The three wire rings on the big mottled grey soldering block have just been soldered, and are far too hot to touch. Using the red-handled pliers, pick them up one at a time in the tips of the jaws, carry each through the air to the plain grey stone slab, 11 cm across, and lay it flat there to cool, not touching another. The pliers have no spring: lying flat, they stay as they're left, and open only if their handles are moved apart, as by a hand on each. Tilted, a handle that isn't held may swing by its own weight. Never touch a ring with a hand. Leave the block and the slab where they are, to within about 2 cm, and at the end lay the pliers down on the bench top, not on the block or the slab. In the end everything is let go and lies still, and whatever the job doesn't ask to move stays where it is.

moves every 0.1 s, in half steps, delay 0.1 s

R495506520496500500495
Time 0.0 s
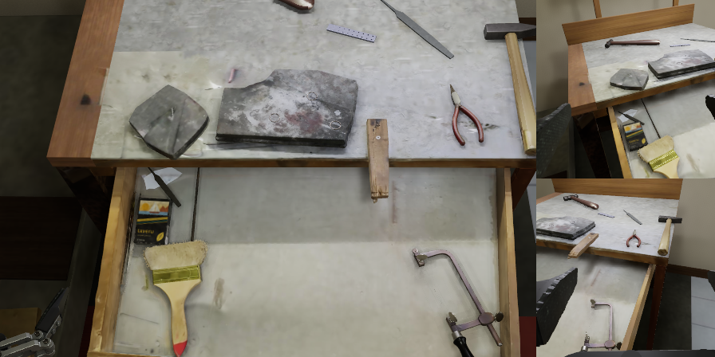C560 R579673315476527593597501525101e587683159 L419668324530524593595501469100e402685169

R488510543492500498495
R483510561492500498488e577490563
R479512569490500498491e587482570
R477522569488500497494
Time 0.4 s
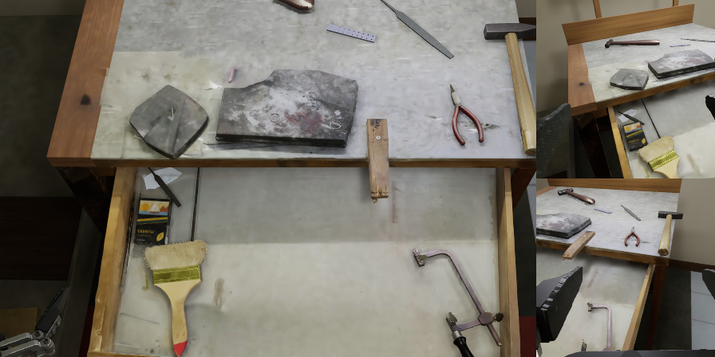C560 R578675324478532592597501523092e596683167 L419668324530524593595501469100e402685169

R477518571490500496490
R479516571488500499491e576470591
R479514571488500497493e588446592
R490512542494500496500
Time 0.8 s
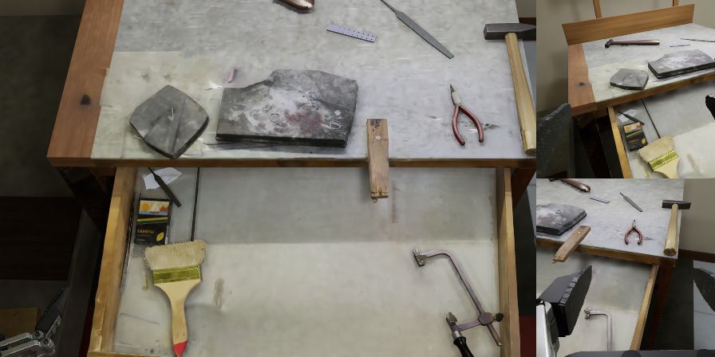C560 R574678338479540589598502522081e610680184 L419668324530524593595501469100e402685169

R486514543494500498491
R485518559490502498491e544462582
R483514571488502497494e553448602
R485516571488500495490
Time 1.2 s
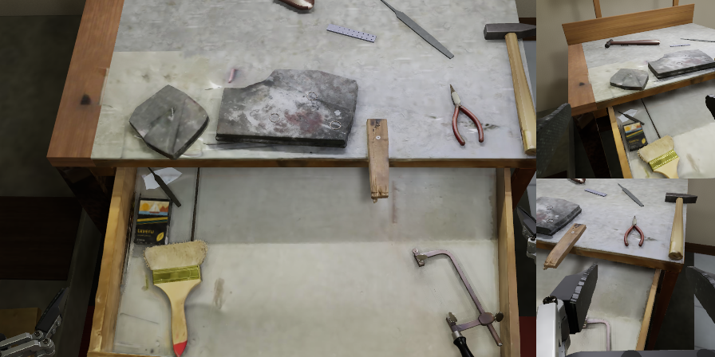C560 R571681348480546587598502521072e619673199 L419668324530524593595501469100e402685169

R483518571488500497491
R483516573488502497494e521456601
R492508546494502496500e521454563
R494508546494500496491
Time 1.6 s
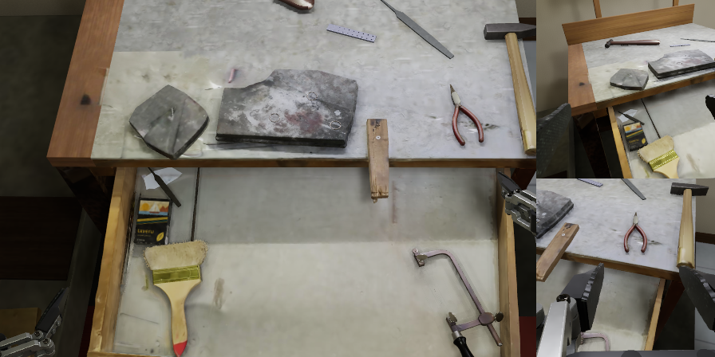C560 R567685361482553583598502520063e624665219 L419668324530524593595501469100e402685169

R489518559490502496491
R483516573490502498493
R492508544494500498500e505456558
R496510544492502496492e499462558
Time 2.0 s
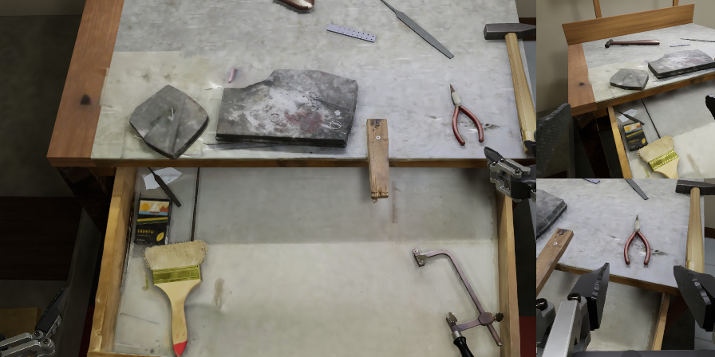C560 R564687372483558579598502520055e623660233 L419668324530524593595501469100e402685169

R493518556488502495492
R483518573488502497494
R491522572488504497491
R493528570488504495492
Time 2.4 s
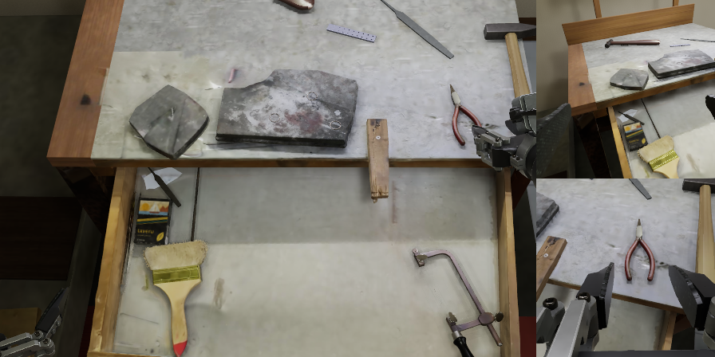C560 R561691383485565575598501519046e621653246 L419668324530524593595501469100e402685169

R495528562488502495495
R500518542492502496500e482458549
R505518532494502498500
R501526526492502496500
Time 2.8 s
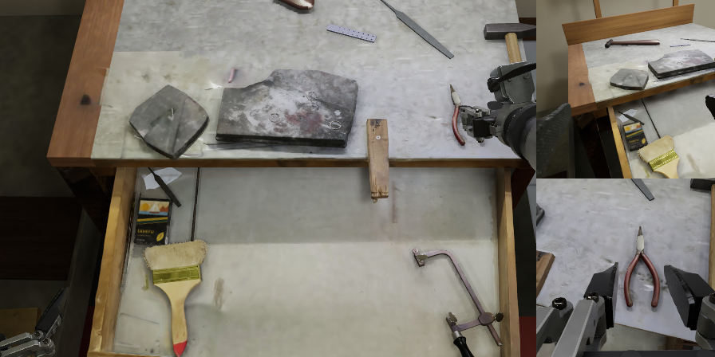C560 R560696394487570570598501517040e616646259 L419668324530524593595501469100e402685169

R497528522492502496500
R499520520494502498500
R503516516e491468522
R503514512496502500500e493464520
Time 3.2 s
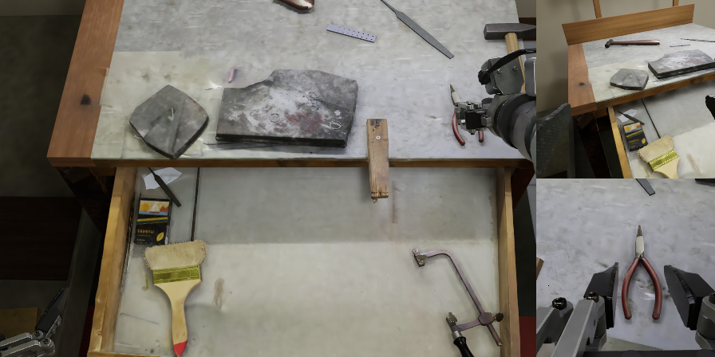C560 R559701398489573567599500516040e612643265 L419668324530524593595501469100e402685169

R502512510496500496500
R501510512496500498500
R499512512
R501512512496500498500e491466518
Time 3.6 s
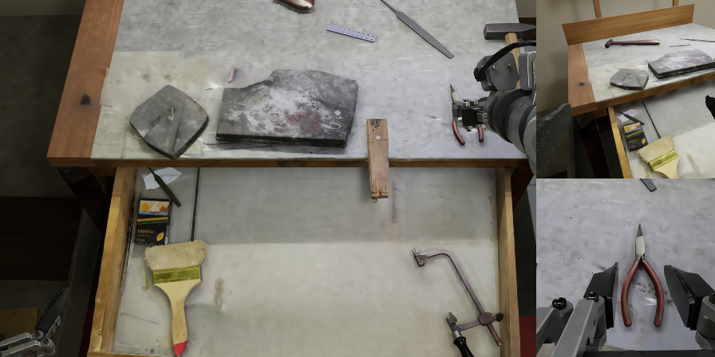C560 R559703400489575565599500516040e610639268 L419668324530524593595501469100e402685169

R500506506e495466514
R504498504
R504498502
hold
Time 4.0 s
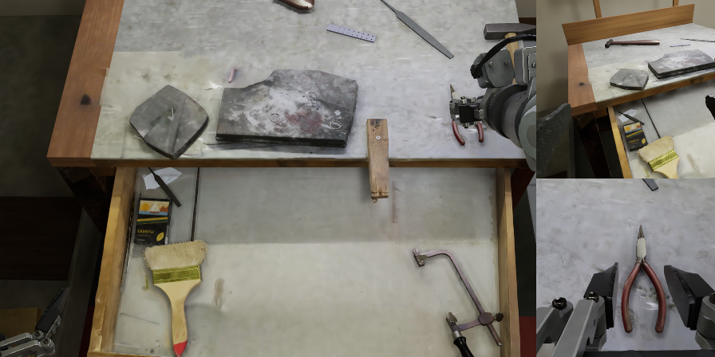C560 R558704401490576564599500516040e609635270 L419668324530524593595501469100e402685169

hold
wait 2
R498506510500500500494
R497512522500500500494
R495520532500500500490
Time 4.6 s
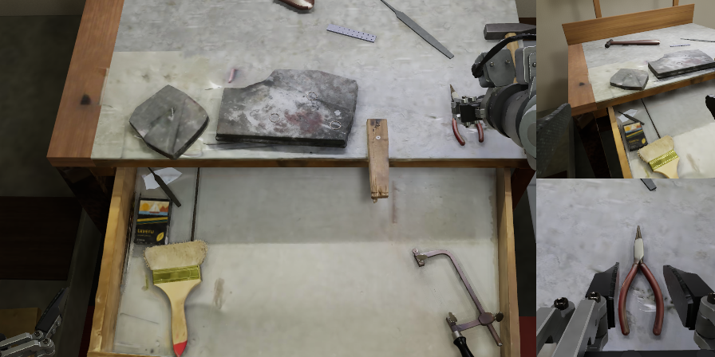C560 R559705402490576564599500516037e608635271 L419668324530524593595501469100e402685169

R498522534500500500493e473480527
R501524530e475474527
R507512518
R504512510
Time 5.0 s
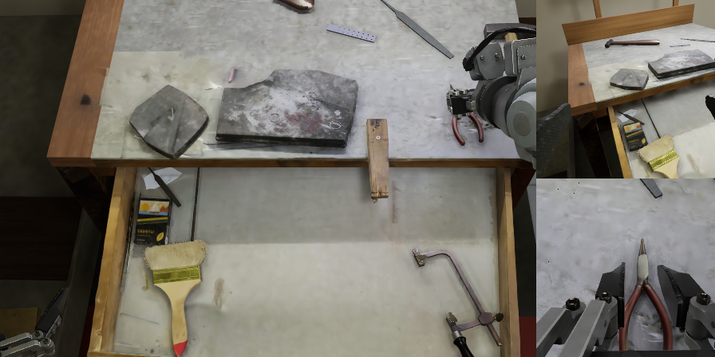C560 R558709408490576564599500516029e603633276 L419668324530524593595501469100e402685169

R498516508
R496520506e488486511
R498514502e492478508
R504510500500498498495
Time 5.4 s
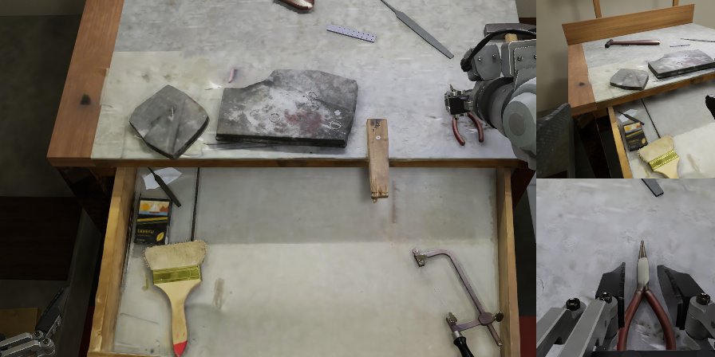C560 R558711409489576564599500516029e601632277 L419668324530524593595501469100e402685169

R500508502500498500495
R500512500
R498514498
R498512498e494484506
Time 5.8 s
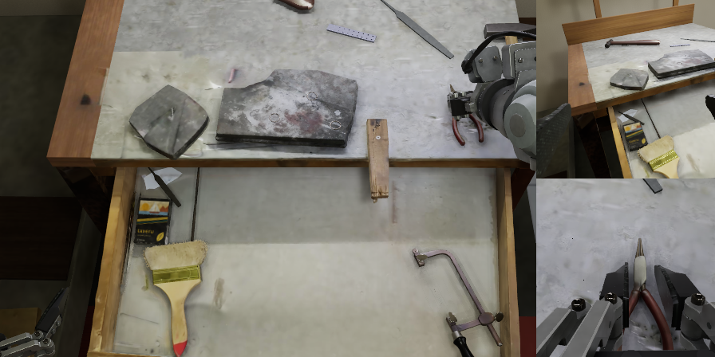C560 R558713410489576564599500517024e601631278 L419668324530524593595501469100e402685169

R498510498e494480506
R500508498500500498476
R500508496500500500476
R500508496498500500485
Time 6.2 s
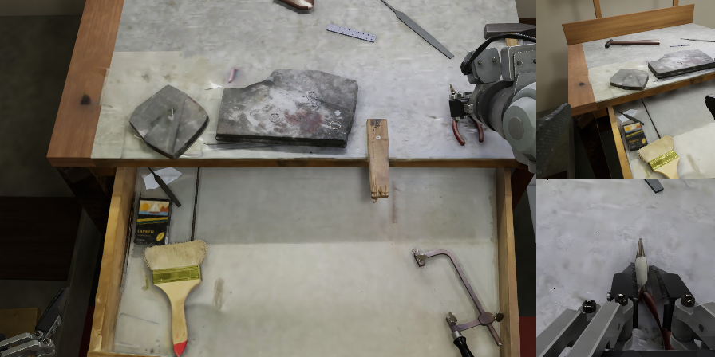C560 R558713410489576565599500517013e600629279 L419668324530524593595501469100e402685169

R498506496498500500491
R498506496498500500491
R498506496498500500491
R498506496
R498506496
R498506496
R500506496
R500506496
R500506496
R500506496
R500506496
R500492494 L514504505498500492500
R500480492 L531508511495500484500
R494458490 L553512518493500474489e491504516
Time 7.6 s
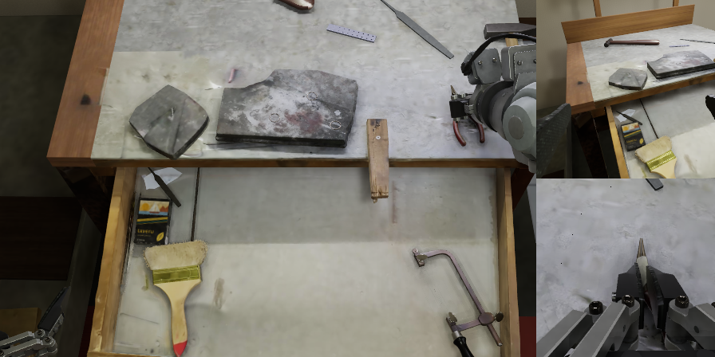C560 R558713409489577563599500517010e601628278 L420669325530524592595498470100e402685170

R492438492 L567514523491500468489e487504521
R490442500 L553514516493502480492
R476452497504502500491e502464498 L553510516493502478491
R463456488e500462500 L561512521491500470492e495512526
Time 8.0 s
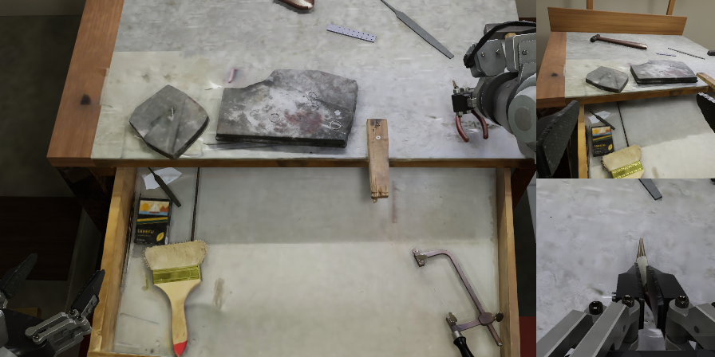C560 R557706407490577563599500516010e603624277 L430672329534524591593479471089e401687174

R466462492 L551508516495500478494e477494517
R460468492504502502491 L551516514493502480491
R455472486504506502491 L559520519491500470493
R456472490e492476506 L549512518493500476495e489506525
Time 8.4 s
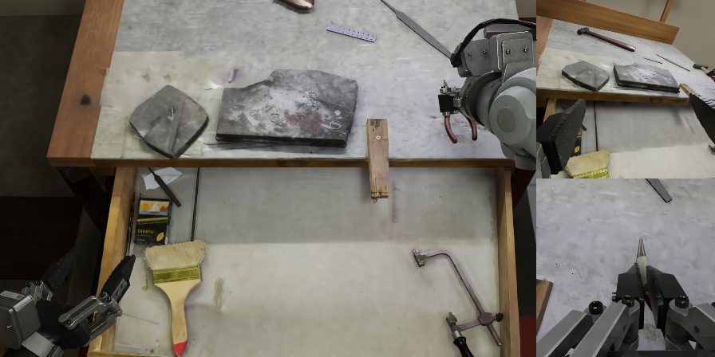C560 R552702403492577563599499513010e602620277 L440674332537522590588461473079e400689178

R452472492502502502491e486474509 L551512518493502476491e477498525
R454472490 L559520521491502472492
R458478492504502500491 L547518516493500478494
R456476490504502502491 L547512518493500478492e493508526
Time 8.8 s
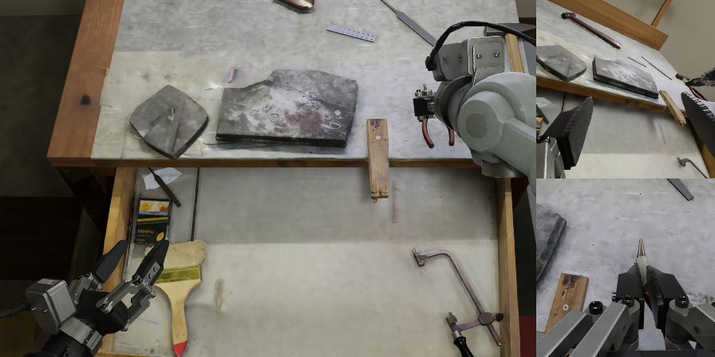C560 R543699400493577563599500511010e600617279 L451677336541520589580444476070e401693184

R451476486502506502491 L557514521491500470493e494510534
R454476492 L549516516493502480495
R450474492504500502491 L549516518493500478491
R456472490504504500491e480484511 L557516523491498470492
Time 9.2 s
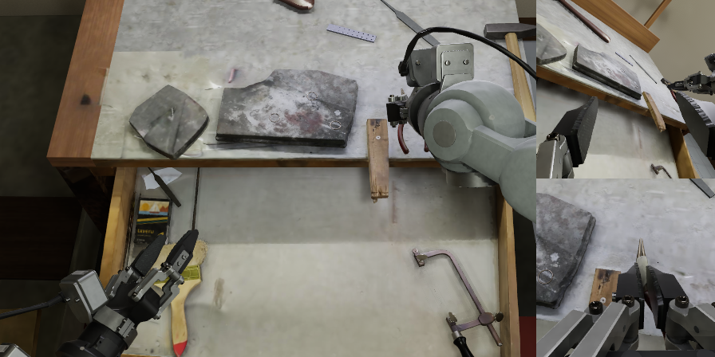C560 R535697397495577564600500508010e598617280 L460680339544517588569431479062e403695189

R458476490e480482511 L549514516493500476494e517516525
R452474490502502500491 L549512518493500476492e517514525
R455476486502508500491 L557518525491500470493
R456478490 L545512518493500478495
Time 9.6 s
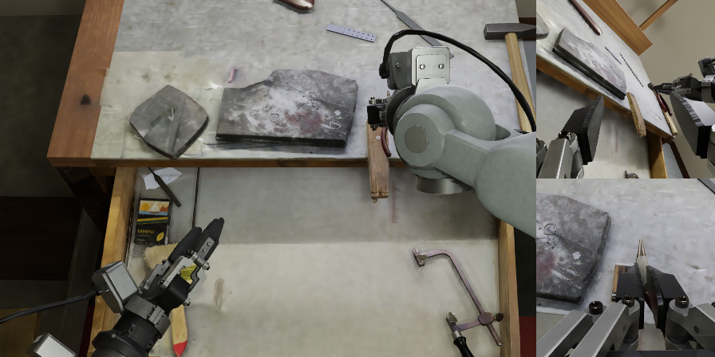C560 R528695394498577564600499504010e595615282 L470682343546514588555418484052e409700193

R454476490 L539512520491500478492
R455474488502506502491 L549510528491500468493
R433470481502506502491 L556514536488500462490e540520536
R429468481504504502491e467510520 L550514538488498462494e526514541
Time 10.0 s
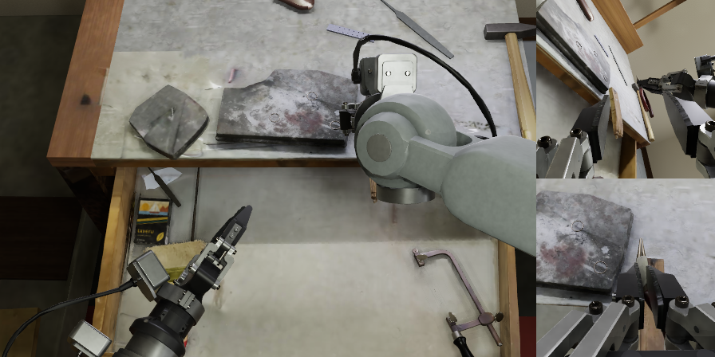C560 R519693391500577564600499501010e590614285 L480684348548509587537408489042e419705198

R460476492e482512511 L529508525493500480500
R462482492502502502491 L523506523493500482495
R466482492502506502491 L517500527493500478495
R456478490 L517502529493500478500e492502534
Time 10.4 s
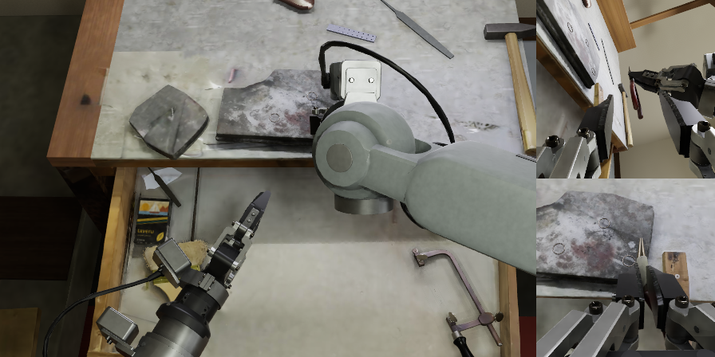C560 R511690387502577564600499499010e586615287 L486686353549506587520402495036e422706203

R474482497 L509502518495500488500e465494530
R482484499 L511504514498500492500
R482482499502504500491 L513502513498500490500
R478482497 L511502514495500488500e489498521
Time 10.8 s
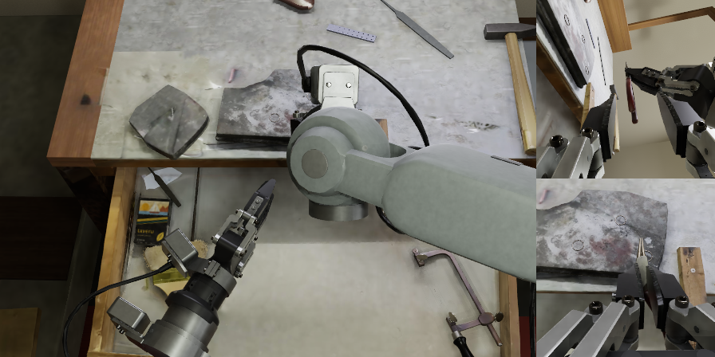C560 R506689386502577564600499497010e582615289 L488686357550503587510401498034e421706208

R478482499e488508505 L507500514496500490500e477494523
R486484501e494508504 L507502512498500494500
R484486501 L509502512498500492500
R484486499502502502491 L507502512498500490500
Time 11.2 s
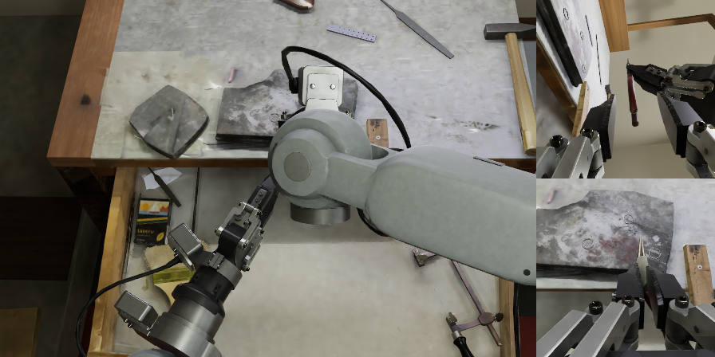C560 R503688384503577564600499497010e580616290 L489686359550502587503400501034e419706211

R486486501 L506500510498500494500e483496517
R492488502 L502500506e477494515
R496488504
R498488506
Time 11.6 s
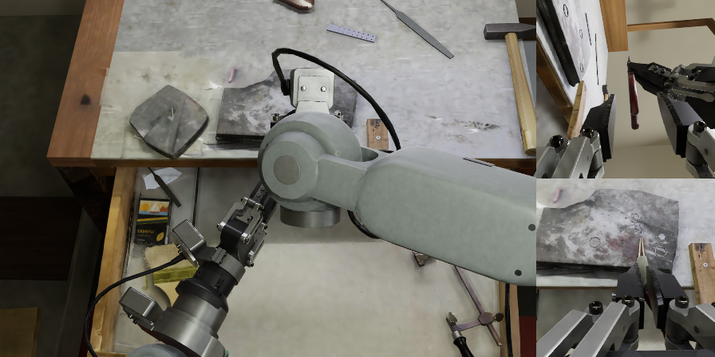C560 R501687384503577564600499496010e579616290 L490686361550502587500400502034e418706213

R498490506
R498490504
R500492504
R500494502
R500496502
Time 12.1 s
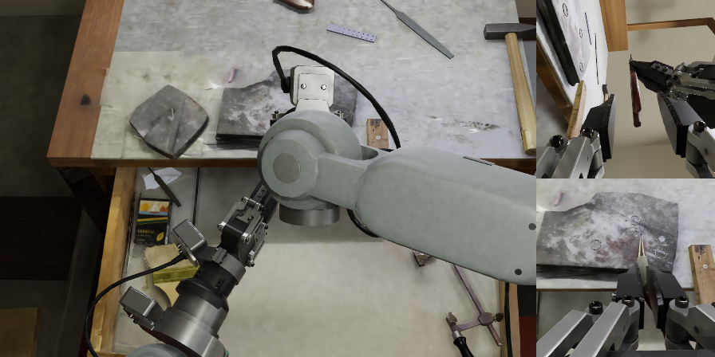C560 R500687384503576565600500496010e579616290 L490686361550502587500400502034e418706214

hold
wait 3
L506500508500500500494
L511498516500500500494
L515498523500500498490
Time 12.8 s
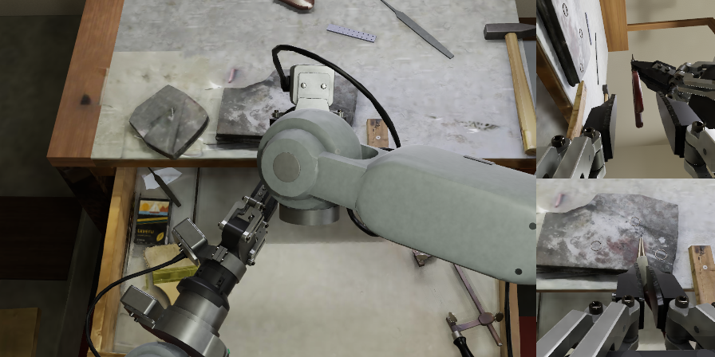C560 R500686384503576565600500496010e579616290 L491686362550502587500400502031e418706215

L517498525500500498493e496498536
L515498523e490494537
L511498516
L509500512500500502495
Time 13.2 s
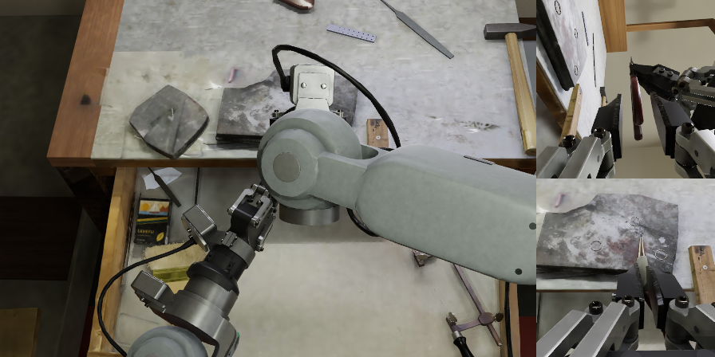C560 R500686384503576565600500496010e579616290 L494686366550501587499400502023e418706220

L509502514500500500495
L511500514e493496522
L511500514e489494523
L509500512
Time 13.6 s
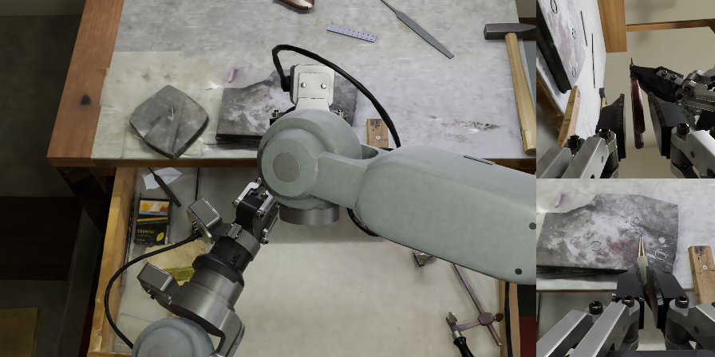C560 R500686384503576565600500496010e579616290 L495686369549501587499400502018e418705224

L506500508
L502500504500500500482
L502500502500500500482
L502498500500500500490
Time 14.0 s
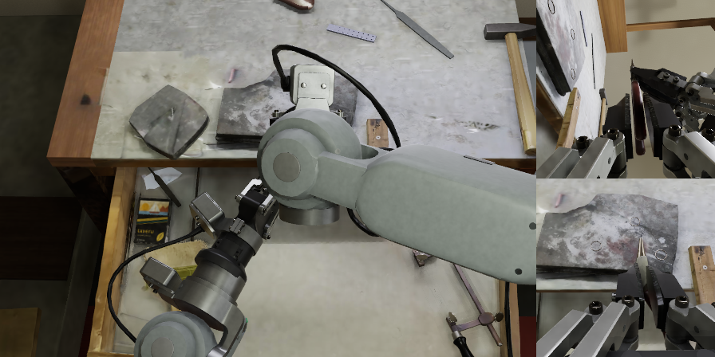C560 R500686384503576565600500496010e579616290 L496686370550501587499400502009e417705226

L502502500500500500493
L502502500500500500493
L502500500500500500493
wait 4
R500500498500500500514
R500500498500500500513
R500500500500500500511
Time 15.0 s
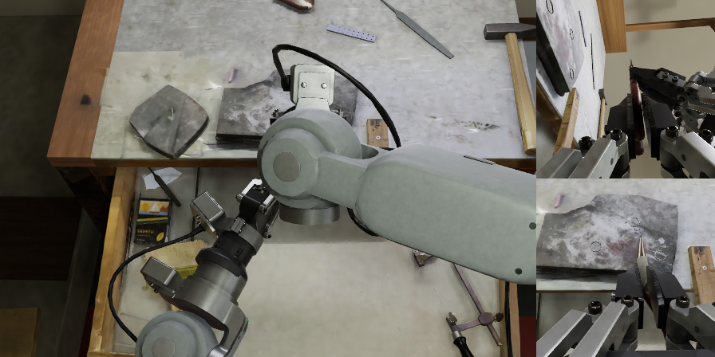C560 R500686384503576565600500496015e579616290 L496686370550501587499400502008e418705226

R500502500
hold
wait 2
R499486486500502504500
R501472470500502506500
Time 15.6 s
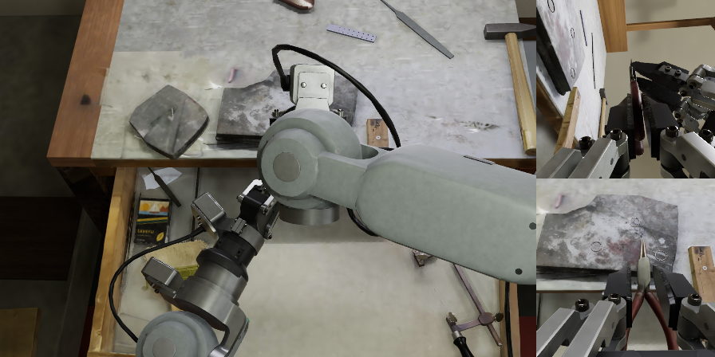C560 R500686384503576565600500495021e580616290 L496686370550501587499400502008e418705226

R505472470505502520500
R509484476510504534500
R519498477508506538500
R513502473506506538500
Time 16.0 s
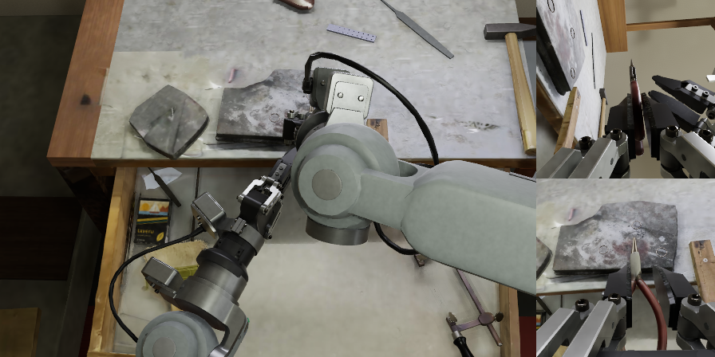C560 R503681380493573568598517492021e590618285 L496686370550501587499400502008e418705226

R511498477508506538500
R511500477510506538500e564558453
R513500475508506536500e560562449
R511502473506504538500
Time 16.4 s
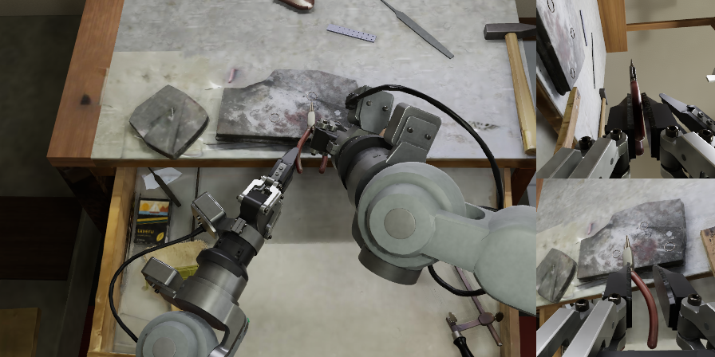C560 R506680376478564574589544489021e603626276 L496686370550501587499400502008e418705226

R511498477508504538500
R515502477508506538500
R509506476508506538505
R505510476508506538505
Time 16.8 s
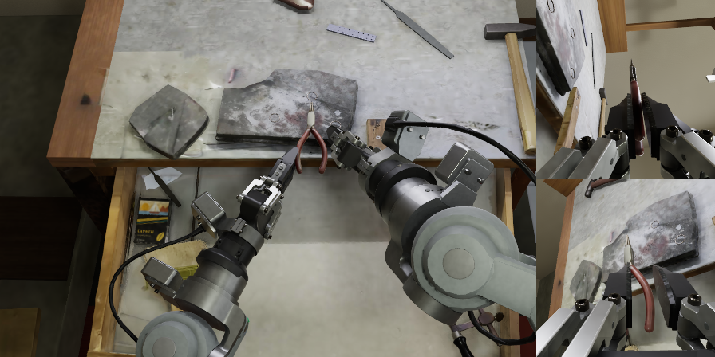C560 R509679373465551579574567490022e613636265 L496686370550501587499400502008e418705226

R501514476508506538500
R499516478506506538500
R497520478506506536500e508564458
R499520480508508536500e504568458
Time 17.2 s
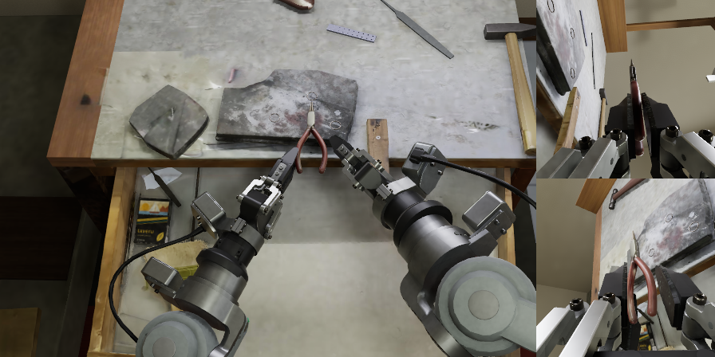C560 R509680369457535583552585492026e618645257 L496686370550501587499400502008e418705226

R499520480506508538500
R499522480506506538500
R501518484508506534500
R503524486503506530500
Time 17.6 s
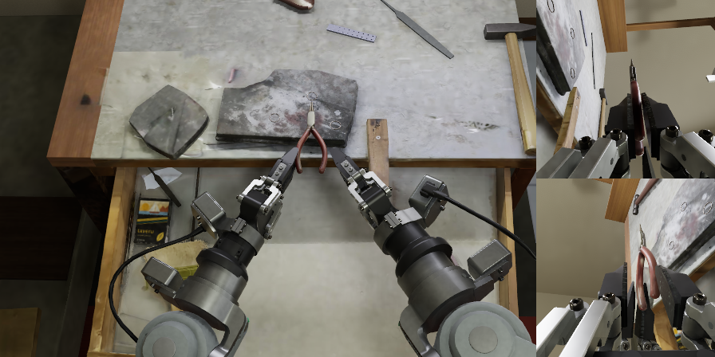C560 R509681366454517587527596496026e618657249 L496686370550501587499400502008e418705226

R499516488503506524500e487554469
R502514490503506522500e482558467
R502512490505506526500
R502514490505504526500
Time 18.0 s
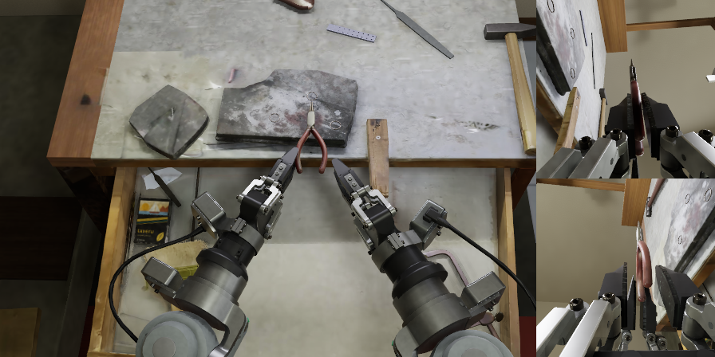C560 R509683363455505589509600499026e615667244 L496686370550501587499400502008e418705226

R502514494501502514500
R502510500
hold
hold
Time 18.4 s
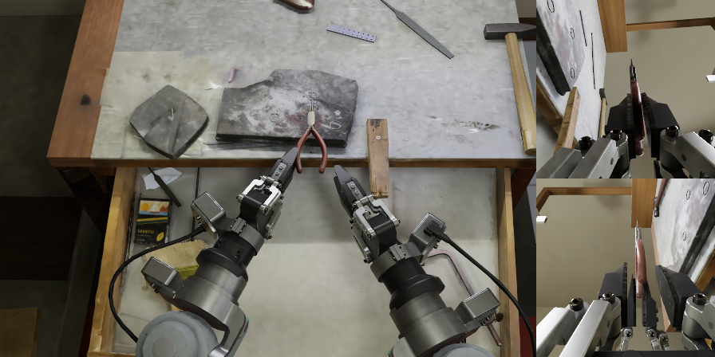C560 R509685362456500590500600500026e613671241 L496686370550501587499400502008e418705226

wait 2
R496500508
R493500516
R489498525500500500496
R489500527
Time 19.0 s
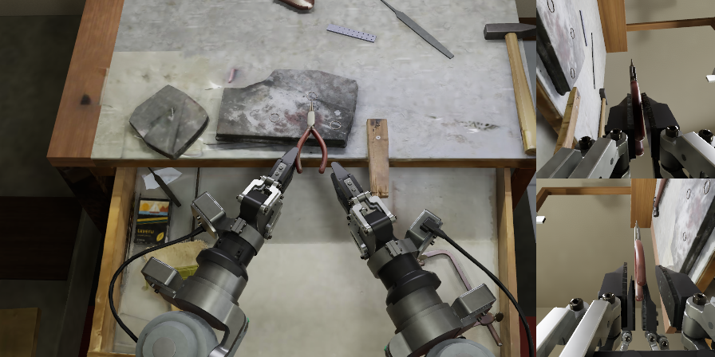C560 R508685364456500590500600500026e612672242 L496686370550501587499400502008e418705226

R491500524e480520505
R495500516e484520497
R499500512500502500495
R497502512500500500495
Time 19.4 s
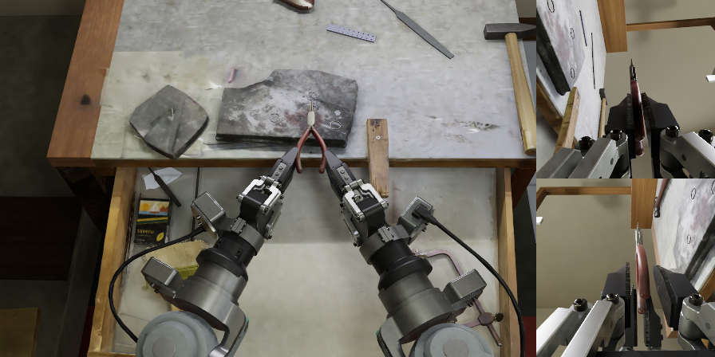C560 R506685368456500590500600500022e609675244 L496686370550501587499400502008e418705226

R495500514
R495498516
R495498514
R496500508500500500482
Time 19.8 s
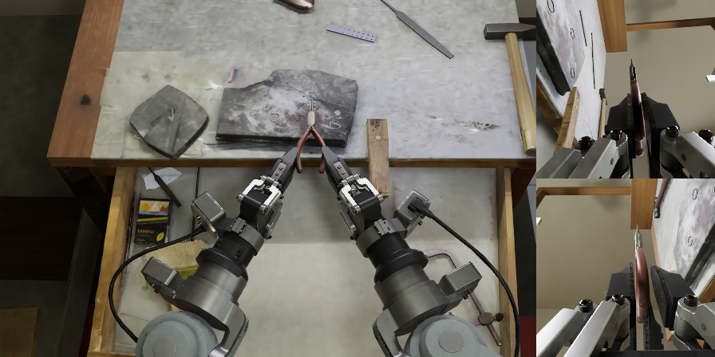C560 R505685370456500590500600500018e607676245 L496686370550501587499400502008e418705226

R500500502500500500482e494510496
R500500500500500500490e496508494
R500498500500500500493
R500498500500500500493
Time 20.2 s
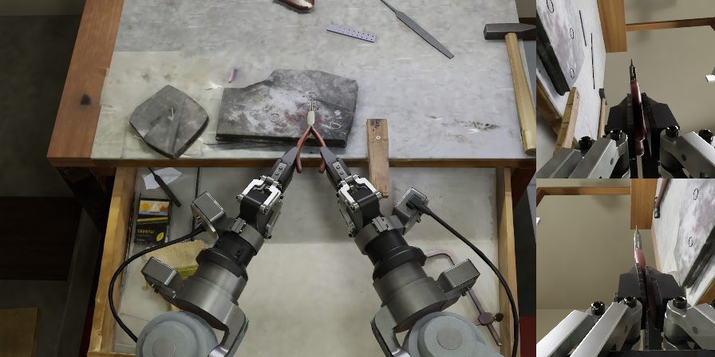C560 R505685371456500590500600500008e607677245 L496686370550501587499400502008e418705226

R500498500500500500493
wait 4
R502502502494500500493 L502504502492502500493
R504504504486498501493 L504506504486504501493
R510500508478496501493 L506500508476508501493
R513500511470494503493 L509502512470510501493
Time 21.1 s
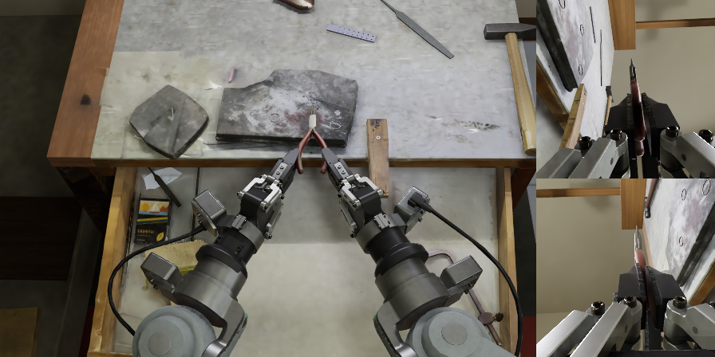C560 R505688372456508589500600491008e607675246 L497688371551509585500401511008e418704228

R515494515470494503493e506492502 L509496516470510501493
R515496517470494505493e498504500 L509498518470510499493e491478568
R517500519468494507493 L509502522468512499493e491474574
R515504521468494505493 L509506524468512499493
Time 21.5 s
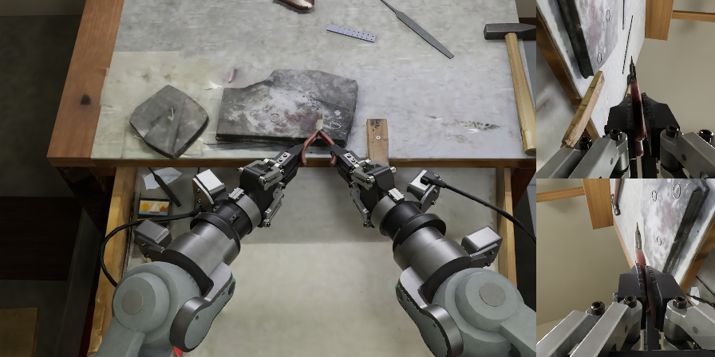C560 R508690374451528583499595467008e609673247 L498690373557529577501406534008e417701239

R515502523470496505493e479512517 L507504524470508499493
R513502521474496505493e468528511 L507504522474506499493
R511504520480498505493 L505506520478506499493
R511504516484500505493 L505506516482504499493e498476542
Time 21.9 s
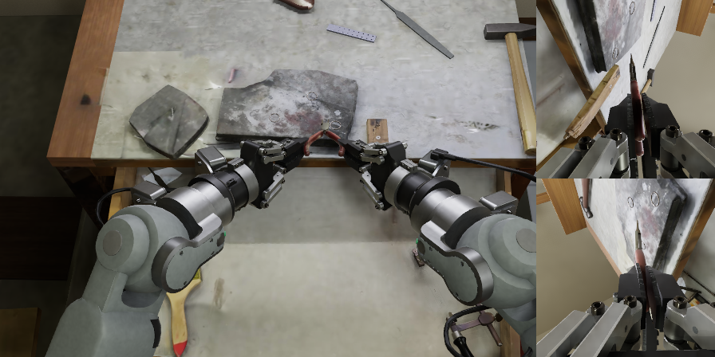C560 R511692377447543573498585448008e605674250 L500691377562543565503415553008e418697252

R509504516486498505493e472520511 L505506516484504499493e494476538
R507506514486498503493e464528510 L503508514486504499493
R507506514486500505493 L503510514486504499493
R506506510488500505493 L502510510488504501493
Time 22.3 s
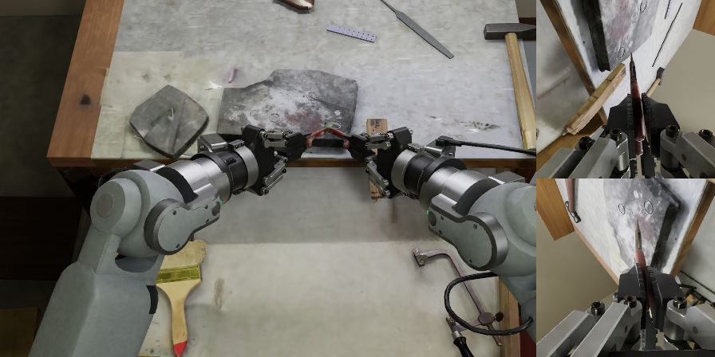C560 R512693380445549568497579439008e601677252 L501693379565550558504422562008e419693259

R504500508494500502493e480514505 L502504508494502500493
R502498504e482516501 L500502504
R500500502 L498504500e492496502
hold
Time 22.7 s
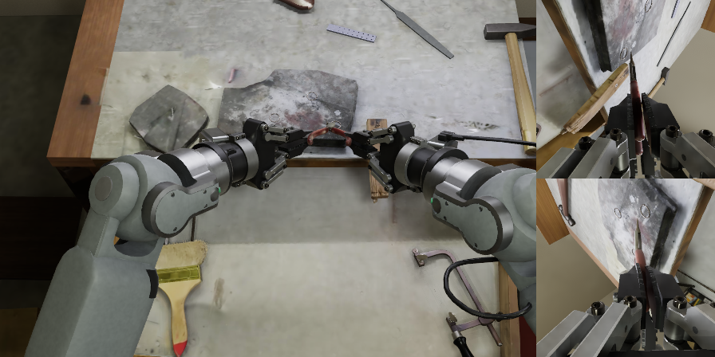C560 R513694381445552566496577436008e598679254 L501693380565551555505424565008e419691262

hold
hold
hold
R500504504 L500506502
R500508504 L498510504
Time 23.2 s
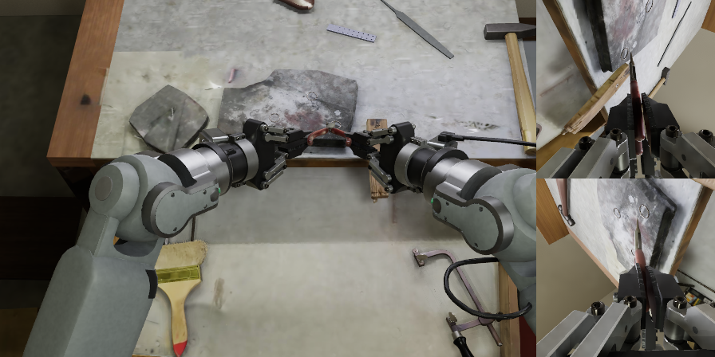C560 R513694381445552565496577436008e597679253 L501693380565552555505424565008e419691262

R500514506e470530493 L498516504
R500516506500498500493e462538490 L498518504
R500516502 L500518502
R502512500 L502514500e488496499
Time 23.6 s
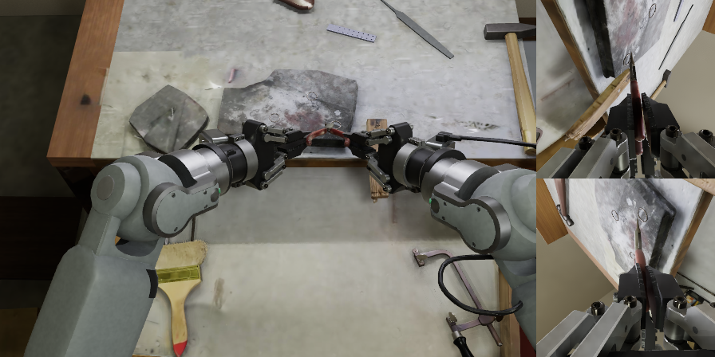C560 R513696382444551565496577436008e593683253 L501695381565552555505424565008e418691262

R502508498e482518493 L500508498e488496501
R500502498e482516495 L498506498
R496500498500508496493 L502502498498494506493
R494500496500514490493 L506502496498486510493
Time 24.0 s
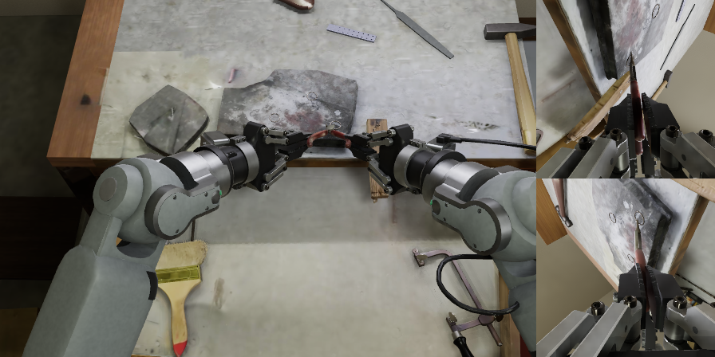C560 R513697382445551566496577436008e590686252 L501696381565552556504424565008e418690262

R492500496499514488493 L508502494501486512493
R492500494497512488493e480506509 L508502494501488512493
R492500494497512488493e478506511 L508502494501488512493
R492500494499512488493 L510502494501488512493e499490512
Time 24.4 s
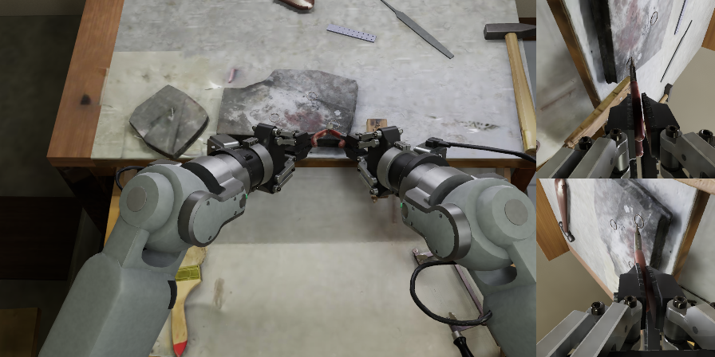C560 R512697382456556570495577436008e587687254 L502696381555556562504424565008e419690263

R492500496500506492493 L510504494498492506493e492490510
R490502496 L510504494
R490502496 L510502494
R490502496 L508504494
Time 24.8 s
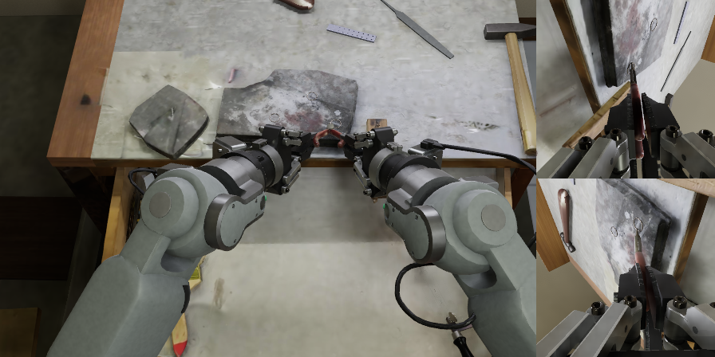C560 R512697382462558572495577436008e586687255 L502696381549558565503424565008e419689265

R490498496 L508500494
R490494496 L508496494
R490486496 L508488494
R492480496 L508482496
R492474496 L508476496
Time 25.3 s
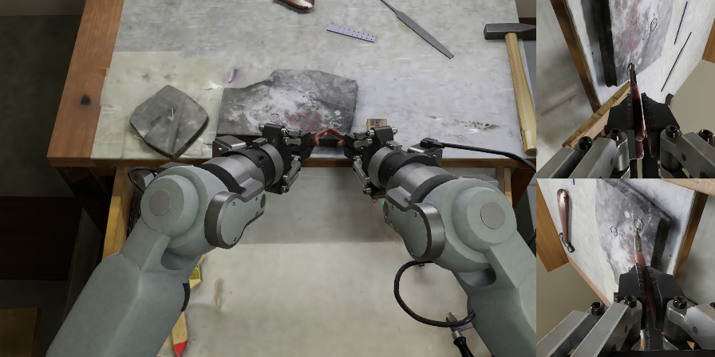C560 R512696382462558572495576436008e586686256 L502695381548559565504425566008e419688265

R492474496 L508476496e489486513
R490480496 L508484496e488488509
R490488496 L508490496
R492494496 L508496494
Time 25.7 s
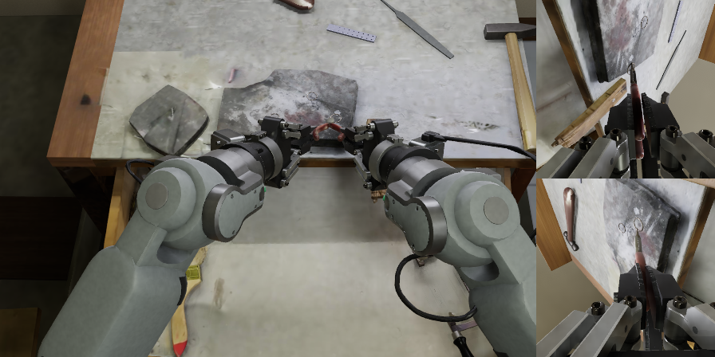C560 R512693382462558572495577436008e586685257 L502692381548559565503425566008e417686267

R492496496 L508498494
R492496496 L508498494
R492496496 L508498494
R492496496 L508498496
R492498496 L508498496
R472494499500496500493 L486496497500500500493
R450490502500492500493 L466492500500496500493
R428488507500488502493 L444488503500492500493
R420488508500488500493 L436490503500492498493
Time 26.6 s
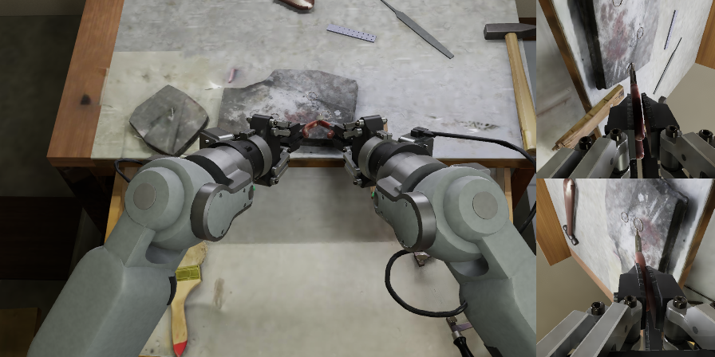C560 R507691383460558571497577436008e583684260 L497690382547559566502424566008e415686266

R418490506500488500493 L434490503500492498493
R418490508500488500493 L434490505500492500493
R418492508500488500493 L434492505500492500493
R418492506500488500493 L434494505500492498493e483506481
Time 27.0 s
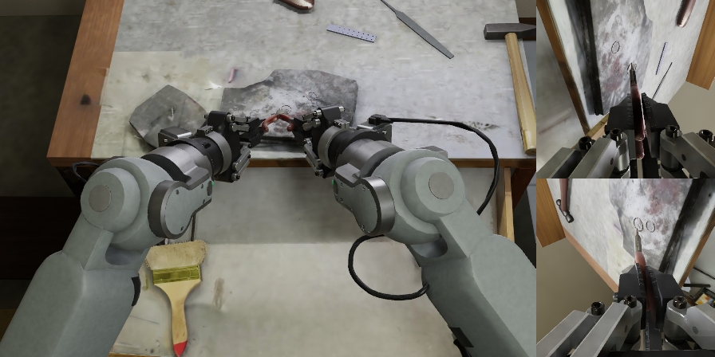C560 R492689385455558568501577436008e576683266 L483688383542559569498424565008e409685263

R418498506500488500493 L434498503500490498493e487510479
R416500508500488500493 L432500505500490500493
R416502508500488500493 L432502505500490500493
R418506506500488500493 L434506505500492498493
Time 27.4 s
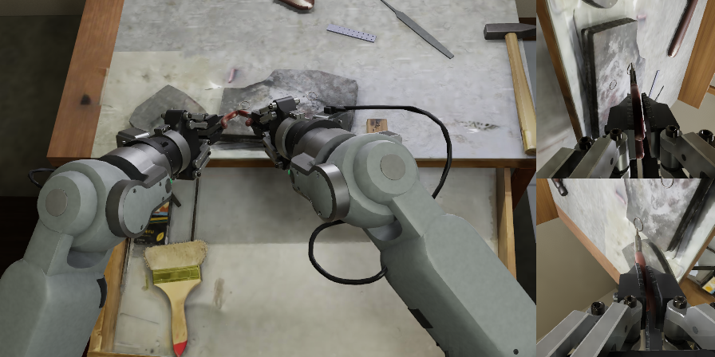C560 R478688387451558565506577436008e567680272 L469688385537559572493424565008e405686260

R418512506500488500493e471474529 L434512505500492498493
R420514506498488500493e473470531 L434514505500492500493
R422518505498488500493 L436516505500492500493
R420520508500488500493 L434518507500492498493e495510478
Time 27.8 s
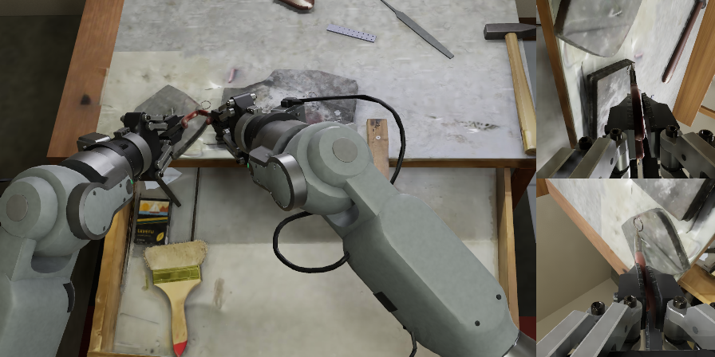C560 R463690389446558561510577437008e561676277 L454689386532558575488424564008e400686255

R422522505498488500493 L436522507498492498493e497512480
R424524505498488500493e463470524 L438524507498490498493
R428524505500490500493e467468523 L442524507500492500493
R438524503500492498493 L452522504500494500493
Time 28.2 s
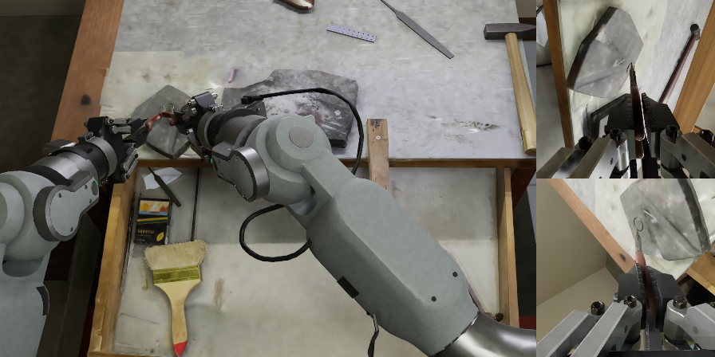C560 R449694392442558557514577438008e553672281 L441693388527558577484424563008e398687252

R462524498498494500493 L476522499
R482522497 L496522498
R492516496 L506516498
R494508494 L508508498
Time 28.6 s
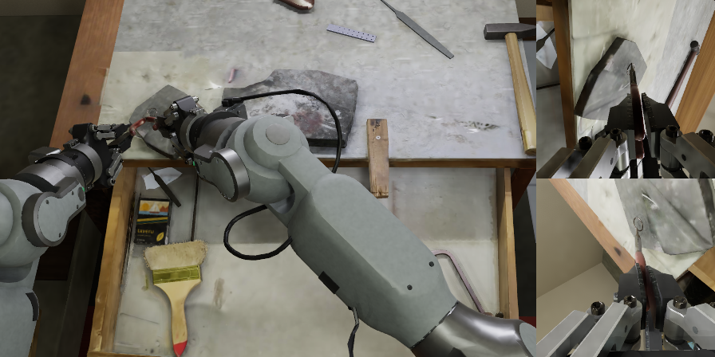C560 R444698392440558556516577438008e549670282 L435697388524559577483424563008e397687249

R496502496 L506502498
R500502498 L502502498500504498493
R502502500498492506493e516494503 L500502498502510492493
R502502500498486510493e518496503 L496502498503514488493
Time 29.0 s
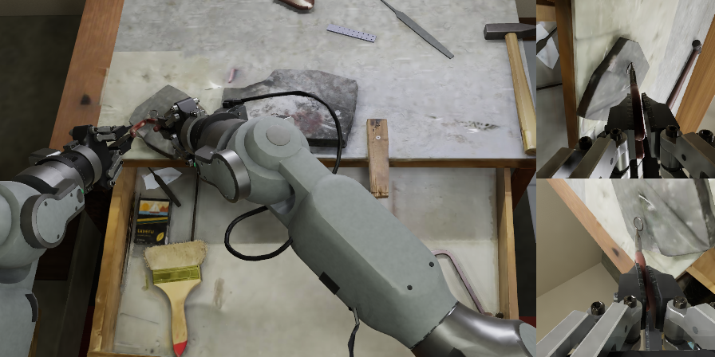C560 R444698392439558555516576438008e549670282 L435697388527558577483424563008e397687249

R504502502498486510493 L490502498502512490493
R502504502496488510493 L488504499502510492493
R502502502496490508493 L492502500502508494493
R502500502498494506493 L492500500502506494493e510508500
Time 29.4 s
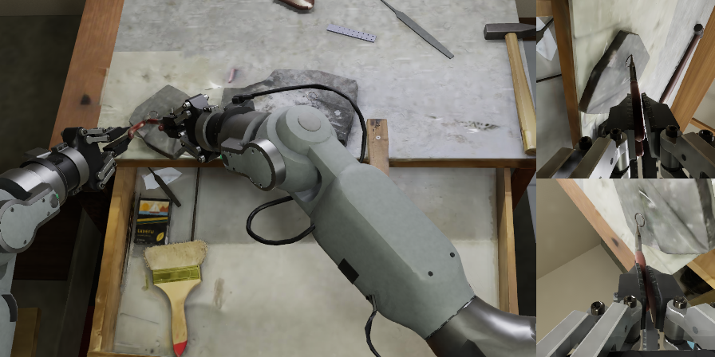C560 R444699392431554548517577438008e552669283 L435698388538554575483424563008e396688247

R500490502498496504493 L494490500500504496493e514508503
R500486502498496504493 L494484502500502496493
R500474502500496504493e490502498 L496474502502502496493
R500468502500496504493e490502498 L496468502502504496493
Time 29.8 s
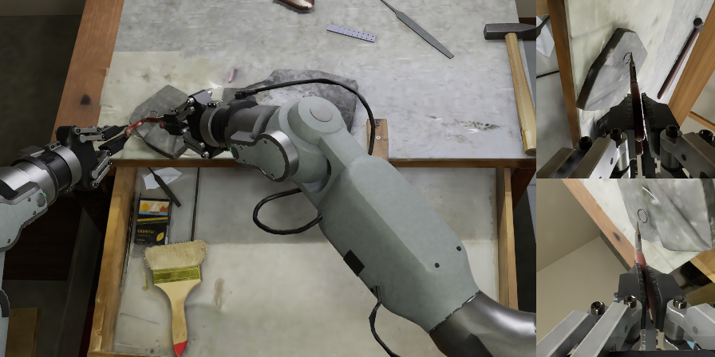C560 R445697393428553545517577438008e552668283 L434696388542553574483425563008e397688248

R498478500 L494478500
R498490500 L494490502e508504506
L496498500e510506504
hold
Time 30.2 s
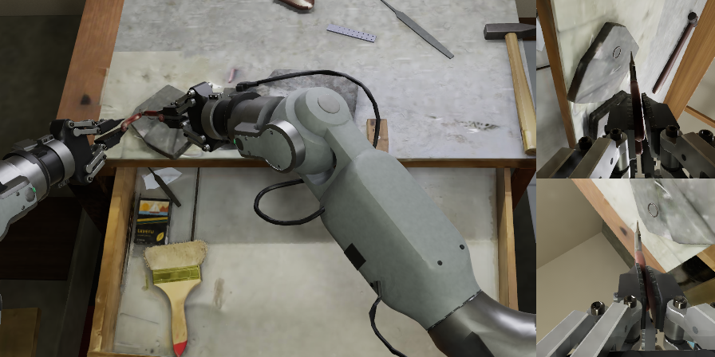C560 R445693393426551544517577438008e551669283 L434693388544552574483424563008e398688249

hold
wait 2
R520496497500502500493 L520496499500502500493
R544492494500506500493 L542492496500504500493
R564486493500508500493 L564488495500508500493
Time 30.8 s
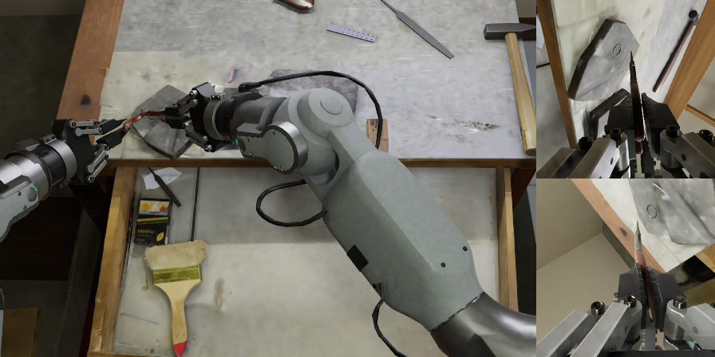C560 R447693392427552545516577438008e553669282 L436692388545552573483425564008e399688249

R570484491500508500493 L570486495500508502493
R574482491500508500493e541528472 L574484497500508502493e537510522
R546488494e519524479 L546490498500506500493e531510515
R544490496500506502493 L544492498500506500493
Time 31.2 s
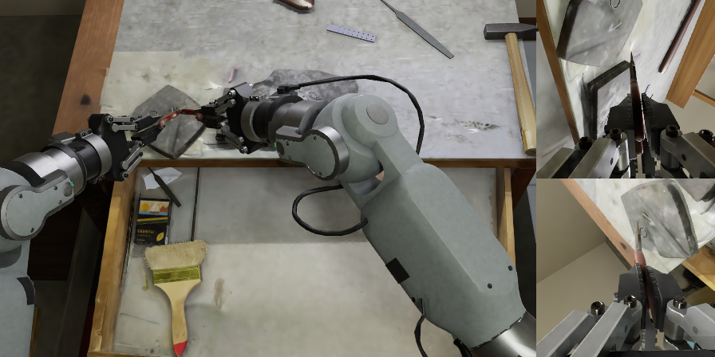C560 R460691391430552548513576437008e562674278 L449690387548552570487425565008e404690253

R558492493500508502493 L556492496500508500493
R576490491502510500493 L576492495500510500493
R576498491502510500493 L576498495500510500493
R574502491500510500493 L574504495500508500493
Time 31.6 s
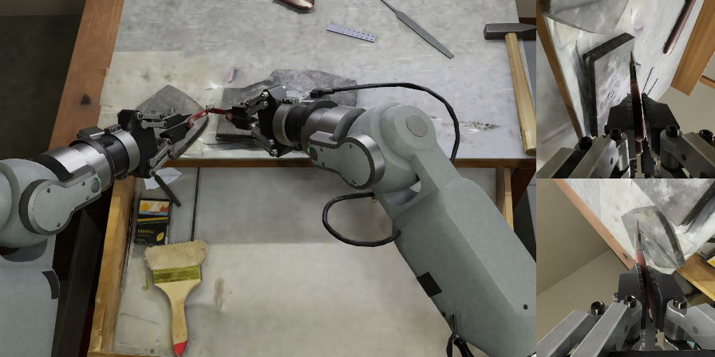C560 R472690390432552552509577436008e568677274 L461689386552552567491425565008e408690255

R570506491500508500493e525528467 L570508495500508500493
R546502494e507524476 L546504498
R536504496500504502493 L536506498500504500493
R534508496500506500493 L534510498500504500493
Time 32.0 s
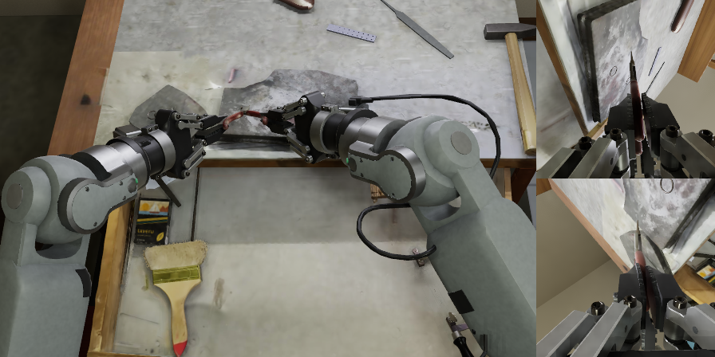C560 R484690388435551555506577436008e574681268 L472690385555552565494425565008e412691257

R534510496 L536512498
R528508497 L528510499500504500493
R524506497500502500493 L524508499
R518504497e497514486 L518506499
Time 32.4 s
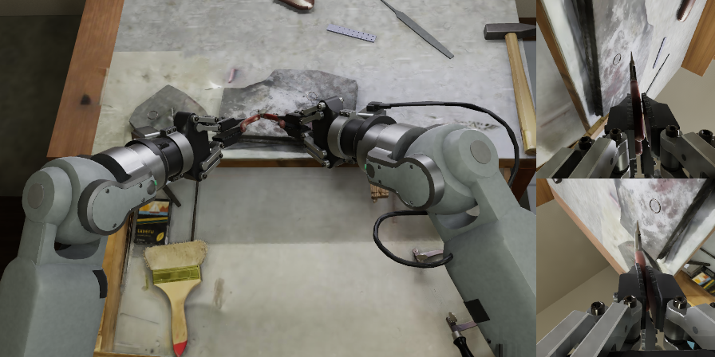C560 R490692387436552557505577436008e576683266 L478691385557552564495425566008e414692258

R516504497500504500493e493514488 L516506499500502502493
R514504497 L516506499
R516504499 L516506499500502500493
R516504499 L516506499
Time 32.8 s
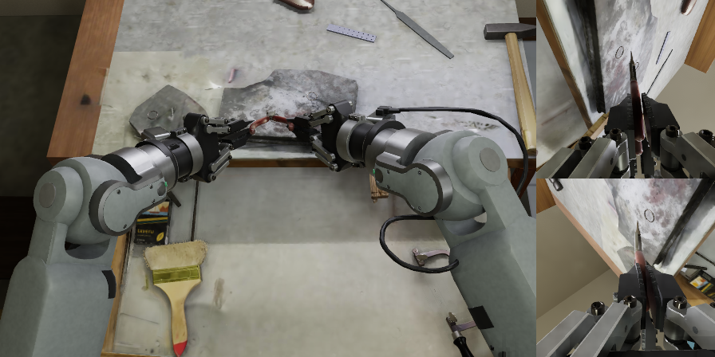C560 R493693387437552558504577436008e576685264 L481692385558552563496425566008e416692258

R510502500 L510504500
R504502500 L504502500
hold
hold
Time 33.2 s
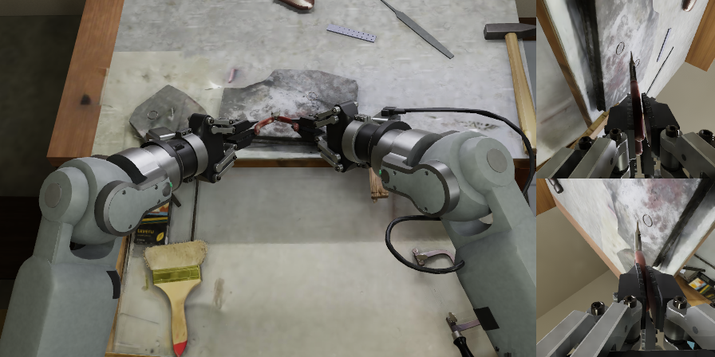C560 R494693387437552558504577436008e577685263 L483692385558552563496425565008e416692258

R506506500 L504508500500504500493
R508510500500498504493 L504512500500504498493
R508516500500496504493 L504518500500504496493
R508522500498496504493 L504522500500504496493
R506520498e490512490 L502522498
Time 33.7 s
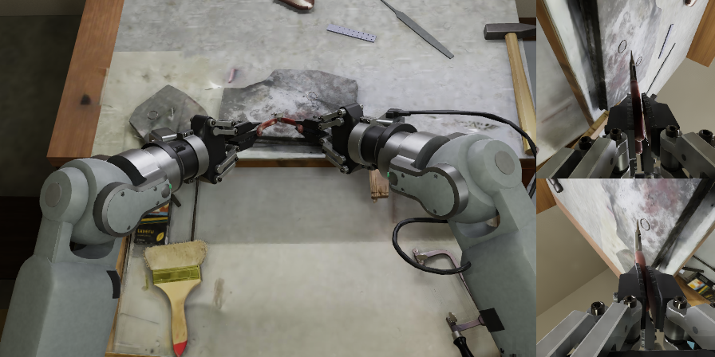C560 R496695387435550557503577436008e578685262 L484694385560551562497424565008e416692258

R502516498e486514491 L500516498
R498508500 L498510500
R500504500 L498506500
R496500498500510492493 L502502498498490508493
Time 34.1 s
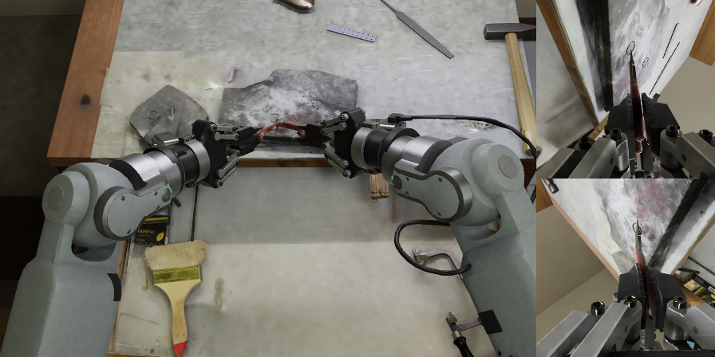C560 R496697387434550557503577436008e576687261 L484696385561550561497424565008e416693257

R490500494501520484493 L508500498499482516493e502498504
R490498492501518484493 L510498496499482516493e500496506
R492498492501512488493 L508500494501486514493
R492500494499510488493 L506500496501488512493
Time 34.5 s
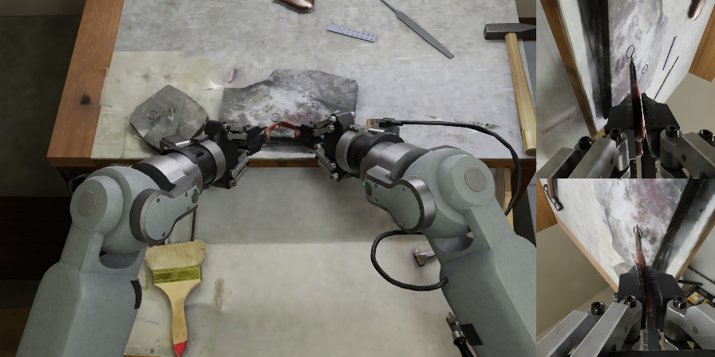C560 R495697387446555564502577436008e574688261 L485696385550555567496424565008e417693258

R492500494499512488493e505486514 L506500496499488512493
R492500496500508492493e511486512 L506502498498494506493
R492500496 L510502496
R494502498 L508502496e490494502
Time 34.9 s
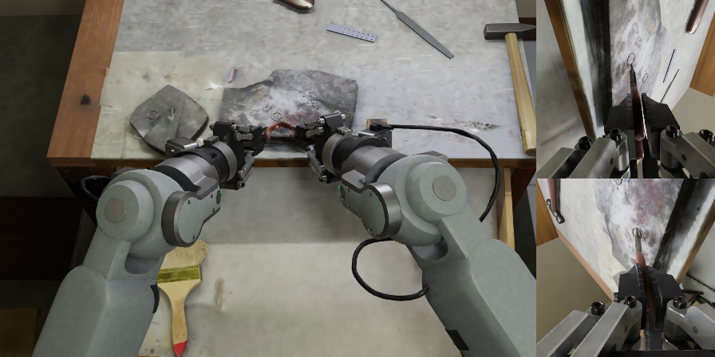C560 R495697386454558567502577436008e575686263 L485696384541558570496424565008e418692260

R494502498 L508500496e490494502
R494498496 L508498496
R494494496 L508494496
R494486496 L508486496
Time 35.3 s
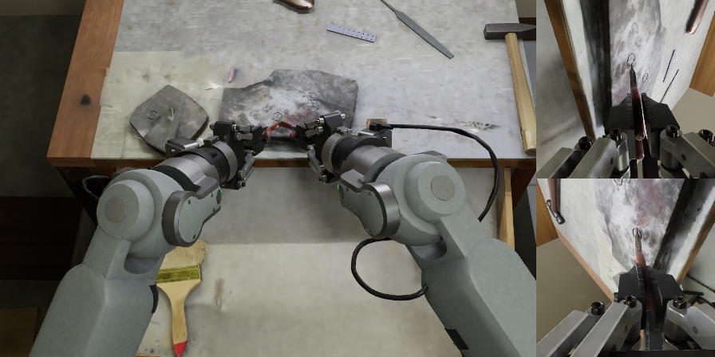C560 R495696386454558567502576436008e575686263 L485696385541559570496424565008e417692260

R492480498e513484511 L508480496
R492476498e515482511 L506476498
R492476498 L506476498
R492484496 L506484496
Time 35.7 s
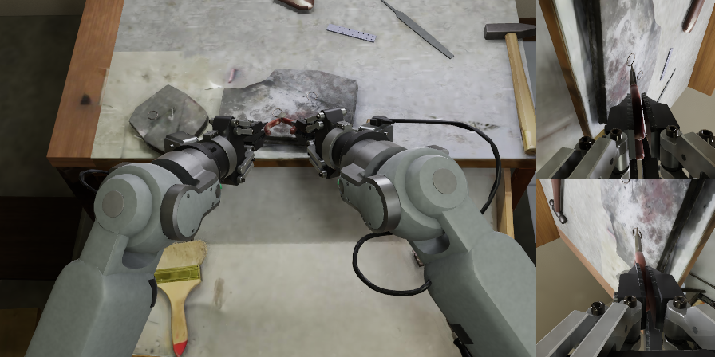C560 R495693386455558567502576435008e576684265 L485693385541559570496425566008e417691262

R492492496 L506492496e490494502
R492498496 L506498494e490496502
R492498496 L506498496
R494498496 L508498496
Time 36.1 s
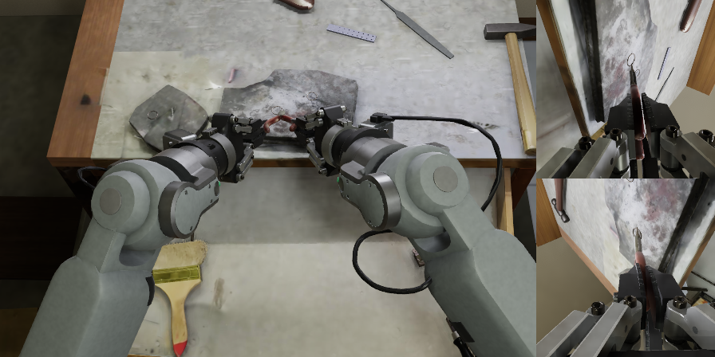C560 R495692386455558567502576436008e576683266 L485692385541559570496425566008e416690262

R494498496 L508498496
R492498496 L508498496
R492498496 L506498496
R474492501500494500493 L488492501500498500493
R456486506500492500493 L470486503
R434482511500490502493 L448482508500494500493
R423480513500490502493 L436480511500492500493
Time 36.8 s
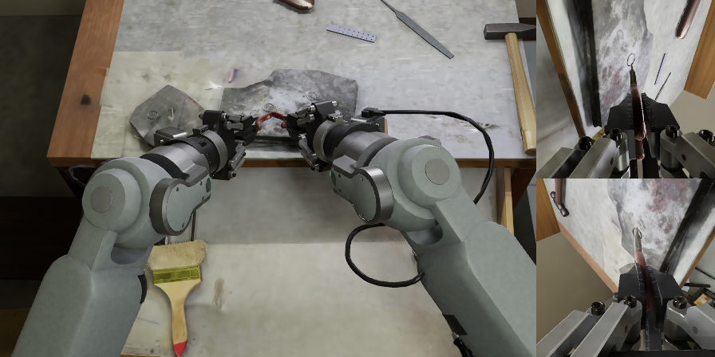C560 R490691387453558566504576436008e574682268 L481690386540559571495425566008e414689262

R430484511500490500493 L444482508500494500493
R428490511502490500493e473472533 L444490510502494498493
R425500513502490500493e471472533 L438498511502492498493
R430506509500490500493 L444506508500492500493
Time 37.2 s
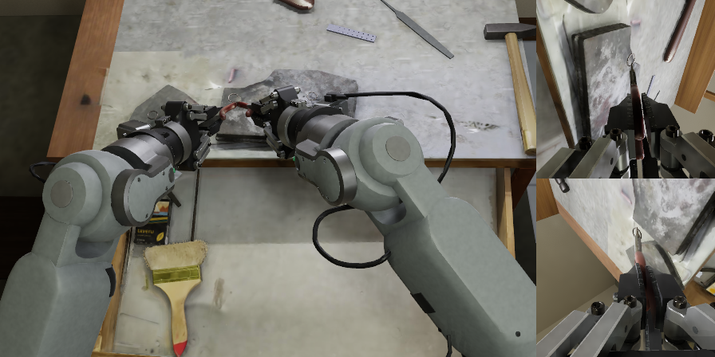C560 R477688391449558564508577437008e567678274 L468687388535558573491424565008e410688261

R432516509498490500493 L446514508498494500493
R428524511498490500493 L442522511498494498493e495510482
R432526509498492500493e469476523 L446526508500494498493e499512482
R440532509500492500493e477476521 L454530508500494498493
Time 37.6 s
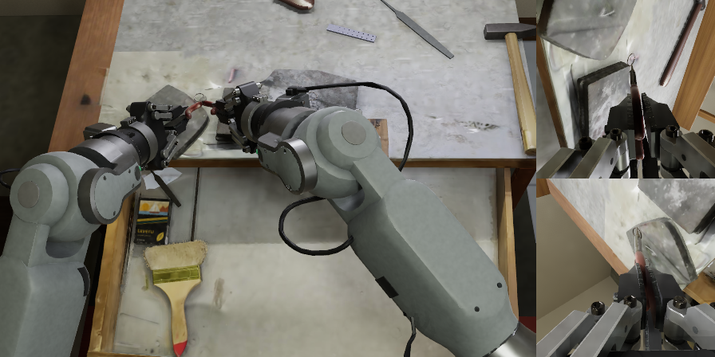C560 R465691394445558561511577437008e560674278 L456690391531559575488424564008e407688259

R446532508500492498493 L460530508500496500493
R458526502498494498493 L470526503
R478520499 L490518498
R490518496 L502516498
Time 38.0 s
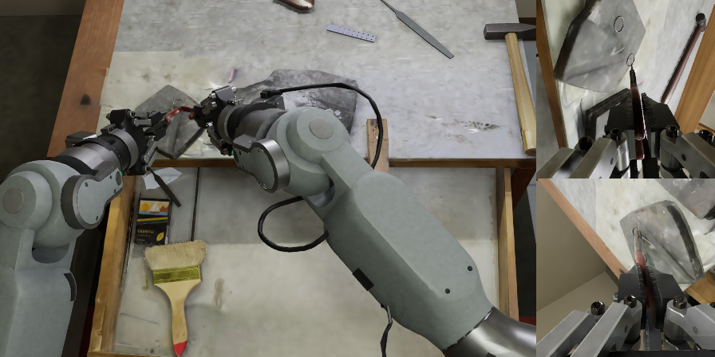C560 R457696395443558558514577437008e556672281 L448695392528559576485424564008e406689256

R492512496 L506510498
R494506496e506494504 L506506498
R496502498e510492504 L504500498
R498502498500496502493 L504500496
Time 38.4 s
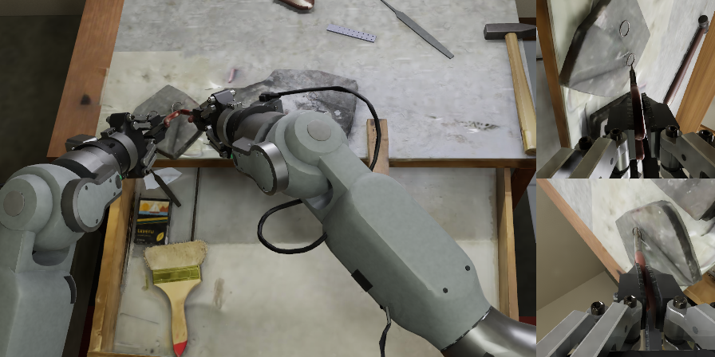C560 R457698395443558558514576437008e556671281 L448697392528559576485424564008e406690255

R500502498500492506493 L500500498502508492493
R502502500498486510493 L498500498501514488493
R502504500497486512493 L494502498501514488493
R502504502496488510493 L494502498502512490493
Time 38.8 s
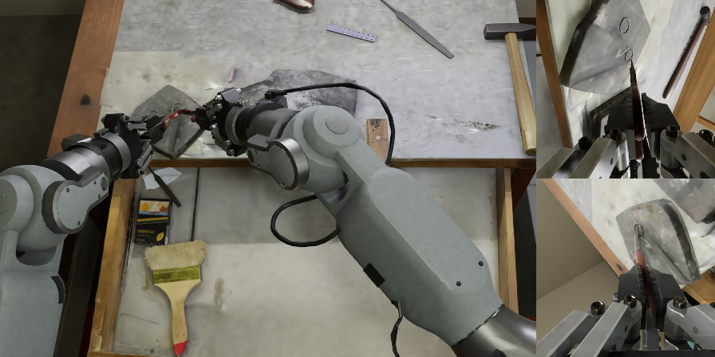C560 R457698396437555554514577438008e558671281 L447697392536556574485425564008e405690254

R502502502498492508493 L496500498502510492493
R502500502498494506493 L498498500502508494493
R500492502498496504493 L498490500502506496493
R500484502498496504493 L498484498
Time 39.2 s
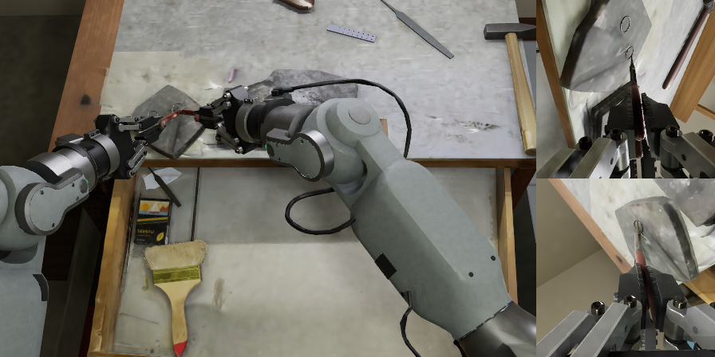C560 R457698396431553549514577437008e559671281 L446697392543554572486425564008e404689253

R500472502e488502501 L498472500502504496493
R500466502500496504493e488502501 L500464500502504496493
R498476502 L498474500
R498492502 L500488500
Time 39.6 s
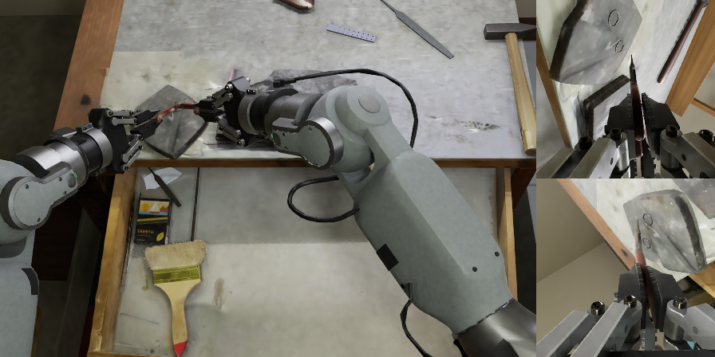C560 R458694396429552547514577437008e558671281 L446693392546552572485425564008e403688254

hold
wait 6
R522496499500502500493 L522494499500504500493
R542492500500506500493 L544492500500508500493
R564488501500510500493 L566488503500510500493
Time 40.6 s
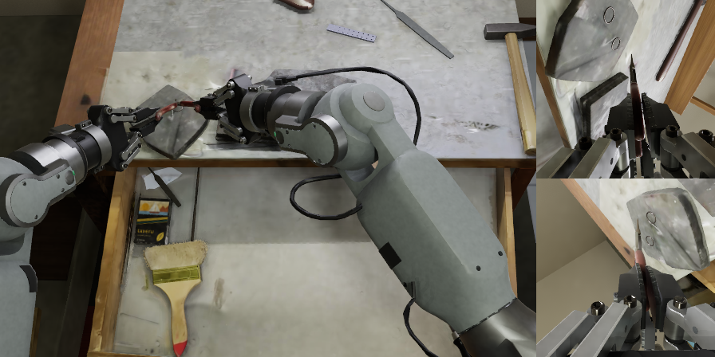C560 R459692396428551548513577437008e559671281 L448692392547552571486425564008e404688256

R574488501500512498493 L576490505500512500493
R574488499500510498493e531524477 L576490503500512500493
R572492499500510500493e527526473 L574492503500512500493
R574494501500512502493 L576494505500512500493e539502526
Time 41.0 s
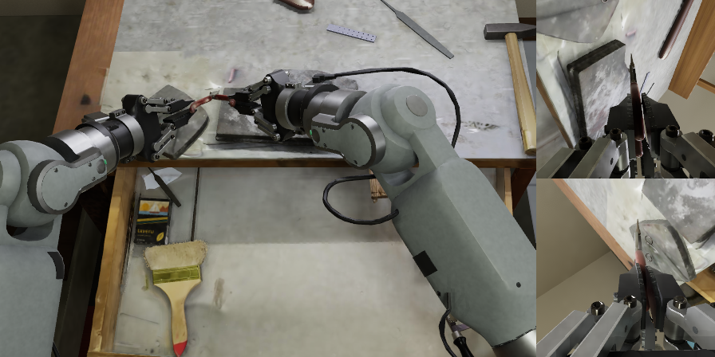C560 R473690396432552552509577436008e566674277 L461689393552552568491425565008e408687260

R574496501500512500493 L574498505500510500493e541502524
R574500501500510500493 L576502505500510500493
R574506499500510500493 L574508503500512500493
R570510499500510498493e517524471 L570512503500510500493
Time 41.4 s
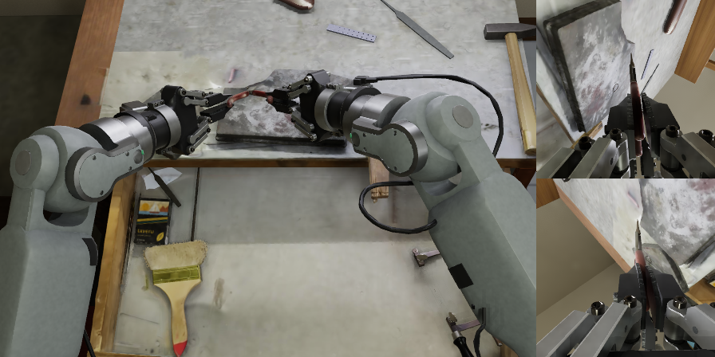C560 R487689396436551557504577436008e573677273 L475688394557552564495424565008e415687265

R542508500500506498493e501522480 L544510502498506500493
R534508500500506500493 L534510502498506500493
R534510500500506500493 L534512502
R536512498 L536514500500504500493
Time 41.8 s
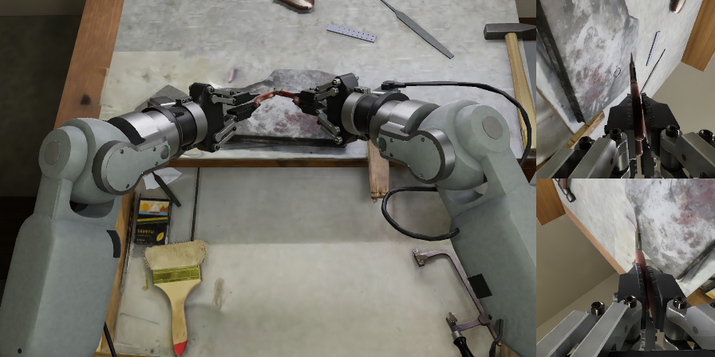C560 R496691396439551560501577436008e575680269 L484690394560552561498425566008e418687267

R530510501500504500493 L530512501
R524506501 L524508503500504500493e496492508
R520506501500504500493 L520508501e492490508
R518506499e496512490 L516508501
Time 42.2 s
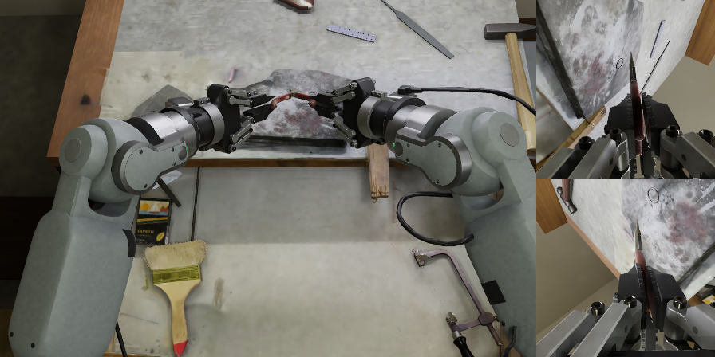C560 R501692396440551561500577436008e577681267 L489691395561552560500425566008e420686268

R518506499500504498493e496512490 L518510501500502502493
R518506499 L518508501
R516504499 L514506501500504500493
R512504499 L510506502e494494504
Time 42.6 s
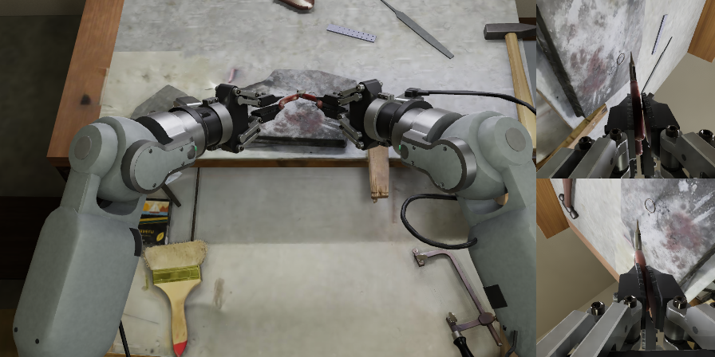C560 R503693396441551562499577436008e577683266 L492692395562552559501424565008e420685269

R506502500 L504506500e492494502
R504502498 L502506500
R504502498 L500506500
L500504500
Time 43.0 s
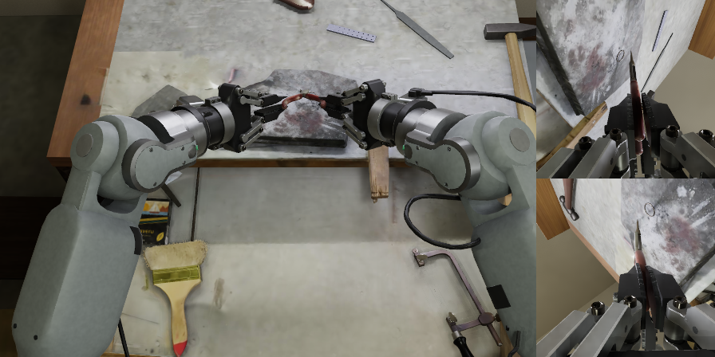C560 R505693396441552562499577436008e577683265 L493692395563552558501424565008e419685270

L500504500
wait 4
R502506500500500502493 L500506502
R504510502500498504493 L500512502500502498493
R504518502500496504493 L498518502500504496493
R504522500500494504493 L498522500498504496493
R502520500 L496520500
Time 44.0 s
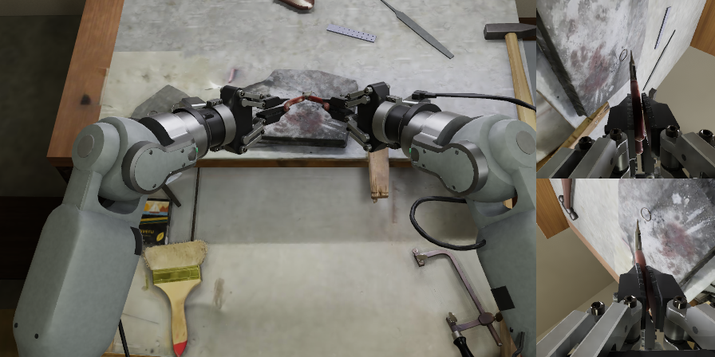C560 R506695396439550562499577436008e578683265 L494694395565551557502424565008e419685270

R500514500e488510495 L496516500
R500508500e488508497 L498510500
R500506500 L498506500
R496502498498510494493 L502502500500490508493
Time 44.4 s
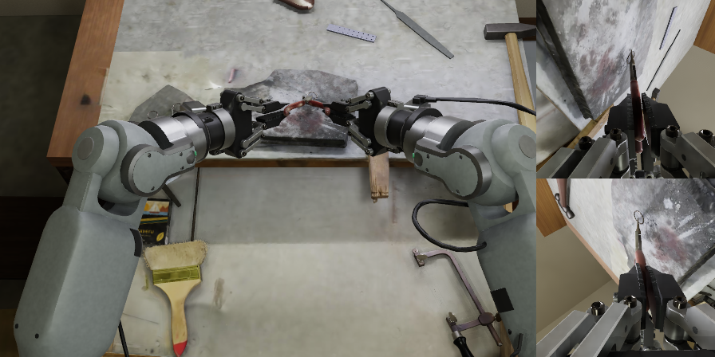C560 R506697396438550561499577436008e576684264 L493696395566551556502425566008e419685269

R490500498499520484493 L506500498501480516493
R488496497501518484493 L508498496501480516493
R490498494499514488493 L506500494501486512493
R494500496499512488493 L506500496500488510493e494494504
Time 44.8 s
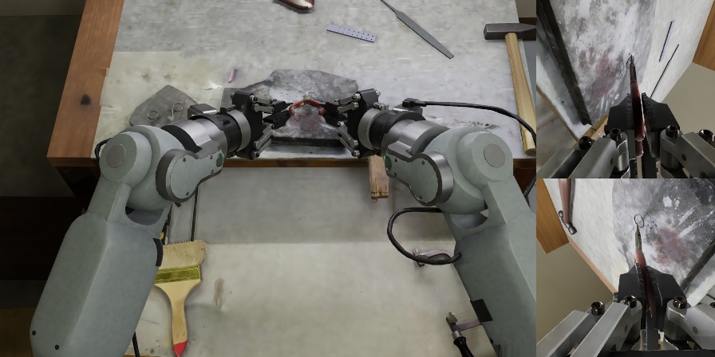C560 R505697396450555567498577436008e575685264 L495696395554556563502424565008e421686269

R492500496499512488493e503488512 L504500496500486510493e492490508
R492500498500508494493e508488510 L504502496500492508492
R490500498 L508502496
R492500498 L506500496
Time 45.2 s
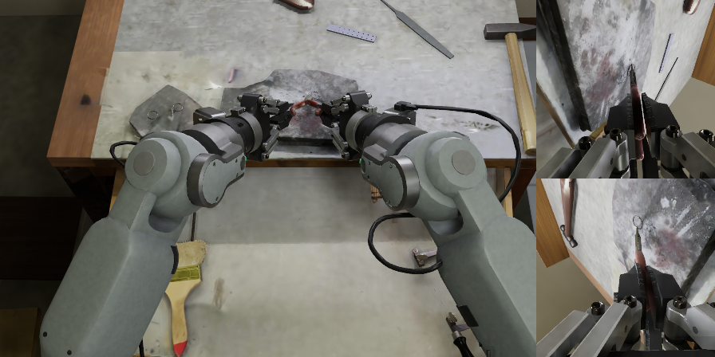C560 R504697395459558570498577436008e575684265 L495696395546558567501424565008e420685270

R494502498 L506500496
R494498498 L506496496
R494492498 L506492496
R494486498 L508486496
R494478500e511484512 L508480498e488486511
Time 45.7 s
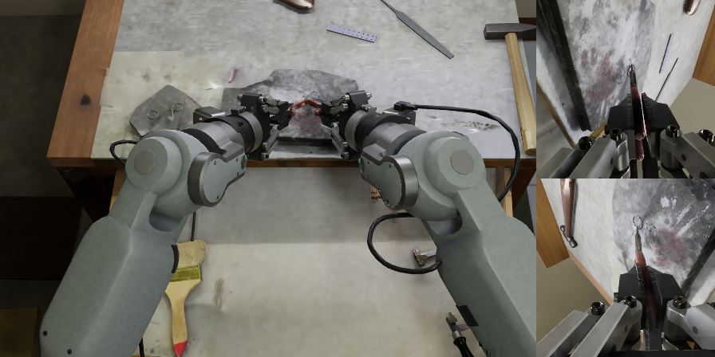C560 R504696395459558570498577436008e575683266 L495695394545559567501425566008e420685271

R494476500e513482511 L506476498e487484513
R492474500 L506474498
R492484498 L506484496
R492494498 L506494496
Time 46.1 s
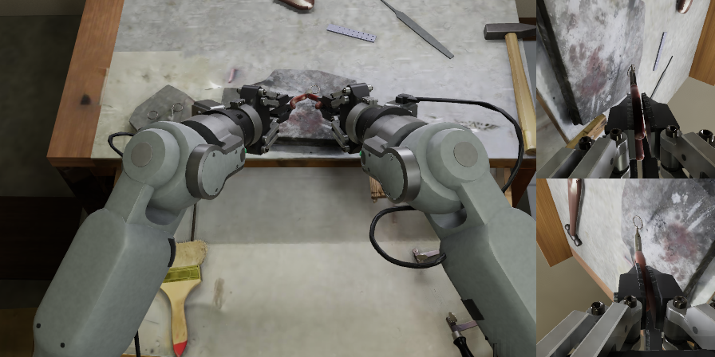C560 R504692396459558570498577436008e577681267 L495692395545559567501424565008e419682272

R492498498 L506498496
R492498498 L506498496
R492498498 L506498496
R492498498 L506500496
R492498498 L506500496
R492500498 L506498496
R472494493500494500493 L484494491500500498493
R454490490500492500493 L463490486500496498493
R431486485500490500493 L443486481500492500493
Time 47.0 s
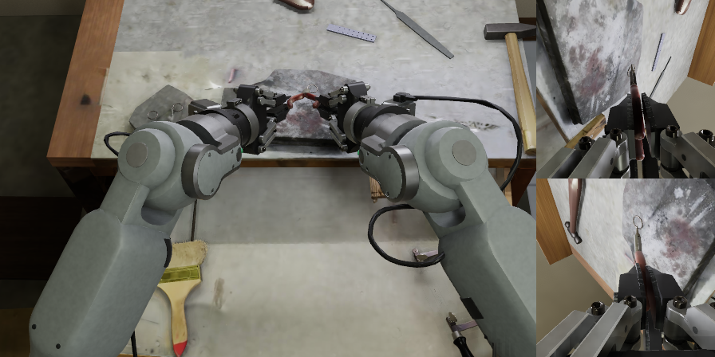C560 R502691395458558570499577436008e576681268 L493691394545558567500424565008e417682271

R423486483500490500493 L435484481500492500493
R425484485500490500493 L437484481500492500493
R425490485500488500493 L437488481500492498493
R421494484500488500493e481486521 L433492479500490498493
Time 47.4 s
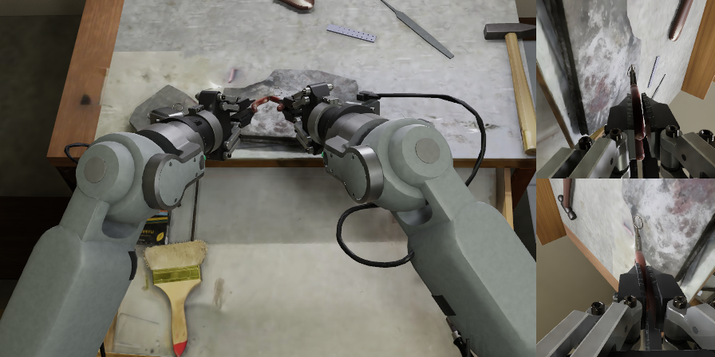C560 R489689392454558567503577436008e571679271 L480688391540559570496424565008e410683267

R423496483500488500493e483484521 L435496479500490500493
R423500483500488500493 L437500481500492500493e478514465
R421506484500488500493 L433504481500492498493e480516461
R423510483500488500493 L435508481500492498493
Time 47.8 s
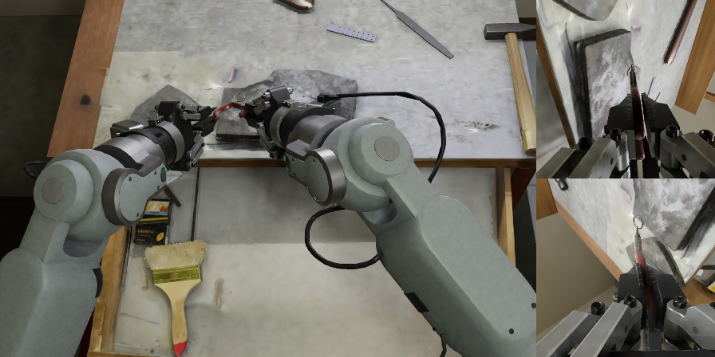C560 R475688390449558564508577436008e567677275 L466688387535559573492424565008e404684261

R425514483500490500493 L435512481500492500493
R423518483500490500493e479486515 L435516481500490500493
R425520483500488500493e483482517 L437518481500490500493
R429524485500488500493 L441522481500492498493
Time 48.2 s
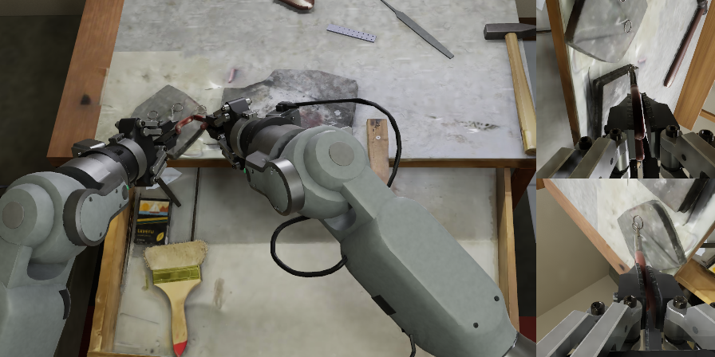C560 R461691387445558560512577437008e561676277 L452691384530559575488425564008e399686253

R433526485500490500493 L445524482500492498493
R443524487500492500493 L455522486
R468520491e494492508 L478518491
R484520495e506490506 L494518496e509514486
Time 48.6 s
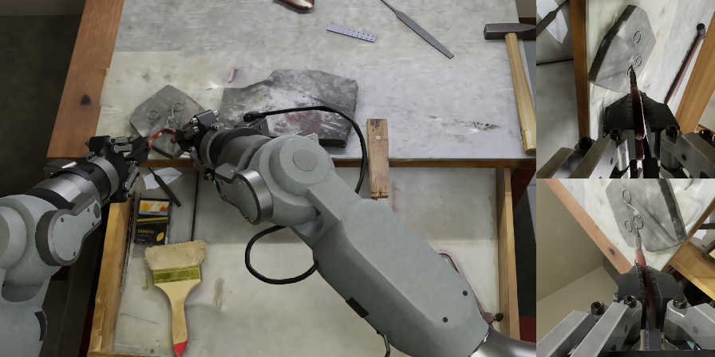C560 R451695385442558557515577438008e557675278 L442695382527559576484425564008e395687247

R494516496 L504512496e512512491
R494508496 L506506498
R496502498 L504500498
R496502498498498502493
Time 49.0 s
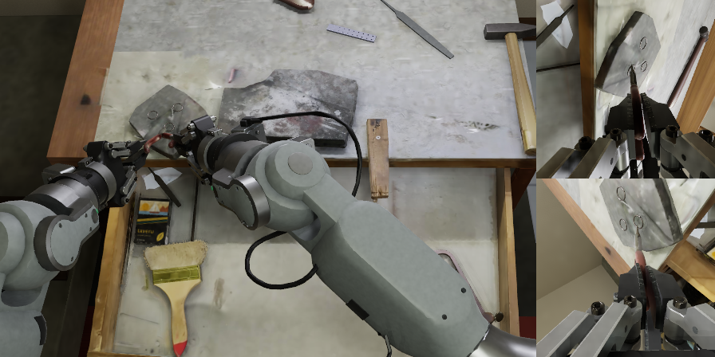C560 R450697385442558557516577438008e558674279 L441697381527559576484425564008e396689245

R500502500498492506493 L500500498502508494493
R502502502497486512493 L498500498503514488493
R504504502497486512493 L494502498503514488493
R504504504496488510493 L492504498502512490492
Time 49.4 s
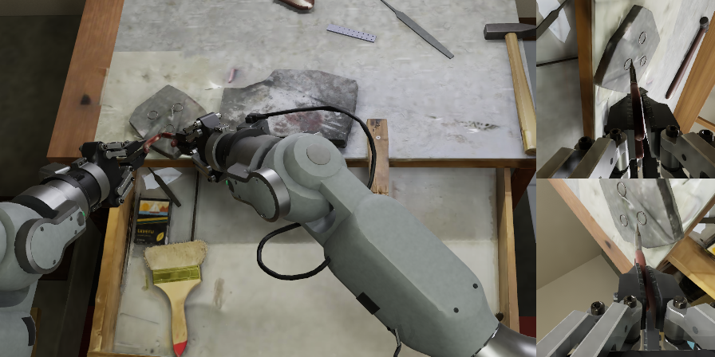C560 R450697385435556552516577438008e559674278 L441697381534556575484424563008e395689243

R502502504498492508493 L492502500502508492493
R502500504498494506493 L494498500502506494493
R500492502498496504493 L496492500e514508503
R502486502498496504493 L496484500500504498493e518510507
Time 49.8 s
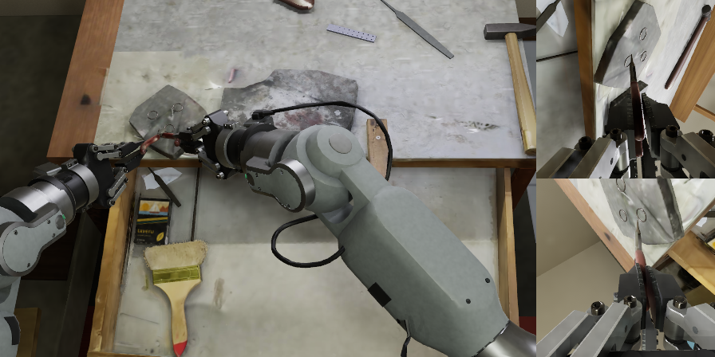C560 R451698385430553547516577438008e560674278 L440697381542553574484425564008e395689242

R502474504e490504498 L498472502502504496493
R502466504500496504493e488504501 L496466502502504496493
R500478502 L496478502
R500492502 L498490500e506504504
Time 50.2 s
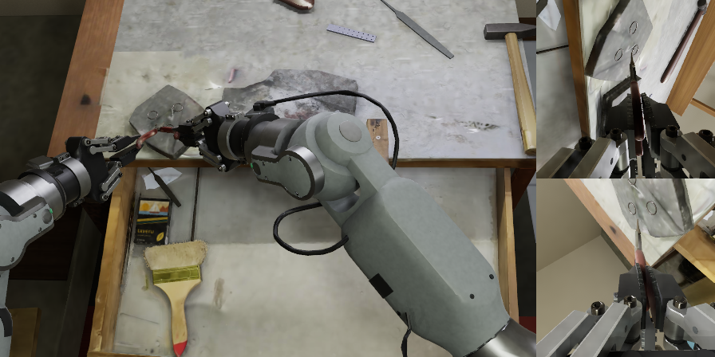C560 R451693385427552545516577438008e559674278 L440693381545552573484425564008e397690244

Le508504502
hold
hold
hold
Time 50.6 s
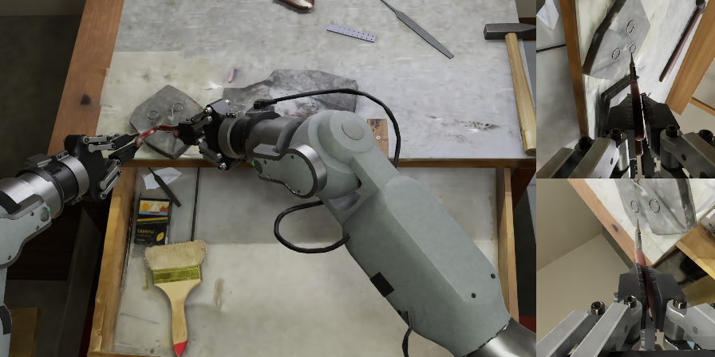C560 R451693385427551545516577438008e560675278 L440692381545552573484425564008e398690244

R522500505500502500493 L522498503
R546498508502504500493 L546496508502500502493
R566496509504506500493 L569496511
R572494509504506500493 L575494511504502502493
R573492511504504498493e529516479 L575492511
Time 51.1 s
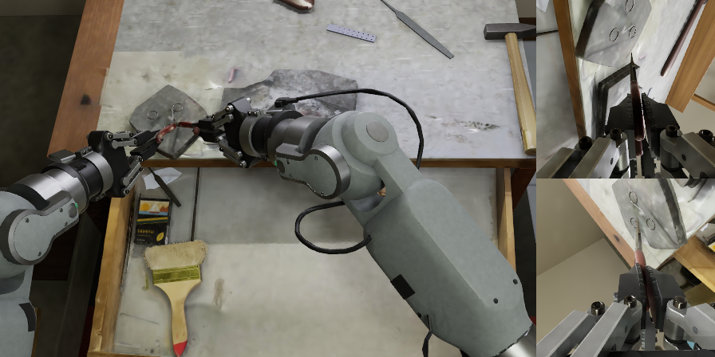C560 R460692387428551548515578439008e564676276 L449692383544552573485424563008e402691247

R548494508e511516483 L550494508e533510515
R548494508502504500493 L550494508502500502493e535510516
R562496507504506500493 L562496509504500502493
R574494509504506500493 L577494511
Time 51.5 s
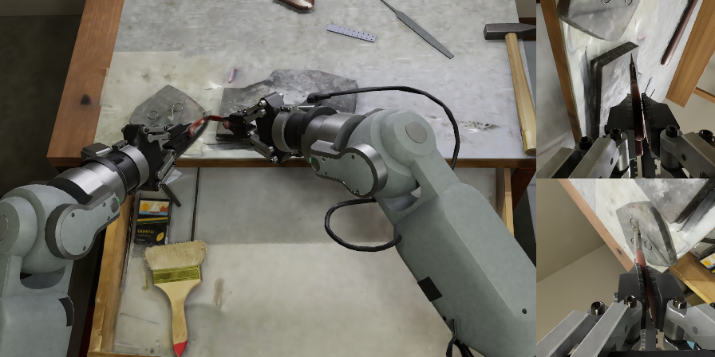C560 R471692388430551550514579440008e569678273 L461691385544551574486423562008e408693250

R548494506 L550496508
R548494508502504500493e511512485 L548494508502500502493
R560496509504504500493e515516479 L562496509502500504493
R575496511504506500493 L577496511504502504493
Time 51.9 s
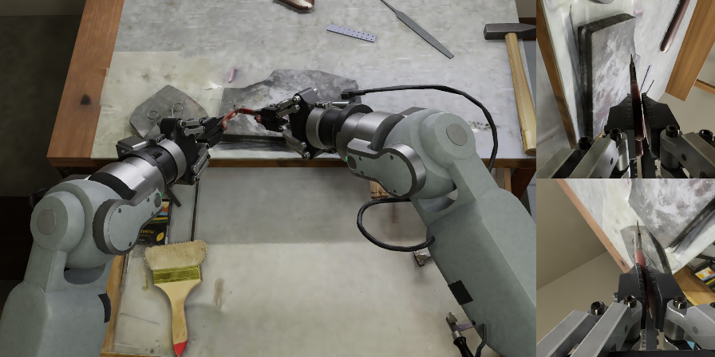C560 R482691390432550553513580441008e574679270 L472690386543550575487421560008e414694254

R550498506 L552498508
R550498506502504498493 L550500508
R562498509504504500493 L562500509502500502493
R577498511504506500493e515514477 L579498511
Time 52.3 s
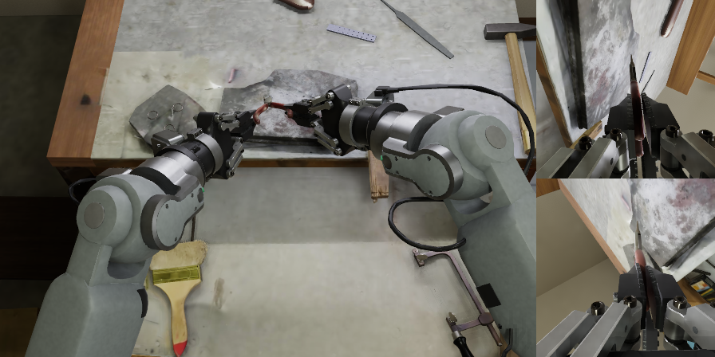C560 R494690391433549556511581443008e578680267 L484689388543549576489420559008e419694257

R548500506e499516484 L550502508
R548500508502504500493 L548502508502500502493e505488522
R560500509504504500493 L559502511e509486526
R574502509504504500493 L575504511504502504493
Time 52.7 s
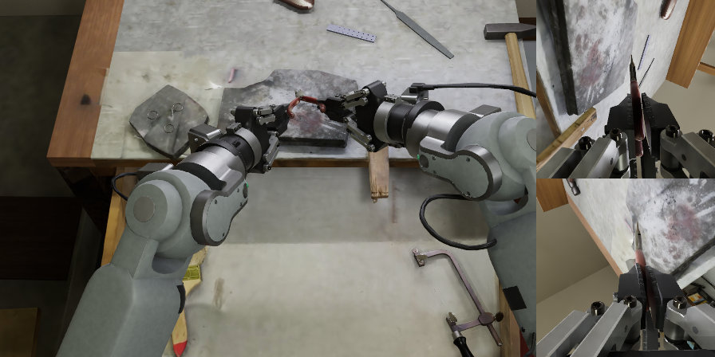C560 R505690393435548559510582444008e581682264 L496689390543548576489419558008e425693261

R548504506e501510488 L548506508
R548506506502504500493e495512488 L548508508
R558506509 L559510511502500502493e515482527
R577508511502506500493 L575510513e519480531
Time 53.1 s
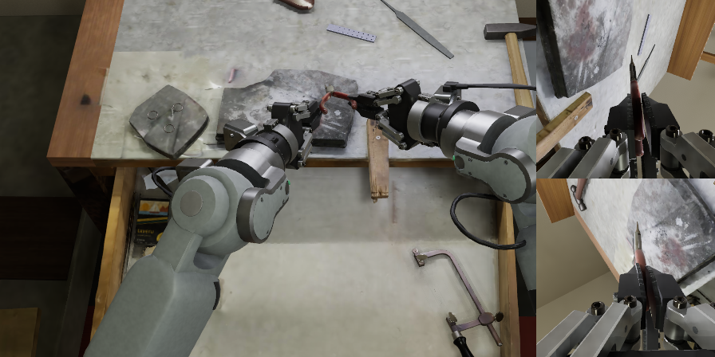C560 R517690395437547562509583446008e583683261 L507690391543547577490418556008e429692265

R548506508 L546508508
R548510506502504500493 L546512508502502502493
R562512509e504506490 L559514511
R577516511502504500493e507506488 L573520513502504502493e531482527
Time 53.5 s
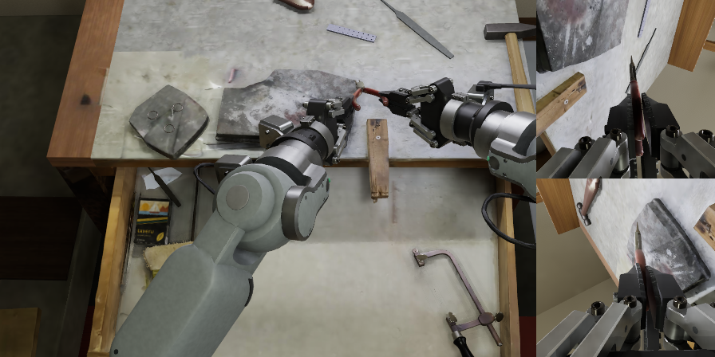C560 R528692396438546564508584447008e587683259 L519691393543546577491417555008e434689269

R548512508 L544514510e507480526
R546514506502502502493 L542516508502502504493
R560518509504502502493 L557520511
R574524509 L573526511502502502493
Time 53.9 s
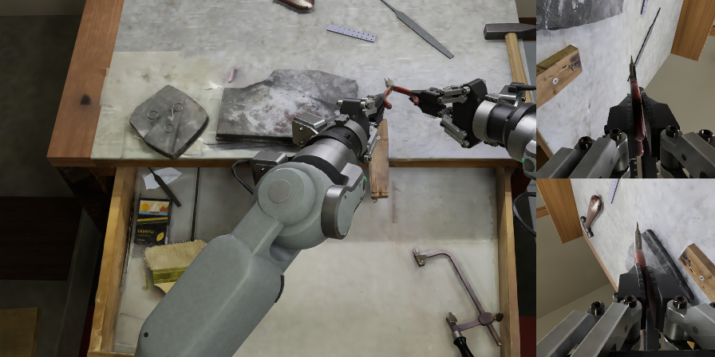C560 R539694398439545566507585449008e588683258 L530693395545545577493416553008e438686273

R548518506 L544520508e517484517
R546518506502504500493 L540522508502502502493e513480519
R554520510 L551524512
R562530507502502500493 L558532509502502502493
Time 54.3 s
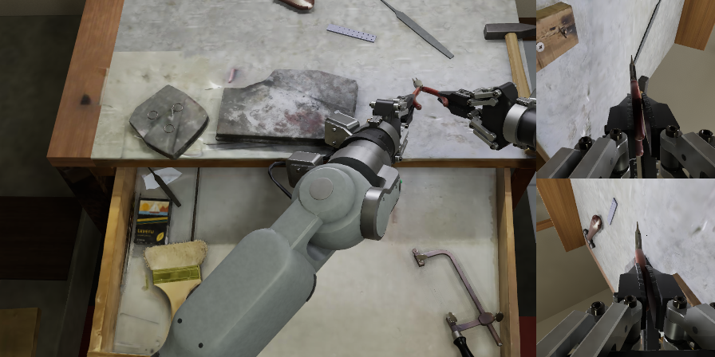C560 R550698400440543568506586450008e591682257 L541697397545544578493415552008e444684276

R538534504 L532536507
R512536503 L506538504
R502524500500500500514 L498528502500500502514
R502514498498500500509e508496496 L498516500500500502509e492494506
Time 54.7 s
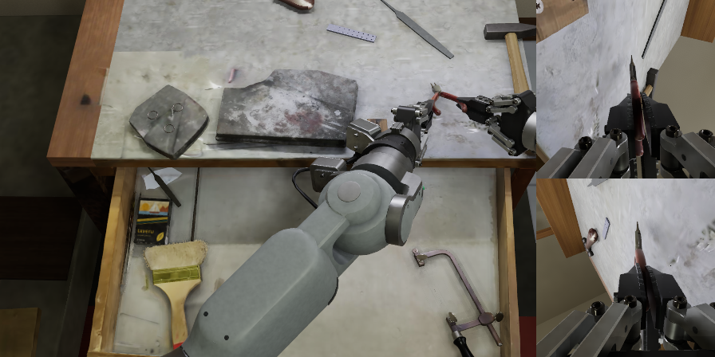C560 R556703401440542568505587451008e592681256 L547703398546543578494414551008e449682277

R504504500500502500507e510494498 L498506502500500500507e492494506
R508504502 L490498506
R508504500 L488498509
R508506498 L490498506
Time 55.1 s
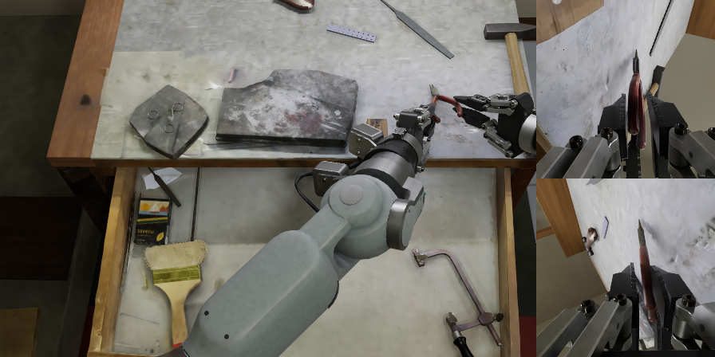C560 R555704401440542568505587451016e593681256 L548704397547544577495415552016e448682278

R506508494 L494504500
R506512492 L496508494
R503514486500500500506 L497514488500498500506
R505514484500500500506 L501516482500500500506e482498503
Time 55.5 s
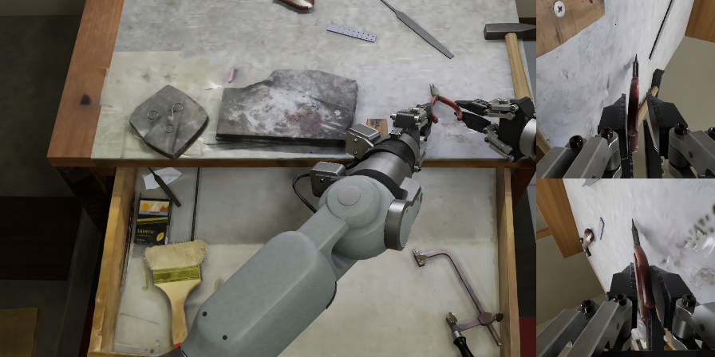C560 R556705399441542568505587451017e594682254 L547705397546543578494414551017e447682277

R503512488 L503514484e480494507
R502508490e518496489 L499510488
R502506490e519494487 L501504488
R503512488 L503508488
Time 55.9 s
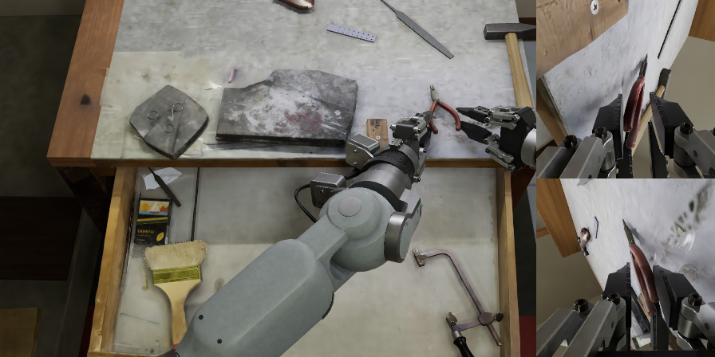C560 R557707397441542568505587451022e595682252 L547707395546543577494414551022e445682277

R500510490 L501512488
R500510490 L501512486e488496503
R502504494 L502508490e490494506
L502502496
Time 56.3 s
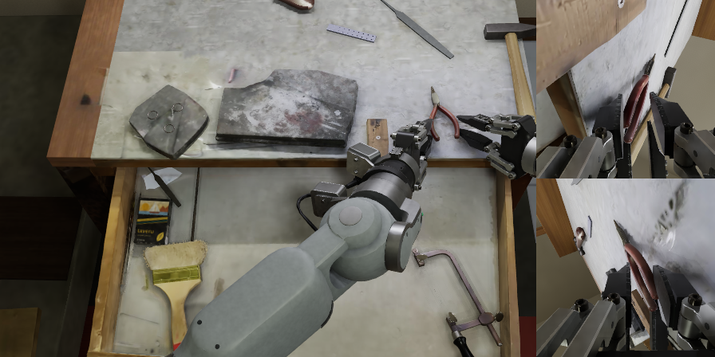C560 R557710395441543568505587451022e597682250 L547710392546544577494415552022e443683277

L502496500
hold
hold
hold
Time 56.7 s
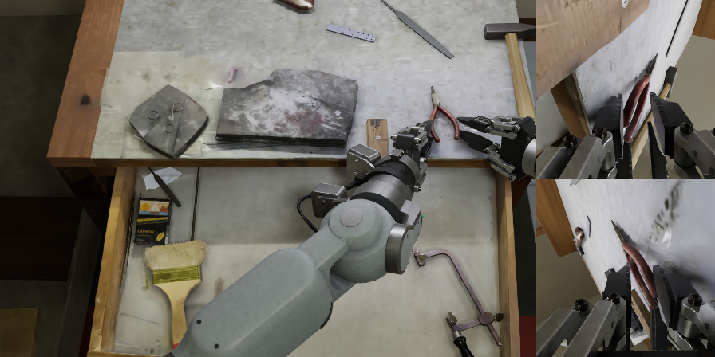C560 R557710395441543568505587451022e597683249 L547710392546544577495414552022e443683277

hold
R504500492 L496498490
R509500484 L493498482
R527478467500500500512 L482478461500500500512
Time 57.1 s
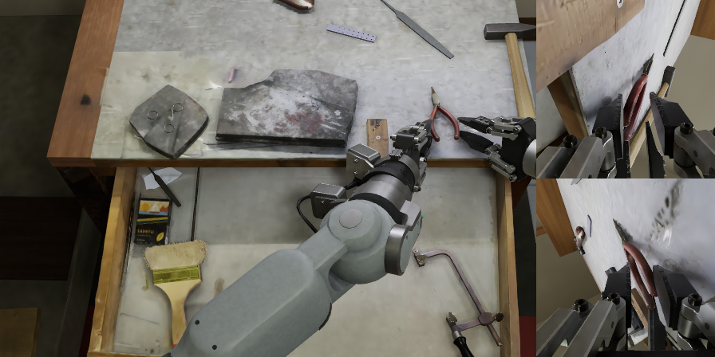C560 R557709394440542568505587451022e598682248 L546709391546543578494414551022e441683277

R540452454500500500512 L473458443500500502512
R548430446500500498523 L471430433500502500523
R543422440500500498517 L473420425500502498517
R531440435502500498520 L475436427502502498520
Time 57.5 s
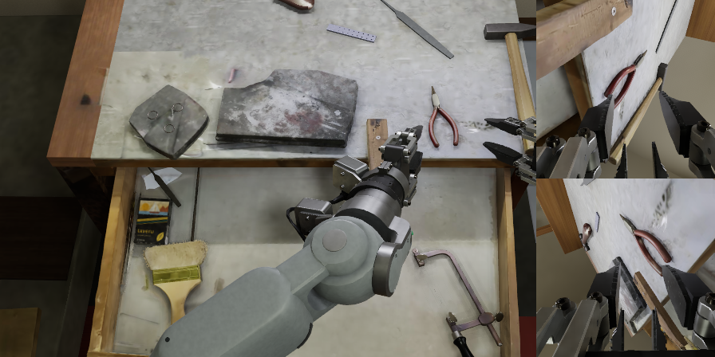C560 R565700384440543568505586450041e605681240 L540700381545545578495415552041e433684275

R521460433502500498512e511514443 L483454429502502498512e473522471
R513476429500498498507e500522446 L485470429500502500507e484530463
R506482462 L492486454
R510484460500500500507 L490484456500500498507
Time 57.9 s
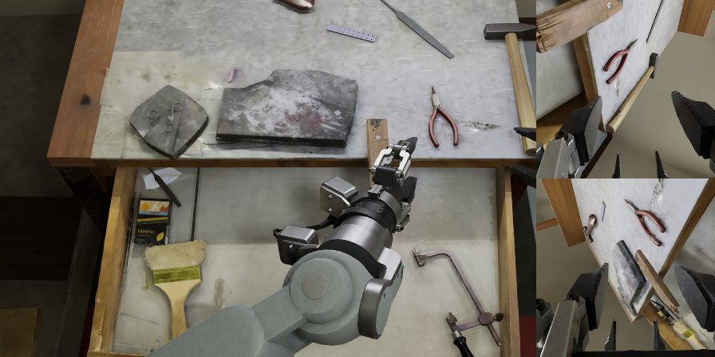C560 R569691372441543568505587451056e609682229 L536691368546544578495414551056e426686271

R509484442500500500507 L482486445500500500507
R515482433500500498505e496518446 L485482433498502498505
R508488454e479528469 L488488454e514540451
R504488466500500502507 L490488464500500498507e518534455
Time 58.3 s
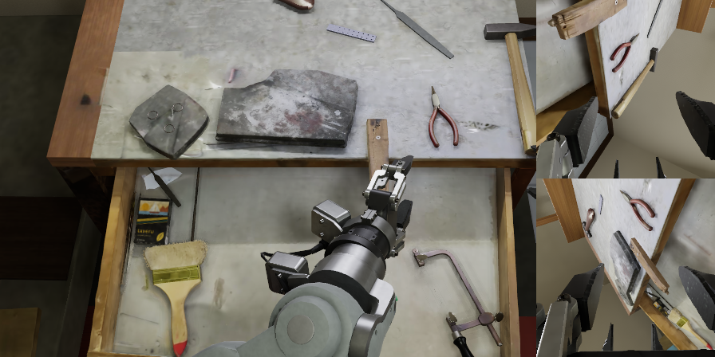C560 R571688362441543568506587450063e611683221 L533688358545544578496414551062e425691265

R506490466500500500507 L494492464498500498507
R509492468500500498505 L494492464498500498505
R507494472e479522485 L493492472e516524463
R505496478e470530493 L495498476e526532455
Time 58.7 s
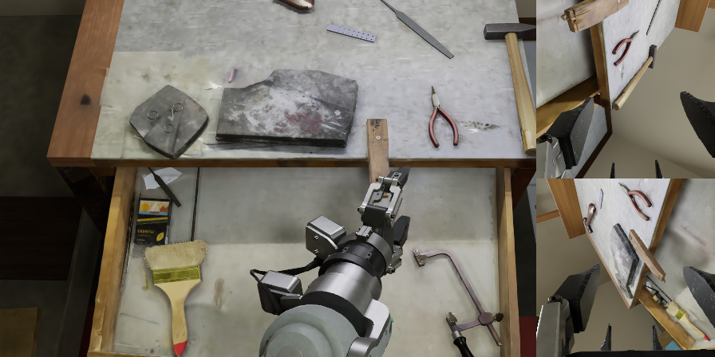C560 R572686355440543568506587450069e609685216 L531686352545543578495414551069e427695259

R501494484 L499500478
R505494486 L497496484
R503498486 L495496486e521520467
R503498486e480518497 L495498486e528524459
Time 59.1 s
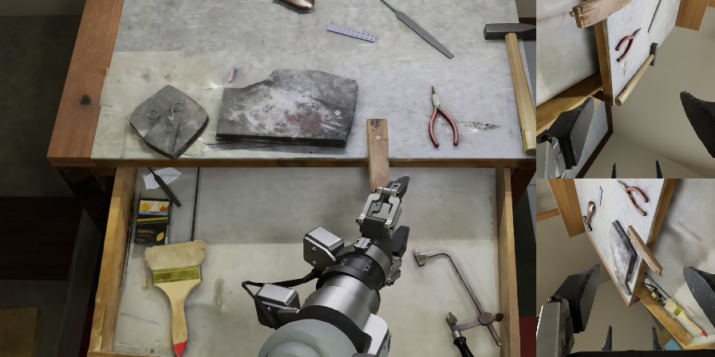C560 R573685352440542568505587451069e606688215 L530685348546544578495414551069e430699254

R503498484e474522499 L497502482
R502496492 L498500490
R504498498
hold
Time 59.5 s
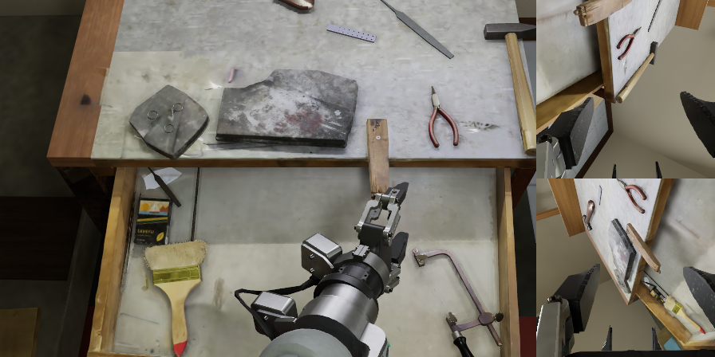C560 R573684350441543568506587451069e603690214 L530684346546544577495414551069e433702249

hold
hold
hold
hold
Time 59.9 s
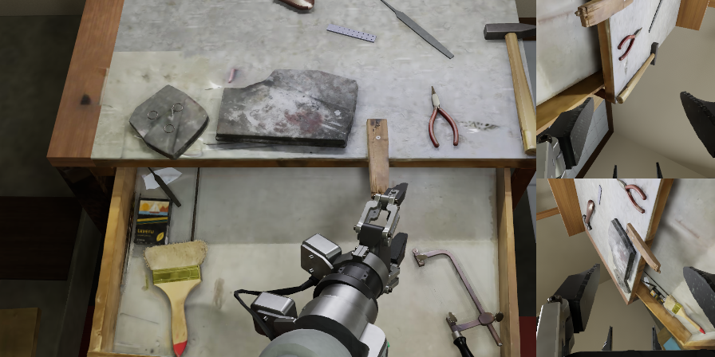C560 R573684350440543568506587451069e603690214 L530684346546544577495414552069e433702249

hold
hold
hold
hold
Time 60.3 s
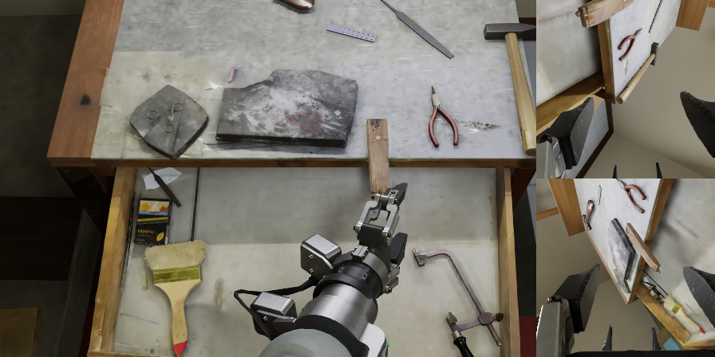C560 R573684350441543568506587451069e603690214 L530685346546544577495414552069e433702249

hold
hold
hold
hold
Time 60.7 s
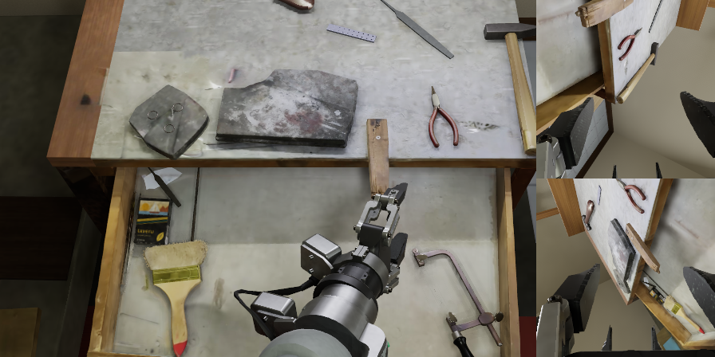C560 R573685350441543568506587451069e603690214 L530685346546544577495414552069e433702249

hold
hold
hold
hold
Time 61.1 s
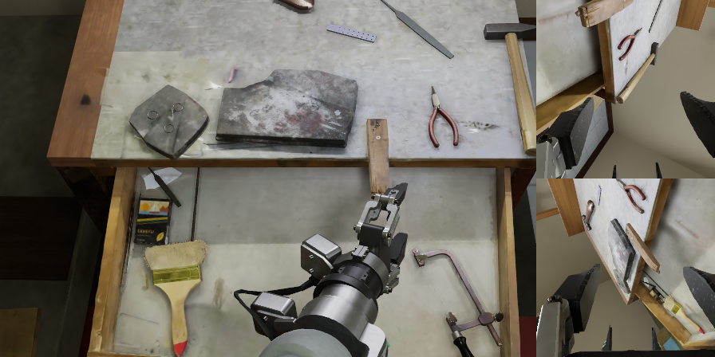C560 R573685350441543568506587451069e603690214 L530684346546544577495414552069e433702249

done
